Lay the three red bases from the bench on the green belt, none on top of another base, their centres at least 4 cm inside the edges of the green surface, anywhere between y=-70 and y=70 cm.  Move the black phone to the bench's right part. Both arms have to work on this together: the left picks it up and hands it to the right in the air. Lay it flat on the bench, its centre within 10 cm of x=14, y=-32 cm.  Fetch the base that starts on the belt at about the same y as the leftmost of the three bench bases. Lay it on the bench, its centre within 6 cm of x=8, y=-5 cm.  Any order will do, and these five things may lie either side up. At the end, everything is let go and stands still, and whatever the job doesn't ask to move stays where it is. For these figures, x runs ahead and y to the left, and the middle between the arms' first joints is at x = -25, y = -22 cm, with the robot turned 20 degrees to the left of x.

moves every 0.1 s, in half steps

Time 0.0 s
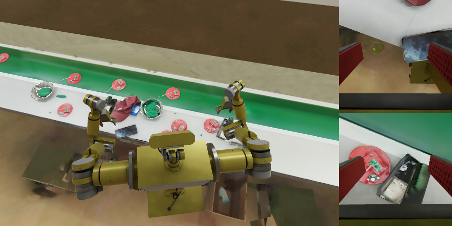C563 R597790400500600500599500515084e615761358 L384792375500600498599501512085e378762331

R495500506500496500500e504496502
R485502512500482496500e519488510
R466506518501466494500e532474518
R456516513499456492500e544464523
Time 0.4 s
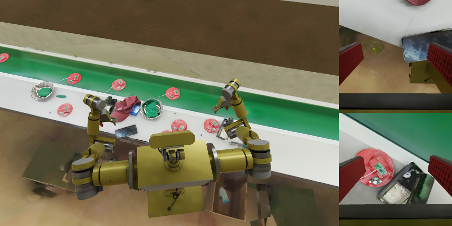C563 R590791403501600502595498532084e618757360 L384792375500600497599501512085e378762331

R456528499493454491500e549456526
R464542476487454491500e552452524
R477552457481460490500e550452522
R492554447479470490500e542454517
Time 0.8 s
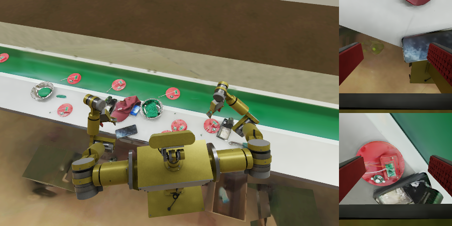C563 R581799398506600494580499561084e628748365 L384792375500600497599501512085e378762331

R506544450481480490500e533464512
R512530465487490492500e521478506
R512514483494496497500e512492499
R509504493
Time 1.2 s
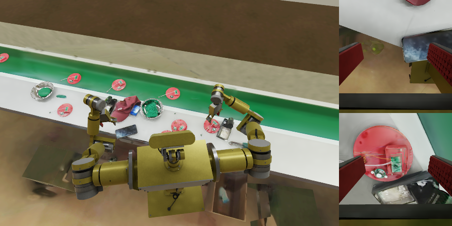C563 R581804393510599488575500567084e631744367 L384792375500600497599501512085e378762331

R508504497
R506504497
R507504495
R507504495
R504502498
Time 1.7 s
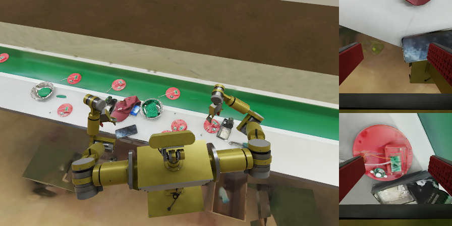C563 R582804393510599488575500567084e632744366 L384792375500600497599501512085e378762331

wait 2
R502510498500500498495
R502520496500500498495
R502524496500500500495
R504524496500500500490
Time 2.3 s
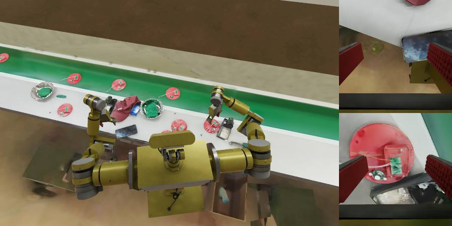C563 R582807392511599488575500567077e632745365 L384792375500600497599501512085e378762331

R504524498500500500490
R502524498500500500490
R500522498
R500520500
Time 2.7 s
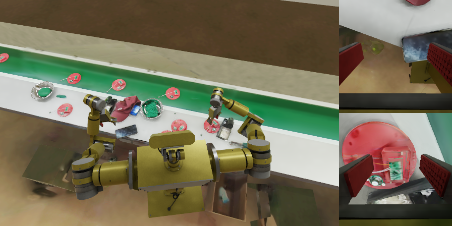C563 R582812392511599488575500567066e633747364 L384792375500600497599501512085e378762331

R500516500
R500512498
R500506500498500500495
R502502500500500500495
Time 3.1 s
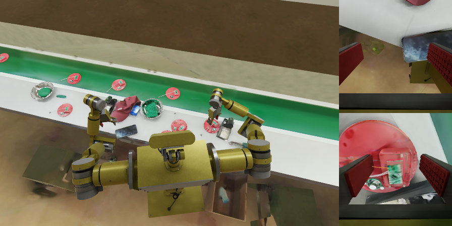C563 R583814392511599488575500567063e633748363 L384792375500600497599501512085e378762331

R500500500500500500490
R500500500500500500490
R500500500500500500490
R500500500500500500490
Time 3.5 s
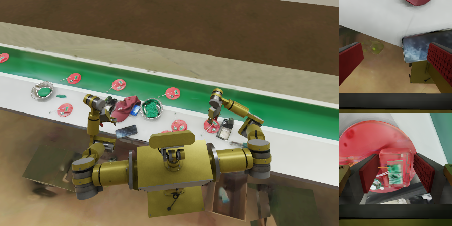C563 R583814392511599488575500567048e633748363 L384792375500600497599501512085e378762331

R500500500500500500490
R500500500500500500490
R500500500500500500490
R500500500500500500495
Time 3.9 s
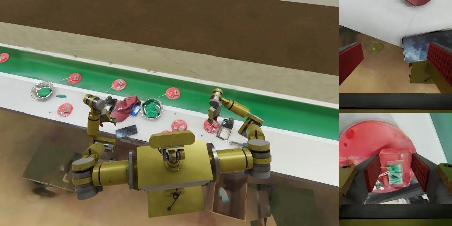C563 R583814392511599488575500567043e633748363 L384792375500600497599501512085e378762331

R500500500500500500495
R500490500500500500495
R500480500500500500505
R500476500
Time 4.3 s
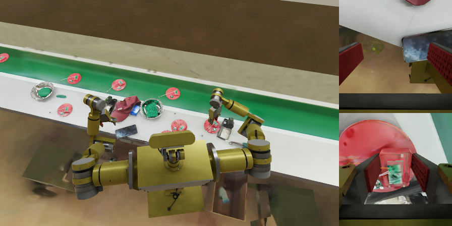C563 R583812391512598487575500567043e633747364 L384792375500600497599501512085e378762331

R500474500
R500474502
R500476502
R498476500
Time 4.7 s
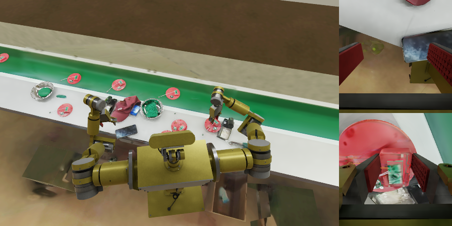C563 R583807391512598487575500567043e633745365 L384792375500600497599501512085e378762331

R498476500
R500476502e505480511
R500476502e505480511
R502474502
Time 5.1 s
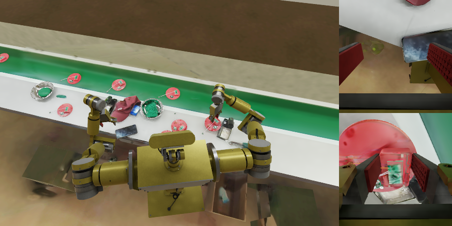C563 R583802391511599487575500567042e633742367 L384792375500600497599501512085e378762331

R500474500
R500486500
hold
hold
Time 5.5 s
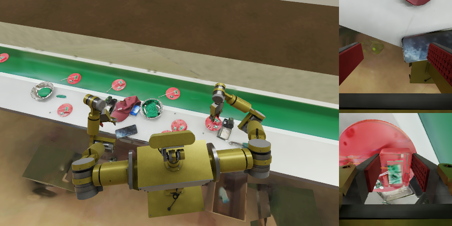C563 R583800391512599487575500567042e633741368 L384792375500600497599501512085e378762331

hold
R499500506500504500500e498500502
R498502522500512500500e496498504
R495506542502522502500e489494507
R493508560504532502500e487492509
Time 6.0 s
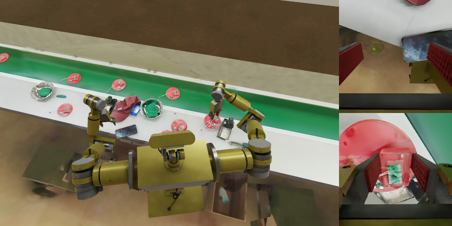C563 R583800397509599487582500557042e631740369 L384792375500600497599501512085e378762331

R496510572504540502500e481490512
R501510581502546502500e476488513
R507512583502550502500e474486515
R511514582502550500500e474484515
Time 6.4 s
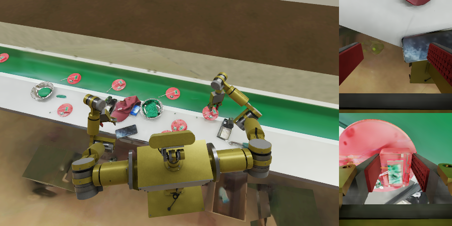C563 R583803414503599486597500525042e627738372 L384792375500600497599501512085e378762331

R516518574500550500500e472484515
R517518564498548502500e472484515
R518520552496542502500e474484513
R520520540496538500500e477486511
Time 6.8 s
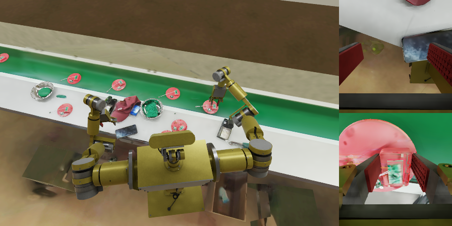C563 R588808427498599484600501491042e622734374 L384792375500600497599501512085e378762331

R517518528496530500500e483490508
R512514519498522500500e487492507
R507508511498514500500e494496503
R502502504e496498502
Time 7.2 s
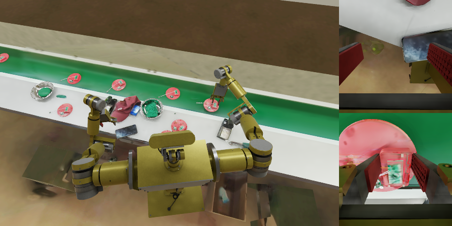C563 R590810431496598483597500477042e619733376 L384792375500600497599501512085e378762331

hold
hold
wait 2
R500508500
R500516500
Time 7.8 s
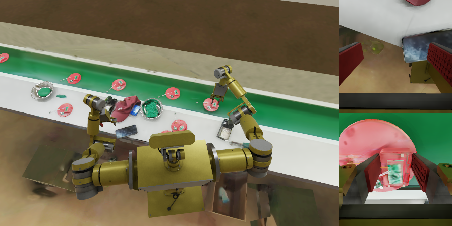C563 R590811432496599484597500476042e618733376 L384792375500600497599501512085e378762331

R500518498
R500518498
R500518500
R500518500
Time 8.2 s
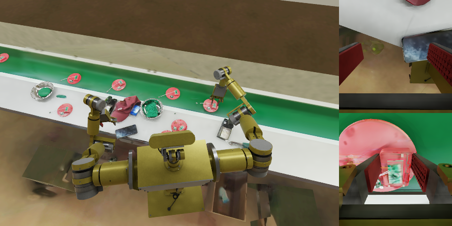C563 R590814432495599484597501476042e618734375 L384792375500600497599501512085e378762331

R500516498
R500514498
R500508500500500500523
R500502500500500500523
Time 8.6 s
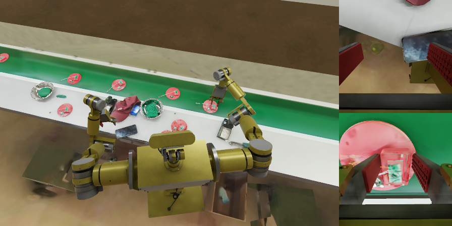C563 R590816432495599484597501476052e618735375 L384792375500600497599501512085e378762331

R500500500500500500519
R500500500500500500506
hold
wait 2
R500490500
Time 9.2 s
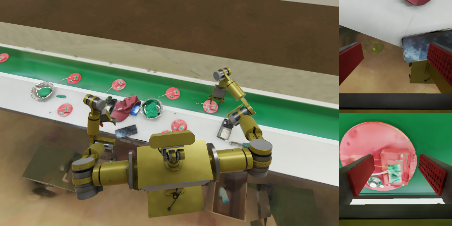C563 R590816431495599483597501476063e618735375 L384792375500600497599501512085e378762331

R500478500
R500476500500500500520
R500476502502500500520
R502474502500500500516
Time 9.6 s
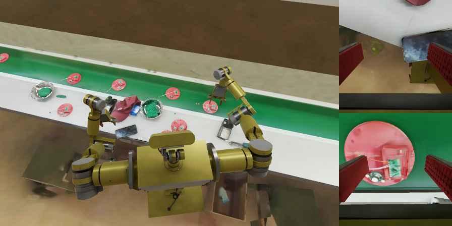C563 R590812431496599484597500477079e619734375 L384792375500600497599501512085e378762331

R500474500500500500506
R500474500
R498476500
R500486500
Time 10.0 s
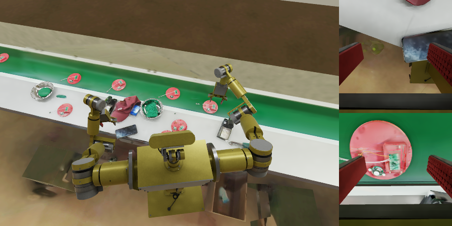C563 R590807431496599483597500477081e619732376 L384792375500600497599501512085e378762331

R500496502
hold
hold
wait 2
R477504487498492498500e488506501
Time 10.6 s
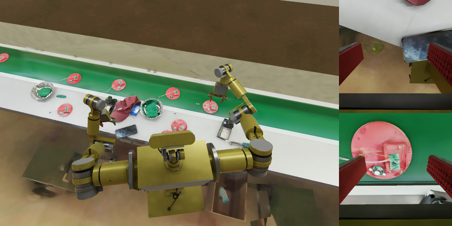C563 R589807431496599483597500477081e617732376 L384792375500600497599501512085e378762331

R418516457496468496500e454522501
R349524413492440495500e414542496
R299522371492422497500e381552487
R276508342496410500500e364554475
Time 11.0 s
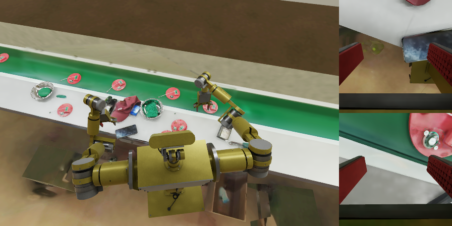C563 R556810410508598481597497523081e600740374 L384792375500600497599501512085e378762331

R284490329500408504500e359546462
R311474334501418508500e372534458
R356466361503436510500e398522459
R415474414503462506500e437512471
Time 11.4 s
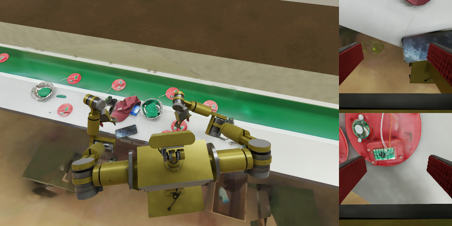C563 R521805379512599488572500570081e576746367 L384792375500600497599501512085e378762331

R468490466500486502500e475504489
R495498493
hold
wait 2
R502508500
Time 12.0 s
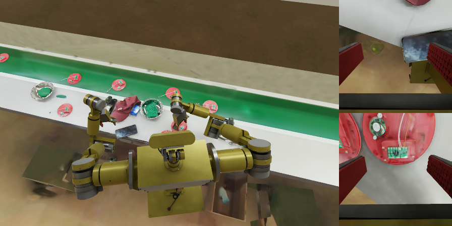C563 R519804377512599488569500572081e574747366 L384792375500600497599501512085e378762331

R504518500
R504522500
R504522500500502500500
R504520500
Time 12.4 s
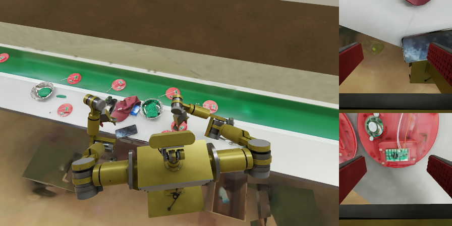C563 R520808377511599488570501572081e575749365 L384792375500600497599501512085e378762331

R504520500
R504522500
R504522500e500520486
R502520500e498520484
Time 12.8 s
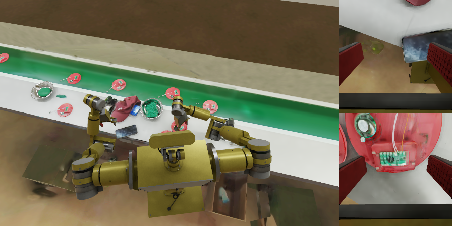C563 R521813378512599488569500572081e576751363 L384792375500600497599501512085e378762331

R498520496
R500516498
R500510500
R500504500500502500495
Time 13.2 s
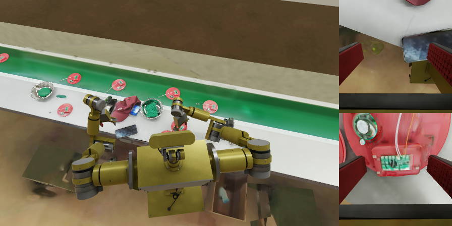C563 R520815377511599488570501572081e576753362 L384792375500600497599501512085e378762331

R500502500500502500495
R500500500500500500495
R500500500500500500490
R500500500500500500490
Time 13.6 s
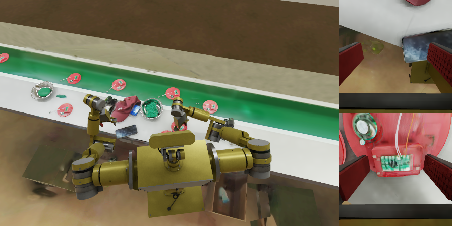C563 R520815377511599488570501571071e576753362 L384792375500600497599501512085e378762331

R502500500500500500490
R500500500500500500490
R500500500500500500490
R500500500502500500495
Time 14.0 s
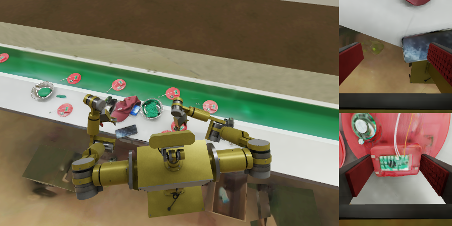C563 R520815377511599488570501571064e576753362 L384792375500600497599501512085e378762331

R500500500500500500495
R500490500500500500495
R500480502500500500505
R500476500
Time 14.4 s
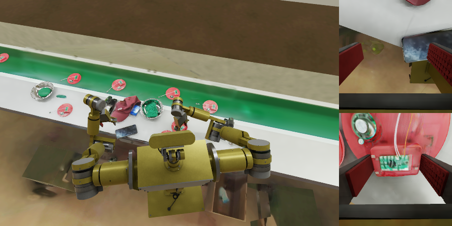C563 R521814377512598488570500571064e576752362 L384792375500600497599501512085e378762331

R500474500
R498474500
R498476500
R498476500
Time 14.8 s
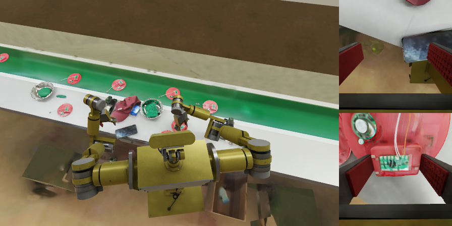C563 R521809377512598488570500571064e575750363 L384792375500600497599501512085e378762331

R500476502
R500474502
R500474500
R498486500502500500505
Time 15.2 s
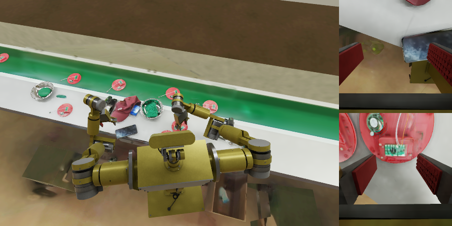C563 R521804377512598488570500571058e574749364 L384792375500600497599501512085e378762331

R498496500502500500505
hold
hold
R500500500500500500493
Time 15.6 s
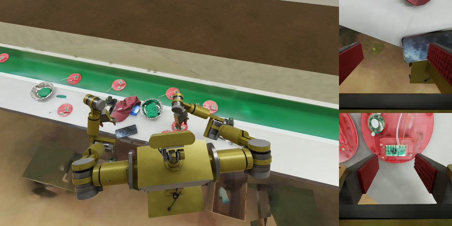C563 R521803377512599488570500571051e574749364 L384792375500600497599501512085e378762331

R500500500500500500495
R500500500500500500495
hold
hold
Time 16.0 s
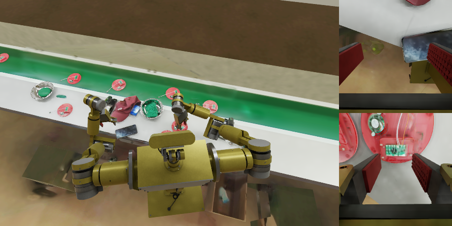C563 R521803377512599488570500571045e574749364 L384792375500600497599501512085e378762331

R500500500500500500538
R500500500500500500538
R500500500500500500530
R500500500500500500512
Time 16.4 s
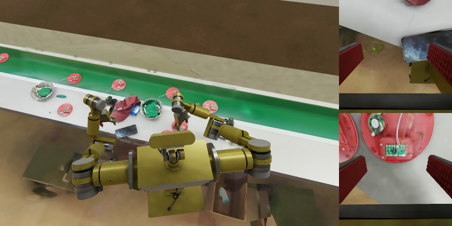C563 R521803377512599488570500571081e574749364 L384792375500600497599501512085e378762331

hold
hold
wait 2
R500510500500502500500
R500520500500506500500
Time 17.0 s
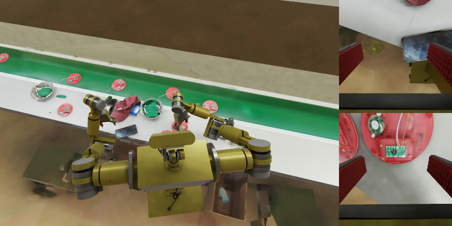C563 R520804377511599488571500570082e574749364 L384792375500600497599501512085e378762331

R500524500
R500524500500504500500
R502524500500504500500
R502524500500504500500
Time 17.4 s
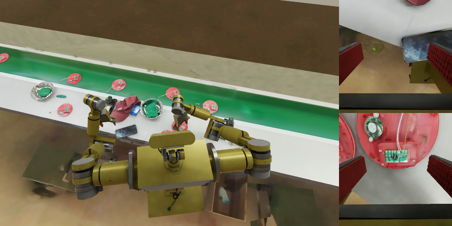C563 R520809377511599488573500568082e575751363 L384792375500600497599501512085e378762331

R500524500
R500524500
R502520500
R502518500
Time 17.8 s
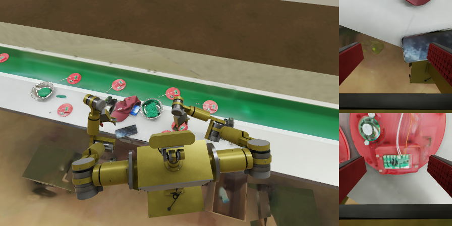C563 R520813377510599488574500567082e576753362 L384792375500600497599501512085e378762331

R500516500
R500512500
R500506500500502500493
R502502500500502500493
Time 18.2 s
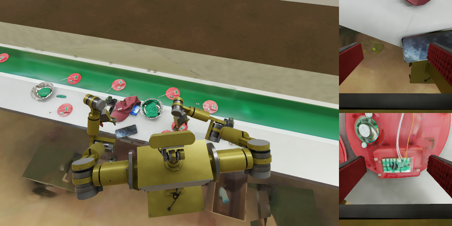C563 R520815377511599488574500567079e576753362 L384792375500600497599501512085e378762331

R500500500500500500487
R500500500500500500487
R500500498500500500487
R500500500500500500487
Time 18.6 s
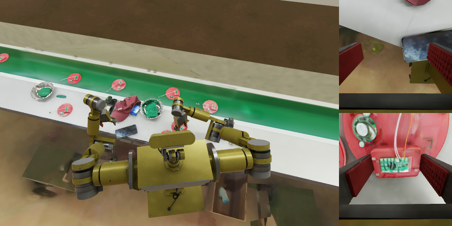C563 R520815377511599488574500567064e576754362 L384792375500600497599501512085e378762331

R500500500500500500487
R500500500498500500493
R500500500500500500493
R502490500500500500493
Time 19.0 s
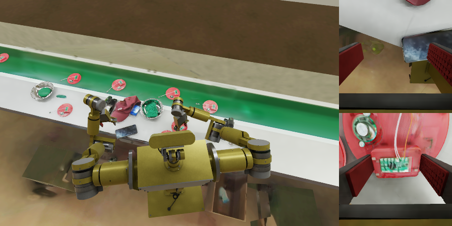C563 R520815377511599488574500567064e576753362 L384792375500600497599501512085e378762331

R500480498
R498476500
R498474502
R500474502
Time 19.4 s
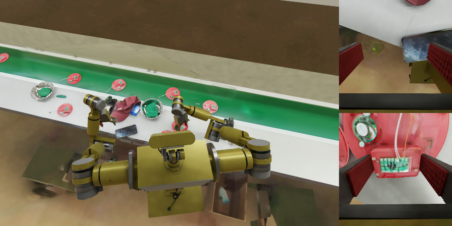C563 R521811377511599487574500567064e575752363 L384792375500600497599501512085e378762331

R500476500
R498476500
R498474500
R498474500
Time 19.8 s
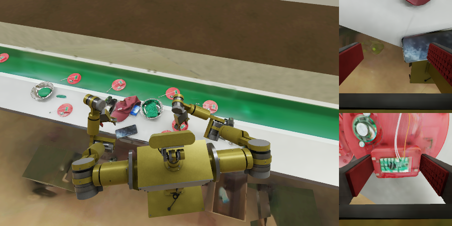C563 R521806377511599487574500567064e574750363 L384792375500600497599501512085e378762331

R498474502
R500486502
R500496500
hold
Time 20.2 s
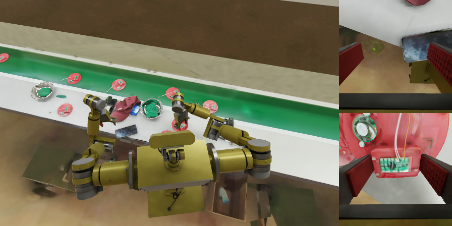C563 R521803377511599487574500567064e574749364 L384792375500600497599501512085e378762331

hold
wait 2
R503502506500506498490e504498502
R519510526500520496490e517494510
R540520555501540494490e536488520
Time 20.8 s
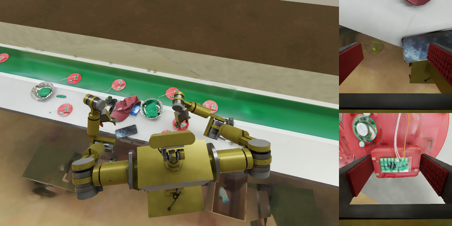C563 R523805381511598486581499558064e576748366 L384792375500600497599501512085e378762331

R561526581501560492490e551482530
R581526602503576490490e565474535
R602524618505590489490e576464537
R620516632505600491490e584456538
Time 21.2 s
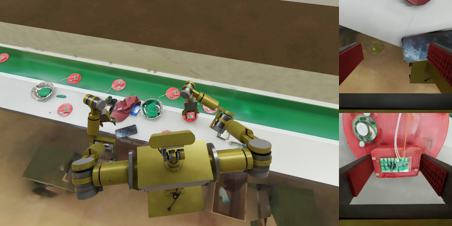C563 R541810403508598482600492501064e590742372 L384792375500600497599501512085e378762331

R635506640507608493490e589450534
R647494641508612497490e593446528
R654482636508610501490e592444520
R657472626508608503490e587442514
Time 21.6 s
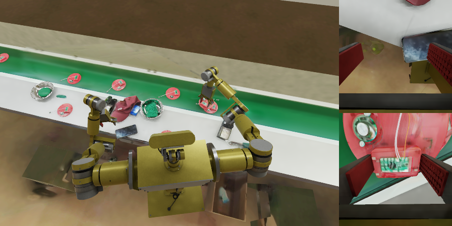C563 R571809432495599486567493426064e609731378 L384792375500600497599501512085e378762331

R649464609508600505490e580444507
R637462592507588507490e572450502
R619464574507574507490e561458497
R591470550505554507490e545472495
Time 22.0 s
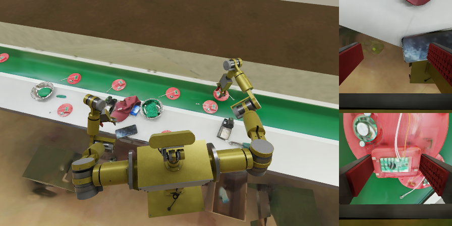C563 R598802450485599497512499401064e622721378 L384792375500600497599501512085e378762331

R553482528504530504490e527484495
R519492510502510502490e512494497
R504498502
hold
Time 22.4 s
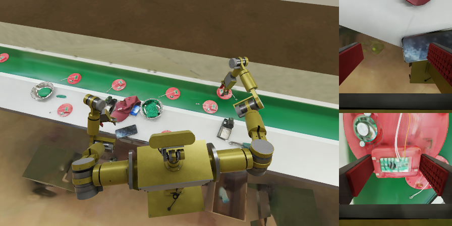C563 R602800453483598500503500400064e625720378 L384792375500600497599501512085e378762331

hold
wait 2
R500510500
R500520500
R500524498
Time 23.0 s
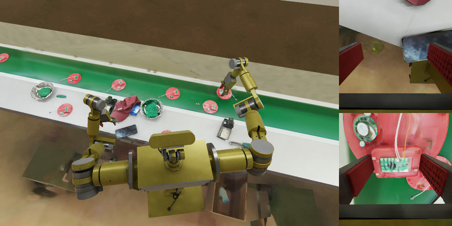C563 R602802453482598500503501400064e625720378 L384792375500600497599501512085e378762331

R500524498
R500524500
R500524500
R500524498
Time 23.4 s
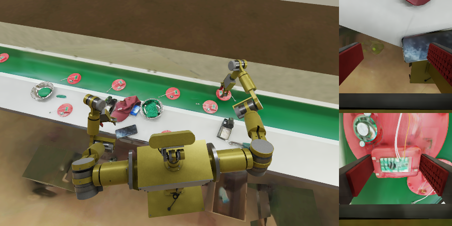C563 R602807453482598500503501400064e624722378 L384792375500600497599501512085e378762331

R498524498
R498524498
R500526500
R500526500
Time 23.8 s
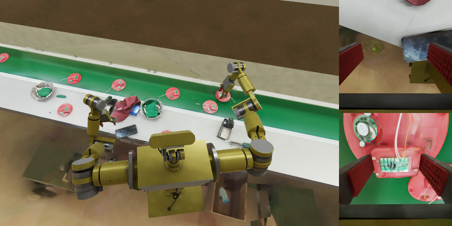C563 R602812453482598501503501400064e623723378 L384792375500600497599501512085e378762331

R500524498
R500522498
R500520500
R498516500
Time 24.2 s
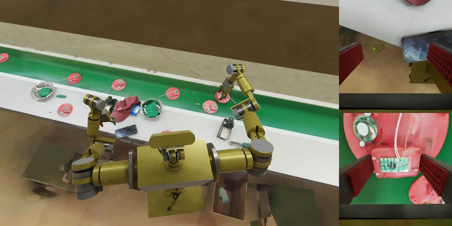C563 R602817453482598500503501400064e622724378 L384792375500600497599501512085e378762331

R498512498
R500506500500500500521
R500502500500500500521
R500502500500500500518
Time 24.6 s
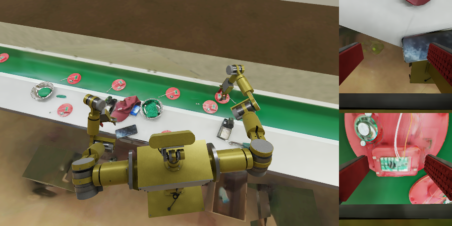C563 R602818453482598500503501400078e622725378 L384792375500600497599501512085e378762331

R500500500500500500508
hold
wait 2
R500490500
R500480500
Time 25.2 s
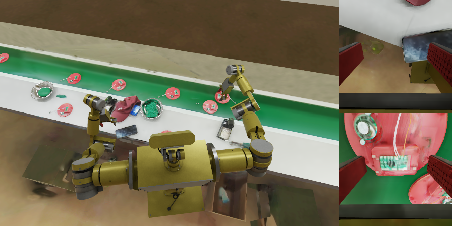C563 R602817453482598500503500400082e622725378 L384792375500600497599501512085e378762331

R500476500
R502474500
R502474500
R500474502
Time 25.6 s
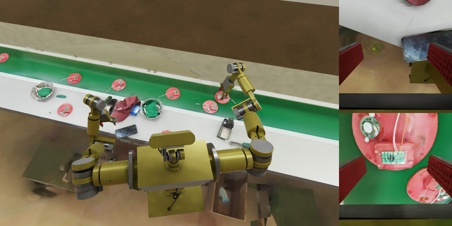C563 R602812452483598500503500400082e623724377 L384792375500600497599501512085e378762331

R500476502
R500474502
R500484500
R500496500
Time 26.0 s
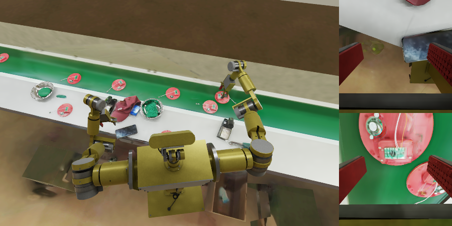C563 R602808453483598500503501400082e624723378 L384792375500600497599501512085e378762331

hold
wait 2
R486502496e494504501
R449510486498492498500e482514502
R403522469496480498500e464526502
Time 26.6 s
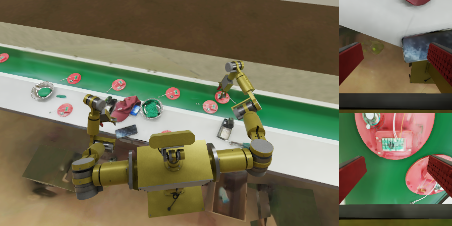C563 R595809451483599499507500400082e621725377 L384792375500600497599501512085e378762331

R355528448494472499500e448540500
R320532420492468499500e436552497
R293530391494462499500e427560490
R280524361494458503500e422564481
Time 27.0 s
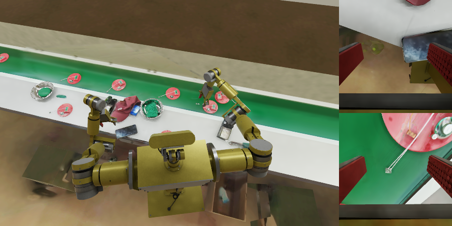C563 R556814432485598490531495405082e608735376 L384792375500600497599501512085e378762331

R279512335493456507500e416564475
R289496316495456511500e415562468
R308480306496458514500e420556463
R336466309496462516500e424548461
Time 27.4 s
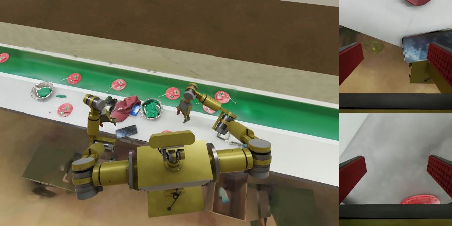C563 R514812393481597482558496419082e591747370 L384792375500600497599501512085e378762331

R369458324496468516500e432540462
R400456350496474516500e443530466
R430462386497480512500e459522473
R461476433497490508500e474512483
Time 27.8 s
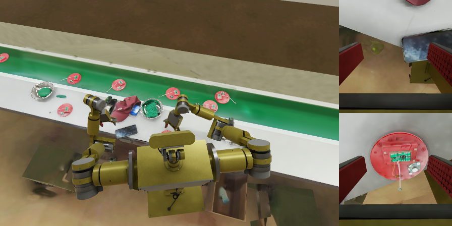C563 R495804365476594476571500430082e580753364 L384792375500600497599501512085e378762331

R485490474e491506493
R498498496
hold
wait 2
R502512500500498500500
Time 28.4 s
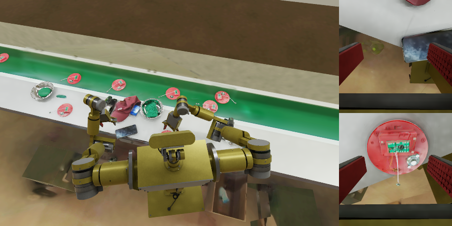C563 R494803363475594475572501431082e579754363 L384792375500600497599501512085e378762331

R504522500
R506528501500498500500
R506528501
R506528501
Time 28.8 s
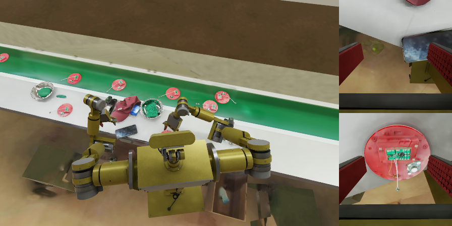C563 R495808364475594475573501432082e581756362 L384792375500600497599501512085e378762331

R504528500500498498500
R502524500
R500520500e496518483
R500516500e496518481
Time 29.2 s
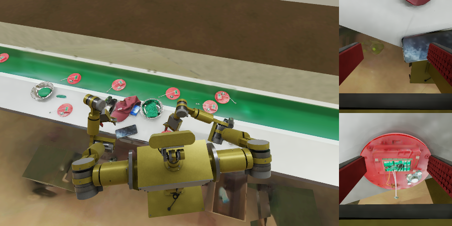C563 R495814364477594475574501432082e581758360 L384792375500600497599501512085e378762331

R498510498
R500506500500500500495
R500502500500500500495
R500500500500500500495
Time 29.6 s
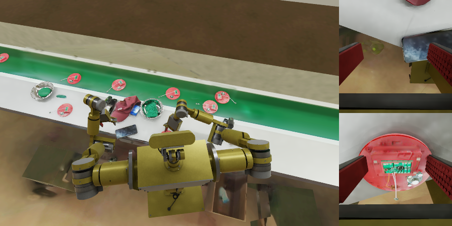C563 R495815364477594475574500432077e581759359 L384792375500600497599501512085e378762331

R500500500500500500490
R500500500500500500490
R500500500500500502490
R500500500500500500490
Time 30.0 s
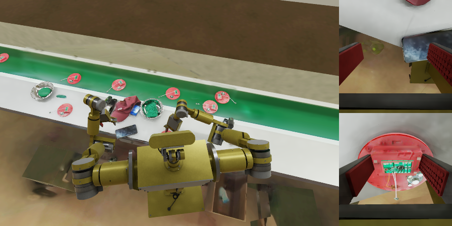C563 R495815364476594475574501432064e581759359 L384792375500600497599501512085e378762331

R500500500500500500490
R500500500500500500495
R502500500500500500495
R500488500500500500495
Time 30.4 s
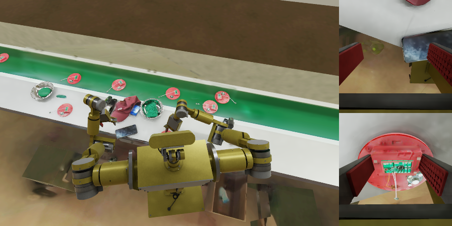C563 R495815364477594475574500432063e581759359 L384792375500600497599501512085e378762331

R500476500500500500505
R506476499
R512480497
R517482496
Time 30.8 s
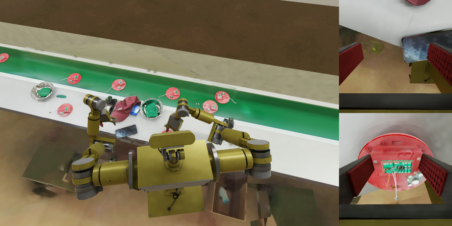C563 R497810363477594475574500432063e581758360 L384792375500600497599501512085e378762331

R517482496
R516480498
R516480498
R514482498
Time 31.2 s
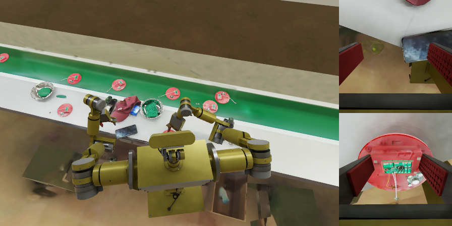C563 R500806362477594475574500432063e583758360 L384792375500600497599501512085e378762331

R514482498
R516480498
R517480496
R510490499
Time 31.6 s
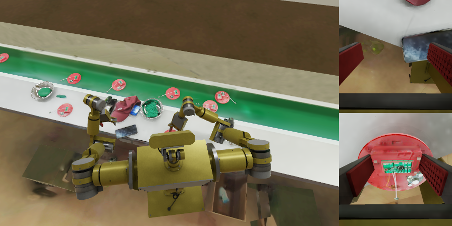C563 R504803361477594475574500432063e585758361 L384792375500600497599501512085e378762331

hold
hold
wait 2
R506504521500510498500e510498503
R523518579499538494500e532490516
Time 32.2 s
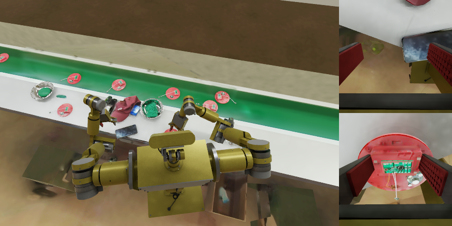C563 R505803365476594476568499427063e587757362 L384792375500600497599501512085e378762331

R555530655499572490500e561480527
R598532722499598488500e585468534
R644522765501614490500e599456537
R686502780505622494500e607448532
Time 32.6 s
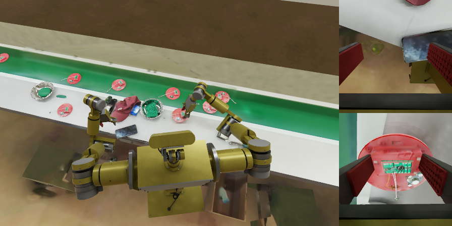C563 R528808414471596496499496400063e604750368 L384792375500600497599501512085e378762331

R714478765508620501500e604444524
R718460725509606505500e593448514
R689458668509582505500e572456508
R620468596508548505500e544472503
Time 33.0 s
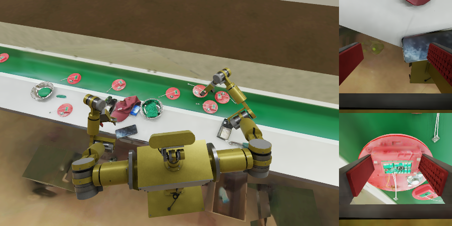C563 R568801456474594522434500425063e621741371 L384792375500600497599501512085e378762331

R549486534504518502500e518490500
R509498507
hold
hold
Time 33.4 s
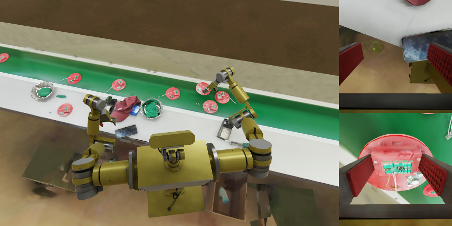C563 R572800459475594524431500428063e623740371 L384792375500600497599501512085e378762331

hold
R500510500
R500522500
R500526500
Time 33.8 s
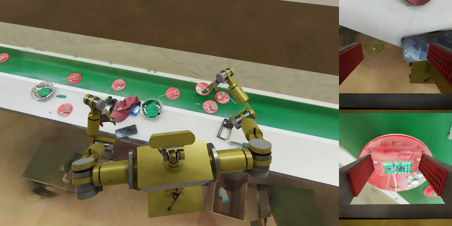C563 R572802460474593525431500428063e623741371 L384792375500600497599501512085e378762331

R500528498
R500528498
R500526498
R500526500
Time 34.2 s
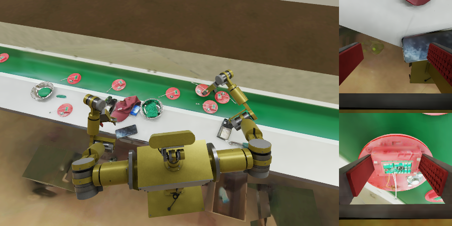C563 R572808459474593525431500428063e623743370 L384792375500600497599501512085e378762331

R500526500
R500526498
R500528498
R500524500
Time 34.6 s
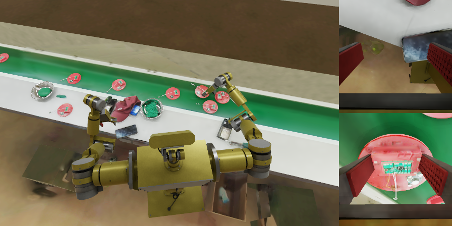C563 R572813459475593525431500428063e623745369 L384792375500600497599501512085e378762331

R500520500
R500516500
R498514500
R500508500500500500521
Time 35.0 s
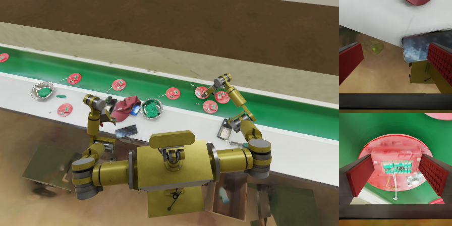C563 R571816460475593525431500428064e622746368 L384792375500600497599501512085e378762331

R500502498500500500521
R500500500500500500517
R500502500500500500507
hold
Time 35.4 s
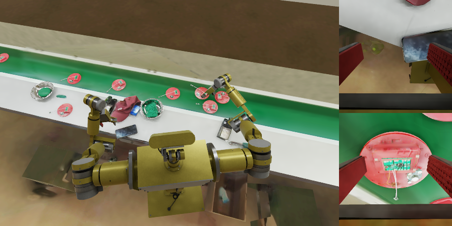C563 R571817459475594525431500428081e622746368 L384792375500600497599501512085e378762331

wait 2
R500490500
R500478500
R500474500
R500474502
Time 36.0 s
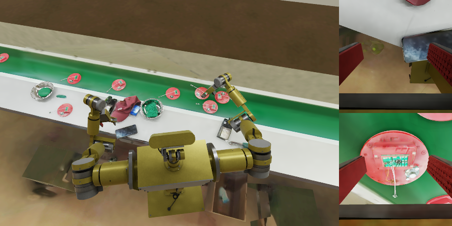C563 R571814459475594524431500428081e622745369 L384792375500600497599501512085e378762331

R500474502
R500474500
R500476500
R500476502
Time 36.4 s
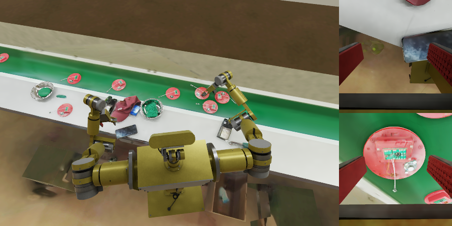C563 R571809459475594524431500428081e623743370 L384792375500600497599501512085e378762331

R500484502
R500494500
hold
hold
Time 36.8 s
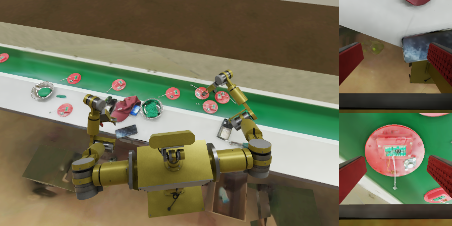C563 R571807459475594524431500428081e622743370 L384792375500600497599501512085e378762331

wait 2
R496502502e494496503
R485508504498506498500e485498506
R471514509498512498500e473498509
R454518513500516498500e463502508
R444522514500522498500e453504509
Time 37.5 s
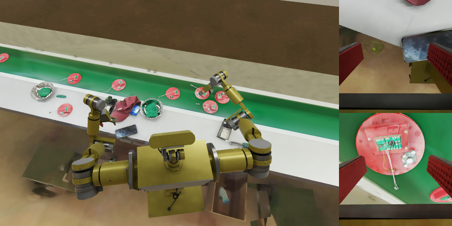C563 R565810461479594526423500436081e616742372 L384792375500600497599501512085e378762331

R432520515502524498500e443502510
R422518517504524498500e437500509
R411514518506526501500e431498508
R405506520510526501500e427496506
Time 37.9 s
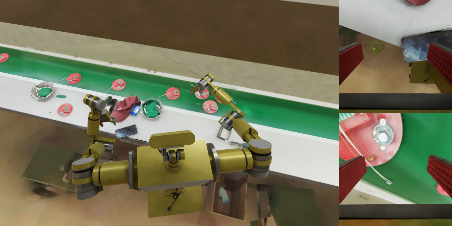C563 R548814465485593534411502454081e603742373 L384792375500600497599501512085e378762331

R400500517512524501500e425494502
R398492517514522504500e426490500
R398482515515520506500e430488498
R400476511515518506500e434488497
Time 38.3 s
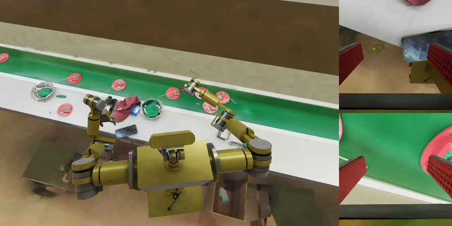C563 R527811469489588545404503471081e589740373 L384792375500600497599501512085e378762331

R404474510515514508500e438486493
R415472507515512508500e449488492
R429474504513510508500e456490493
R445480502509506505500e468492494
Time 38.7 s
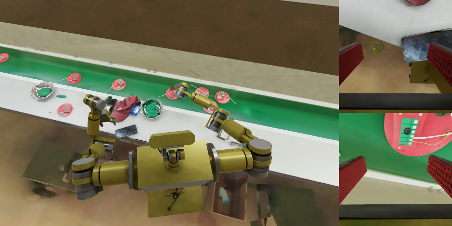C563 R511806471489583555402500480081e578738372 L384792375500600497599501512085e378762331

R468488500e480494496
R488494499e494498499
hold
hold
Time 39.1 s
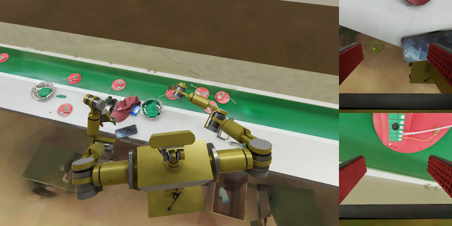C563 R508805471489582556402500481081e576737372 L384792375500600497599501512085e378762331

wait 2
R502512502500500500495
R504524502500500500495
R504528500500498500495
R504528500500498500490
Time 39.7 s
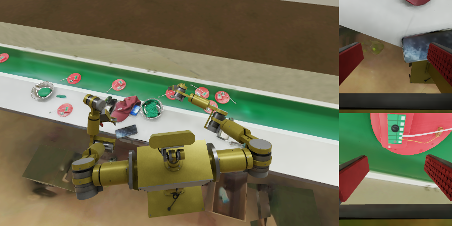C563 R508808471488582556402499480075e576738371 L384792375500600497599501512085e378762331

R504528500500500500490
R502528500500500500490
R502524500
R500522500
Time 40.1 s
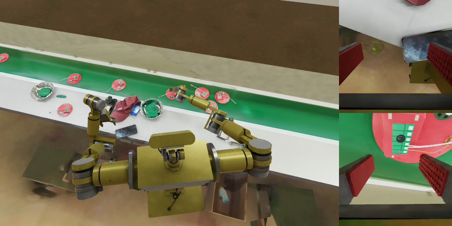C563 R509814472488582556402500480064e576740370 L384792375500600497599501512085e378762331

R500516500
R500512498
R500506498500500500495e497510494
R500502500500500500495
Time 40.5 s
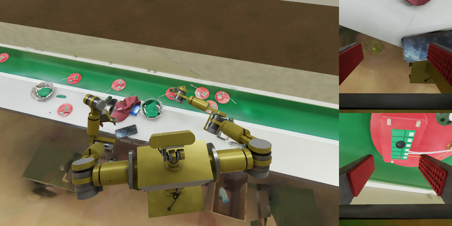C563 R509815472488581557402500479061e575741370 L384792375500600497599501512085e378762331

R500500500500500502490
R500500500500500500490
R498500498500500500490
R500500500500500500490
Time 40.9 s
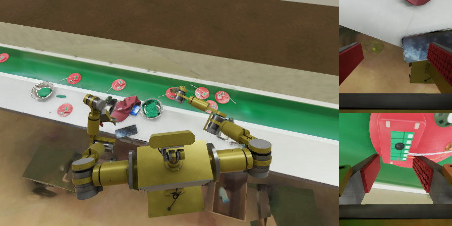C563 R509816472488582557402500479046e575741369 L384792375500600497599501512085e378762331

R500500502500500500490
R500500500500500500490
R500500498500500500490
R500500500500500500495
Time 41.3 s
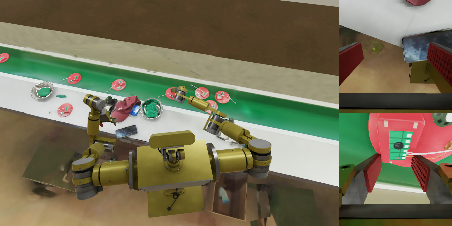C563 R509816472488582557402500479043e575741369 L384792375500600497599501512085e378762331

R500500500500500500495
R500488500500500500495
R500476500500500500505
R508476499
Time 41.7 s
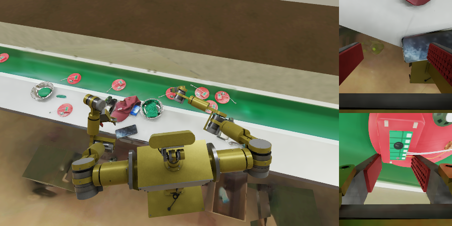C563 R509813471488582556402500479043e576741370 L384792375500600497599501512085e378762331

R514480498
R519482496
R517480496
R519482496
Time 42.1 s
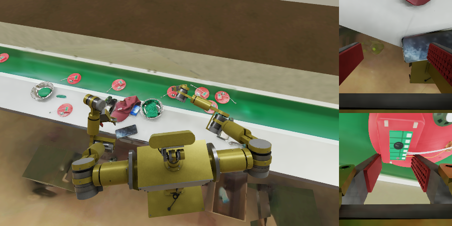C563 R512808471488581557402500479043e580742370 L384792375500600497599501512085e378762331

R518482498
R519484496
R519484496
R519482496
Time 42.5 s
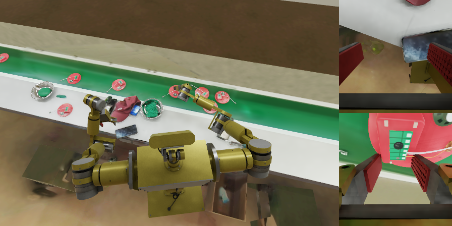C563 R516805470488581557402500479043e584743371 L384792375500600497599501512085e378762331

R517480496
R517482496
R519482496
R519482496
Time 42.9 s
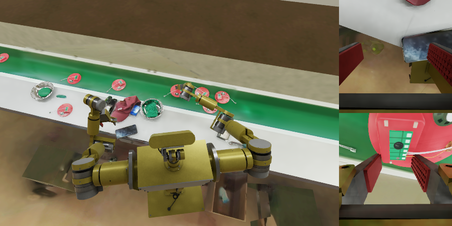C563 R520801469488581557402500479043e588744371 L384792375500600497599501512085e378762331

R518482498
R519482496
R519482496
R510490499
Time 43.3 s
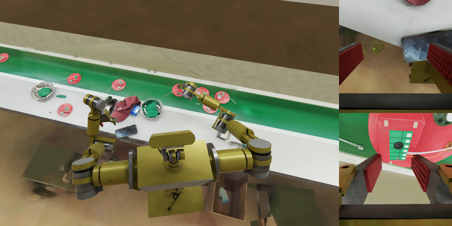C563 R523797468488581557402500479044e591744372 L384792375500600497599501512085e378762331

hold
hold
hold
R496500496498498500500e500500500
R486502482496490500500e500500500
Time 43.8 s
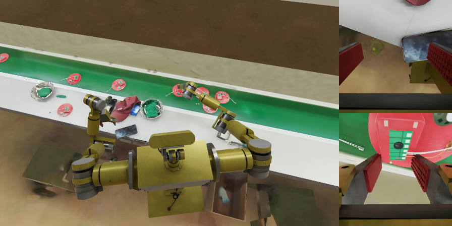C563 R523798467487582556403500477044e591744372 L384792375500600497599501512085e378762331

R472502465494480497500e502504498
R459502449492472497500e500504498
R447500434490464497500e500504498
R441496419488456497500e500504498
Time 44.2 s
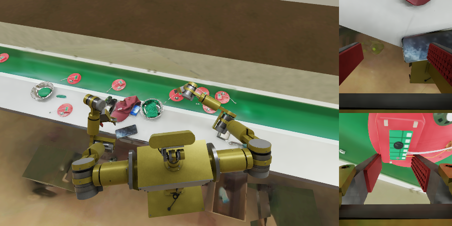C563 R513798455477586546411501455044e592745371 L384792375500600497599501512085e378762331

R434492406488448499500e502504498
R431486394490442501500e504506496
R432478384492436501500e504508496
R437472376496434504500e502506496
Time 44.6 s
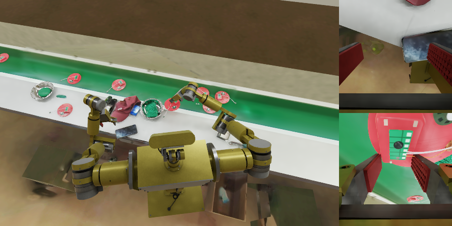C563 R499794431461589525441497419043e592746371 L384792375500600497599501512085e378762331

R444468373497432506500e504508496
R452466370499432508500e502506496
R460460373501434510500e502506496
R471460380503438510500e502504496
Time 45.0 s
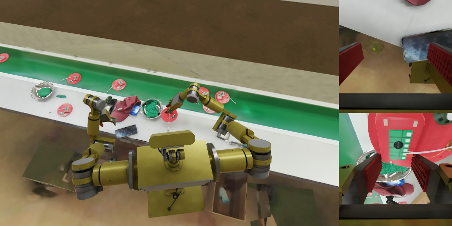C563 R489786403449586502489496401043e593747370 L384792375500600497599501512085e378762331

R478462393505444511500e502504498
R486466406505450511500e500504498
R492472423505458509500e500504498
R496478443503470506500e502502498
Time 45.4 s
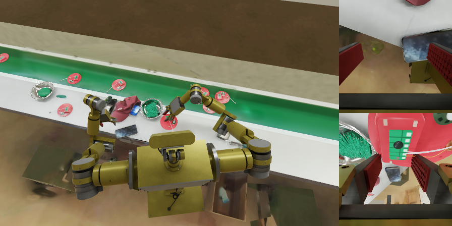C563 R487780384445583486524500403043e593748370 L384792375500600497599501512085e378762331

R500488466502484504500e502502498
R499496488e502502498
hold
hold
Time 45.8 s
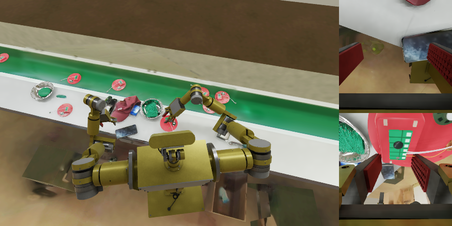C563 R486779381445582484528501404043e593748370 L384792375500600497599501512085e378762331

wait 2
R496510502
R492520503
R492524503
R490526501
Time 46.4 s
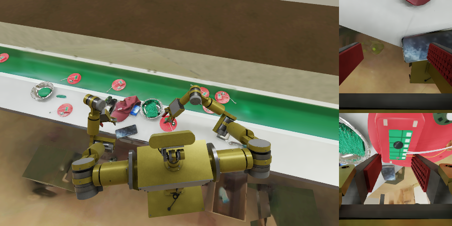C563 R485782382444582484528501404043e593749369 L384792375500600497599501512085e378762331

R490526501
R492526501
R492526501
R490526501
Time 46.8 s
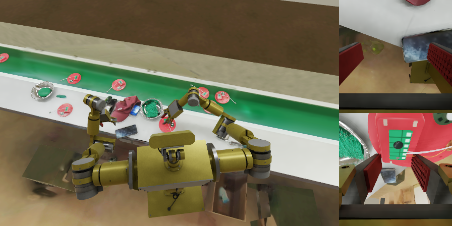C563 R483788383444582484528501404043e592751367 L384792375500600497599501512085e378762331

R490524501
R492524501
R492526501
R492526501
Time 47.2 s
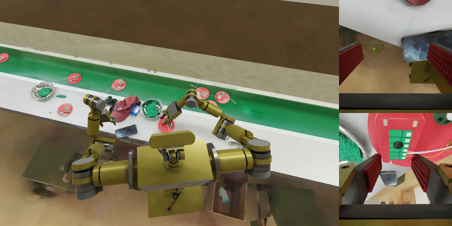C563 R481793383444582484528501404043e591753366 L384792375500600497599501512085e378762331

R494526501
R494526501
R494526501
R494526501
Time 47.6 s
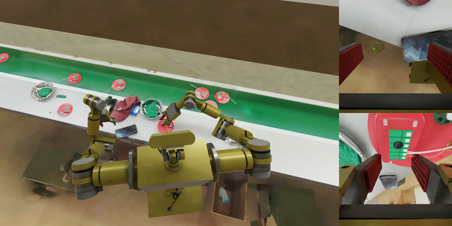C563 R480799384444582484528501404043e591755365 L384792375500600497599501512085e378762331

R494528499
R494528499
R496526502
R496526502
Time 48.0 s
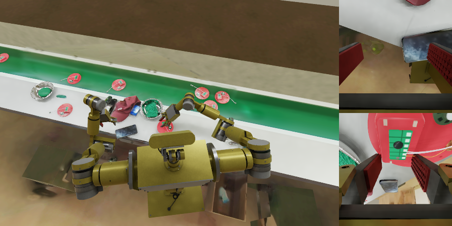C563 R479804384444582484528501404043e590757363 L384792375500600497599501512085e378762331

R498526500e494518483
R498528500e494518483
R496522500
R500520498
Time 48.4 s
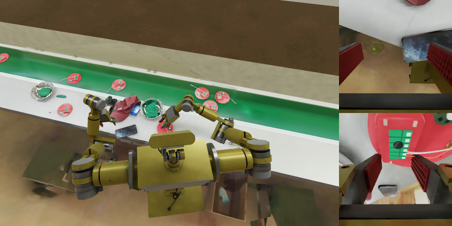C563 R478810384445582484528501404043e589759361 L384792375500600497599501512085e378762331

R500516498
R500514500
R500508500500500500522
R500502500500500500522
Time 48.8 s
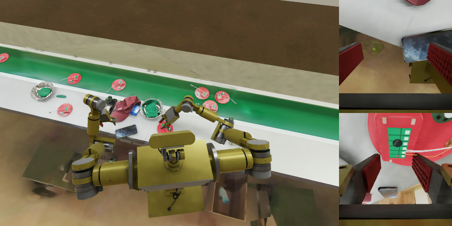C563 R478812384445582484528500404052e589760360 L384792375500600497599501512085e378762331

R500500500500500500518
R500500500500500500506
hold
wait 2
R500490500
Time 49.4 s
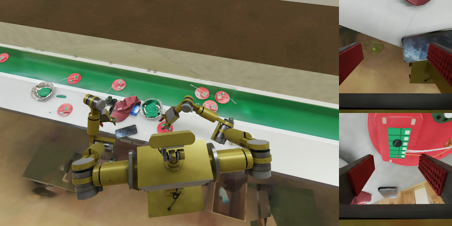C563 R478812384445582484528500404063e589760360 L384792375500600497599501512085e378762331

R500478500
R500474502500500500520
R500476502500500500520
R500476500500500500516
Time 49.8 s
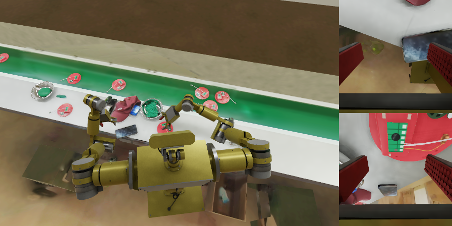C563 R479808383445582484528500404079e589759361 L384792375500600497599501512085e378762331

R500474500500500500506
R500474500
R500476500
R498476500
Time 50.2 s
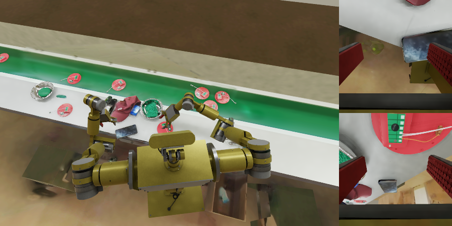C563 R479803383445582484528500404081e589757363 L384792375500600497599501512085e378762331

R498474502
R500484502
R500496502
hold
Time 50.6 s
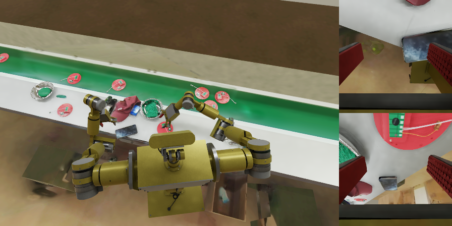C563 R478800383445582484528500404081e588755364 L384792375500600497599501512085e378762331

hold
R503494506500502502500e508498503
R506486519500506504500e519492510
R508486523500508502500e519490512
R505492513e509494505
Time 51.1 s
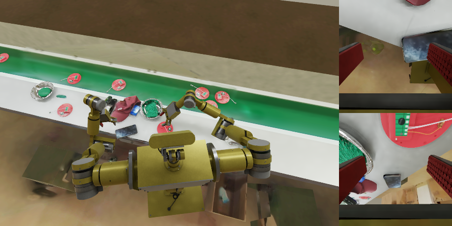C563 R479797386443581486525500403081e590754365 L384792375500600497599501512085e378762331

hold
hold
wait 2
L502500504500506500500e496498500
L507500513504524504500e488494501
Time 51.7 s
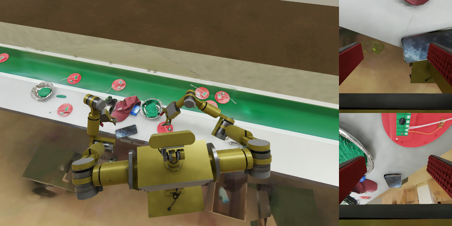C563 R479797386443581486525500403081e591754365 L384793376499600498600501507085e377761331

L514502520505546509500e476490499
L522508521503566510500e466486500
L528516517501580512500e458482499
L536526506497586512500e454478499
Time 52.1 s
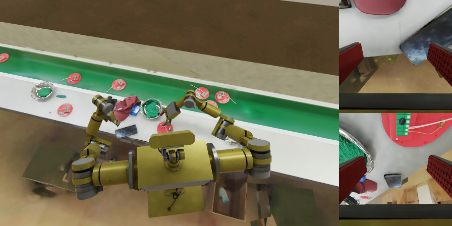C563 R479797386443581486525500403081e591754365 L390795380492600502589508456085e370758331

L540536486493590511500e454478497
L540544470487588509500e456478495
L533550457483578506500e462478496
L524548450483566506500e468482494
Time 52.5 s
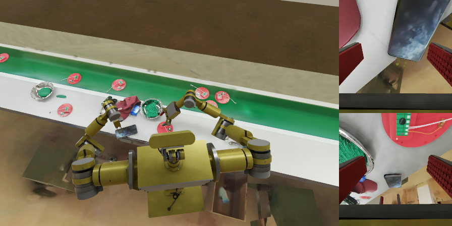C563 R479797386443581486525500403081e591754365 L399805374488599499546505411085e362754330

L515538455485550504500e476486495
L507524471490528501500e486492496
L501508490496510500500e494496497
hold
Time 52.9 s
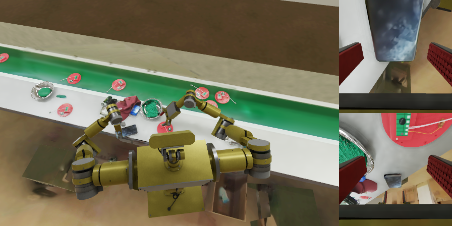C563 R479797386443581486525500403081e591754365 L400809369487599496528500404085e359752330

hold
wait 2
L502512500
L506522501
L506526501
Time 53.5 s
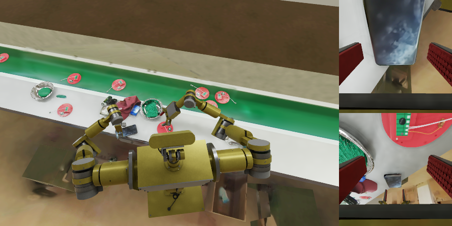C563 R479797386443581486525500403081e591754365 L401811369487599496528500404085e359753329

L504526500
L500524500e511522487
L500520500e511522487
L502518498
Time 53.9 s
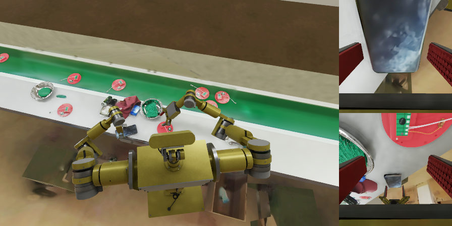C563 R479797386443581486525500403081e591754365 L401816369487599496528500404085e361757327

L500514498
L500512500
L500508500
L500504500500500500490e509512495
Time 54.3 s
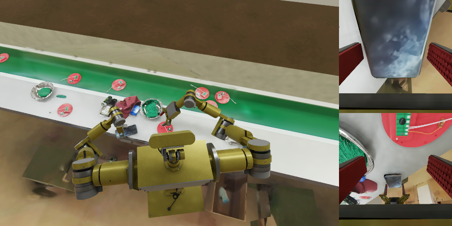C563 R479797386443581486525500403081e591754365 L401818369487599496528500404084e361757326

L500502500500500500490e509510495
L502500498500500500481
L500500500500500500483
L500500500500500500490
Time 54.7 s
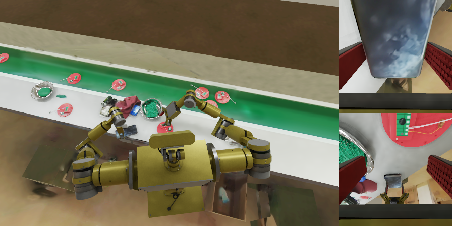C563 R479797386443581486525500403081e591754365 L401818369487599496528500404078e362758326

L498500500500500500490
L500488500500500500490
L500478500
L500474502
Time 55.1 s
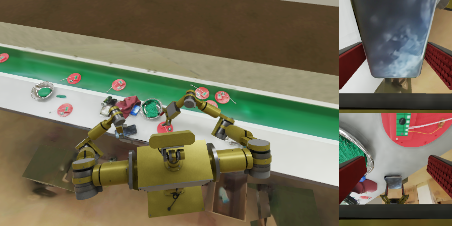C563 R479797386443581486525500403081e591754365 L401816369486599495528499404078e362758327

L500472502
L502472500
L502474500
L500474502
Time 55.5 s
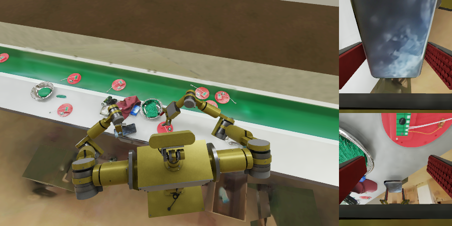C563 R479797386443581486525500403081e591754365 L401810369486599495528499404078e363756329

L500472502
L502472502
L502474502
L500474502
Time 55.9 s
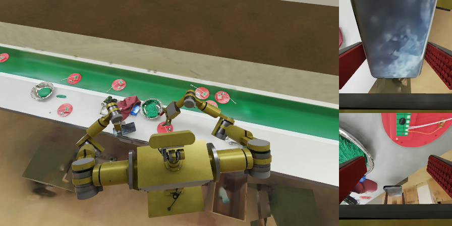C563 R479797386443581486525500403081e591754365 L401805369486599495528499404078e363754331

L500472500
L502472500
L502472502
L502474502
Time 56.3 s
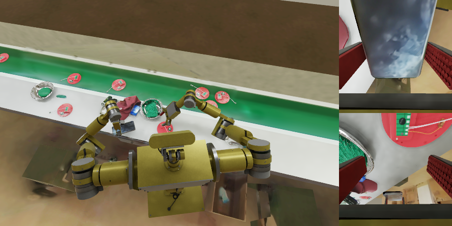C563 R479797386443581486525500403081e591754365 L401799369486599495528499404078e364752334

L500474502
L500472502
L502472502
L502484502e489480509
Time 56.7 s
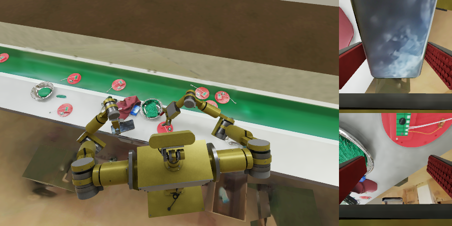C563 R479797386443581486525500403081e591754365 L401794369487599495528499404078e365750336

L500496502e485484504
hold
hold
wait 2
L512502503e511502507
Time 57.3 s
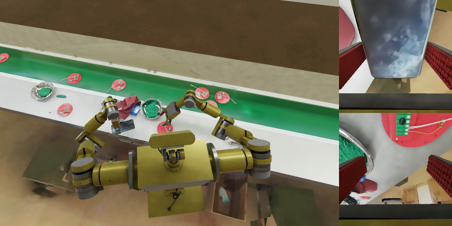C563 R479797386443581486525500403081e591754365 L402793369487599496528499404078e366748338

L545508513496500502490e544504523
L586514524494500503490e586504542
L618514529493502505490e617500551
L636506527495504509490e639488552
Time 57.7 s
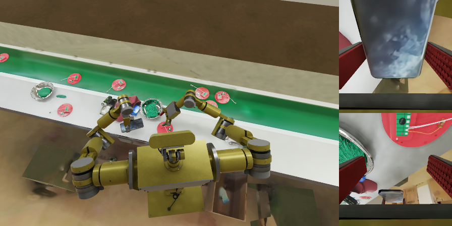C563 R479797386443581486525500403081e591754365 L420796374483598491528496404078e383748345

L638494521499504512490e646478544
L625484516501506512490e635470531
L598480509503506512490e608470520
L560484505503504508490e567478509
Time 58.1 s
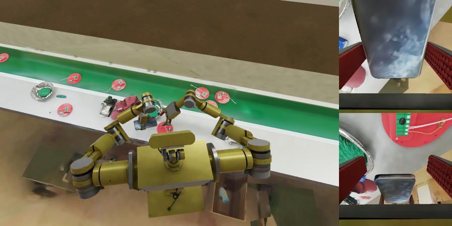C563 R479797386443581486525500403081e591754365 L443793377474596493525499403078e407743351

L524494503e526492503
L504500500
hold
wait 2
R490502497
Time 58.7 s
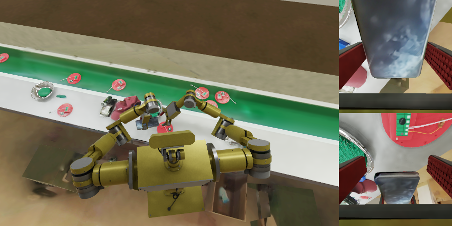C563 R479797386443581486524500403081e590754365 L445793377473596493524500403078e411742351

R481502494500498502500
R475500491
R477500493
R486500496
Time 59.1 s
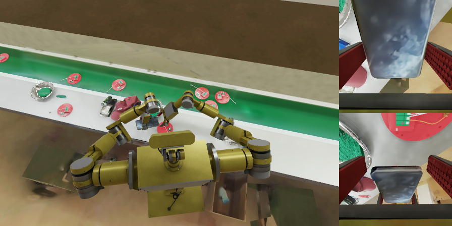C563 R475797385442580485525500403081e587754365 L445793377473596493524500403078e411742351

R486498496
R485496494
R485496494
R486498496
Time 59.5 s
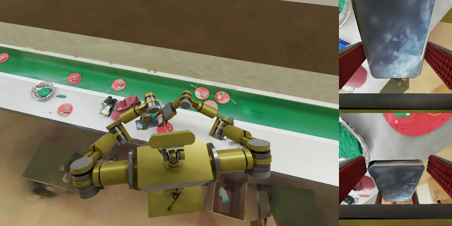C563 R472797384442580485525500403081e585753365 L445793377473596493524500403078e411742351

R486498496
R486498496
R488498497
R490498497
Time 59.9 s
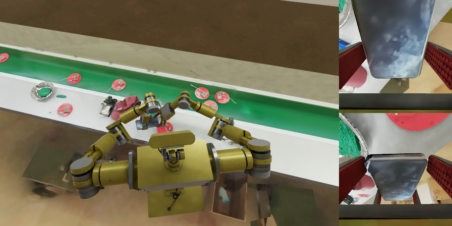C563 R469796384442580485525500403081e583753365 L445793377473596493524500403078e411742351

R490498497
R490498499
R492498497
R494500497
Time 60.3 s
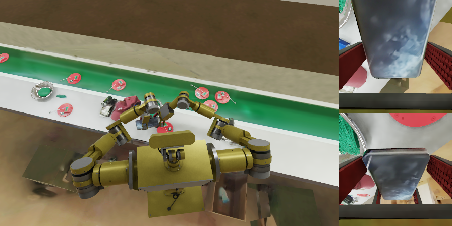C563 R467796383442580485525500403081e582752365 L445793377473596493524500403078e411742351

R492500497
R494498499
R496498500
R496500500
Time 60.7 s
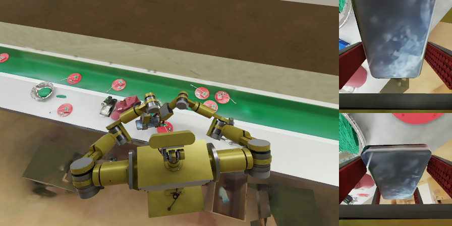C563 R466796383442580485525500403081e581752365 L445793377473596493524500403078e411742351

R496500500
R496498500
R494498497
R494500497
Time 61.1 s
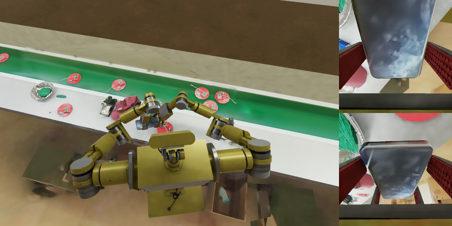C563 R465796383442580485525500403081e580751365 L445793377473596493524500403078e411742351

R496500500
R496500500
R494498497
R494498497
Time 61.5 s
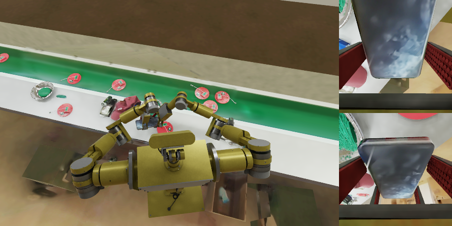C563 R464795382442580485525500403081e579751364 L445793377473596493524500403078e411742351

R496500500
R498500500500500500490
R500500500500500500490
R500500500500500500481
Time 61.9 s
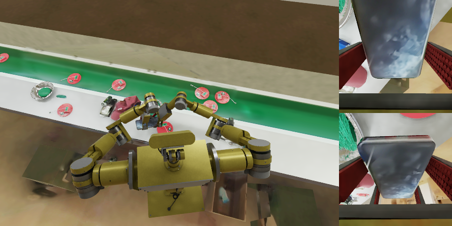C563 R464795382442580485525500403077e579751364 L445793377473596493524500403078e411742351

R500500500500500500484
R500500500500500500490
R500500500500500500490
R500500500500500500490
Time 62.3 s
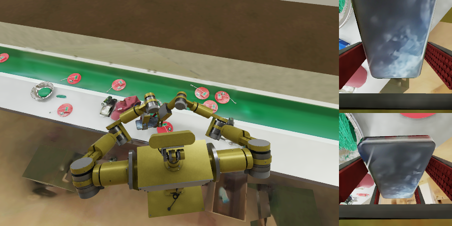C563 R464795382442580485525500403077e579751364 L445793377473596493524500403078e411742351

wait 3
L500500500500500500514
L500500500500500500507
L502500500500500500506
hold
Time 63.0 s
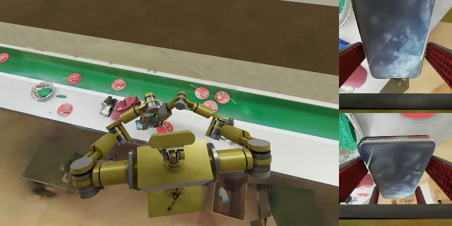C563 R464795382442580485525500403077e579751364 L445793377473596493524500403081e411742351

hold
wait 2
L500490500
L500480500
L500476502
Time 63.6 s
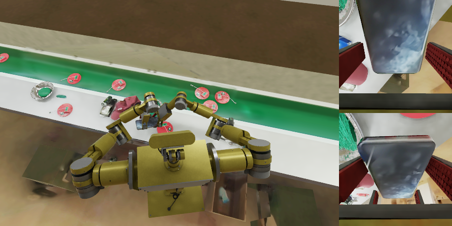C563 R464795382442580485525500403077e579751364 L444790377473596493525500403081e411741352

L500476500
L502476500
L502476500e491472513
L500476500e486468515
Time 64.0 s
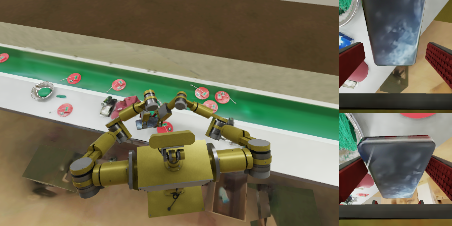C563 R464795382442580485525500403077e579751364 L445785377473596493525500403081e411737354

L496474504
L500476502
L502476500
L502486500
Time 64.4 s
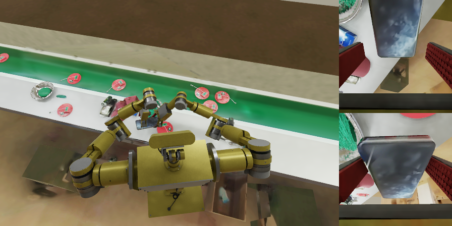C563 R464795382442580485525500403077e579751364 L445781377473596493525500403081e411734355

Le491488505
Le489490505
hold
hold
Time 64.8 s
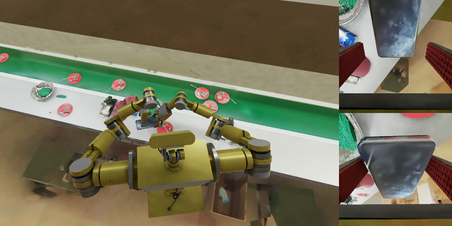C563 R464795382442580485525500403077e580751365 L445780377473596493524500403081e410732356

hold
R510504503e508500503
R537514510500498498490e530504505
R574530520502494496490e559508511
R608538526503492494490e589508512
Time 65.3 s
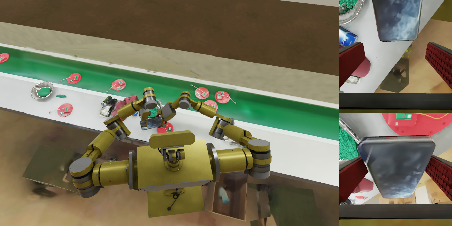C563 R475800385444582484529501404077e588752366 L445780377473596493524500403081e410732356

R640542530503492494490e615506513
R662540526503490494490e636500507
R677536518503488492490e645488500
R684526508503488492490e650476490
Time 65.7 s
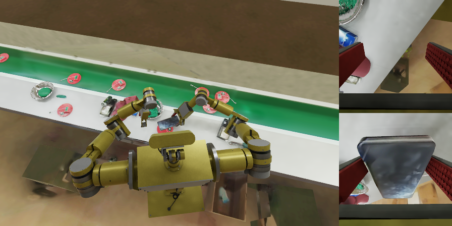C563 R508807389449584481538502407077e615750367 L445780377473596493524500403081e410732356

R686516496503486492490e649464482
R677506483503486492490e640454473
R664496476503488492490e626448468
R642490471503488492490e606446466
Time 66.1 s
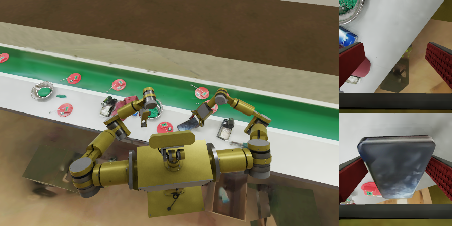C563 R544807385456587478548502412077e643742362 L445780377473596493524500403081e410732356

R614488470501490494490e584450469
R583488475500492496490e559460474
R550492483500496496490e534476484
R519498494e513490495
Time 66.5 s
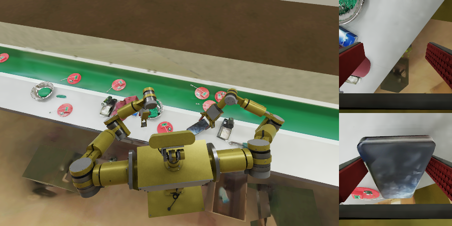C563 R559805380460588476552501415077e655735357 L445780377473596493524500403081e410732356

hold
hold
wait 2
R500512500
R500522500
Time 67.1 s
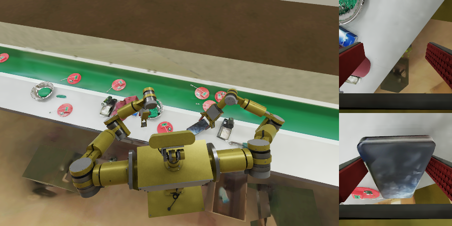C563 R559806381459588477552501415077e655735357 L445780377473596493524500403081e410732356

R500528498
R500528498
R500528498
R500528500e491528489
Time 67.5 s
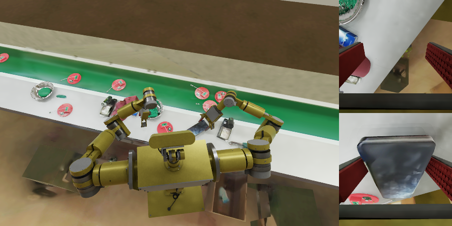C563 R559812380460588476552501415077e655737356 L445780377473596493524500403081e410732356

R500524500e491528489
R498520500
R500516498
R500512498
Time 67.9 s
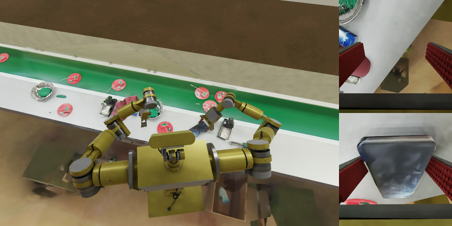C563 R559816380460588476552501415077e654741354 L445780377473596493524500403081e410732356

R498506500500500500514
R500502500500500500507
R500500500500500500506
hold
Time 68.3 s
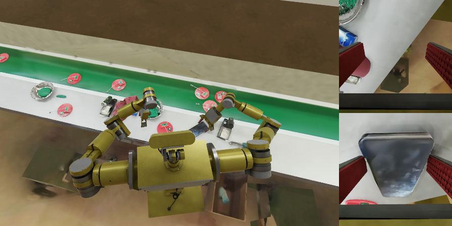C563 R559817380460588476552501415081e653741354 L445780377473596493524500403081e410732356

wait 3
R500490500
R500480500
R500476500
R500474500
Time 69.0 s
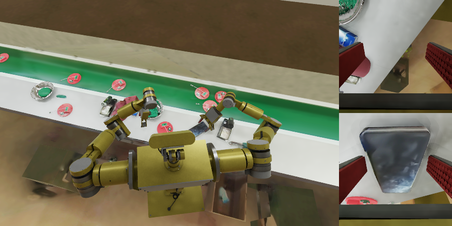C563 R559814380460588476552500415081e654740355 L445780377473596493524500403081e410732356

R500474500
R500474502
R500474502
R500476500
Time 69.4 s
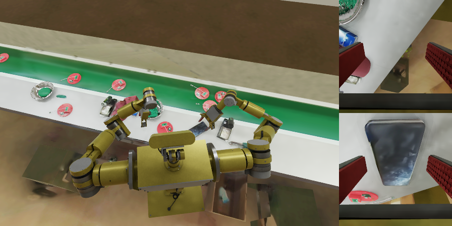C563 R559808380460588476552500415081e654738356 L445780377473596493524500403081e410732356

R500476500
R500474502
R500474502
R500474502
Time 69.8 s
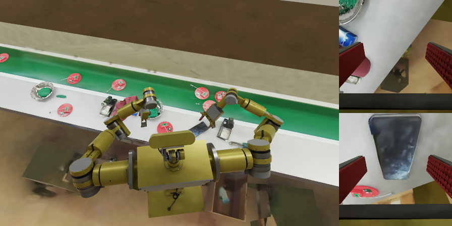C563 R559803380460588476552500415081e654736357 L445780377473596493524500403081e410732356

R500474502
R500474500
R500486500
R502496502
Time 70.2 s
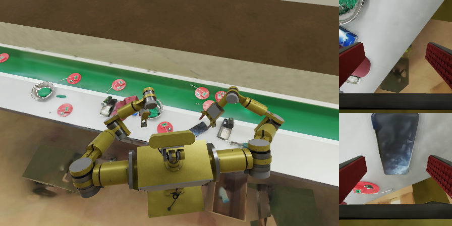C563 R559799380460588476552500415081e654734358 L445780377473596493524500403081e410732356

hold
hold
hold
hold
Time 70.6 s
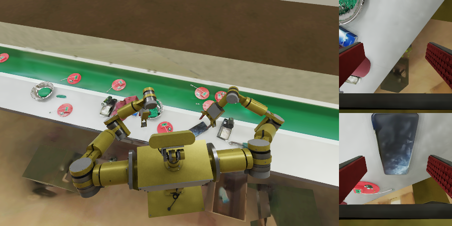C563 R559799380460588476552500415081e654734358 L445780377473596493524500403081e410732356

hold
hold
hold
hold
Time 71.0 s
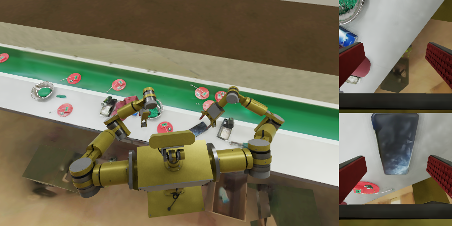C563 R559799380460588476552500415081e654734358 L445780377473596493524500403081e410732356

hold
hold
hold
hold
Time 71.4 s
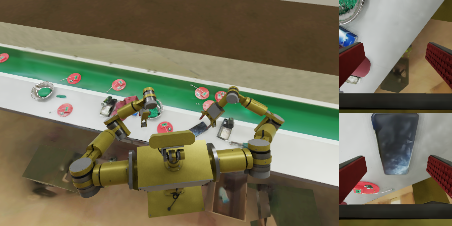C563 R559799380460588476552500415081e654734358 L445780377473596493524500403081e410732356

done
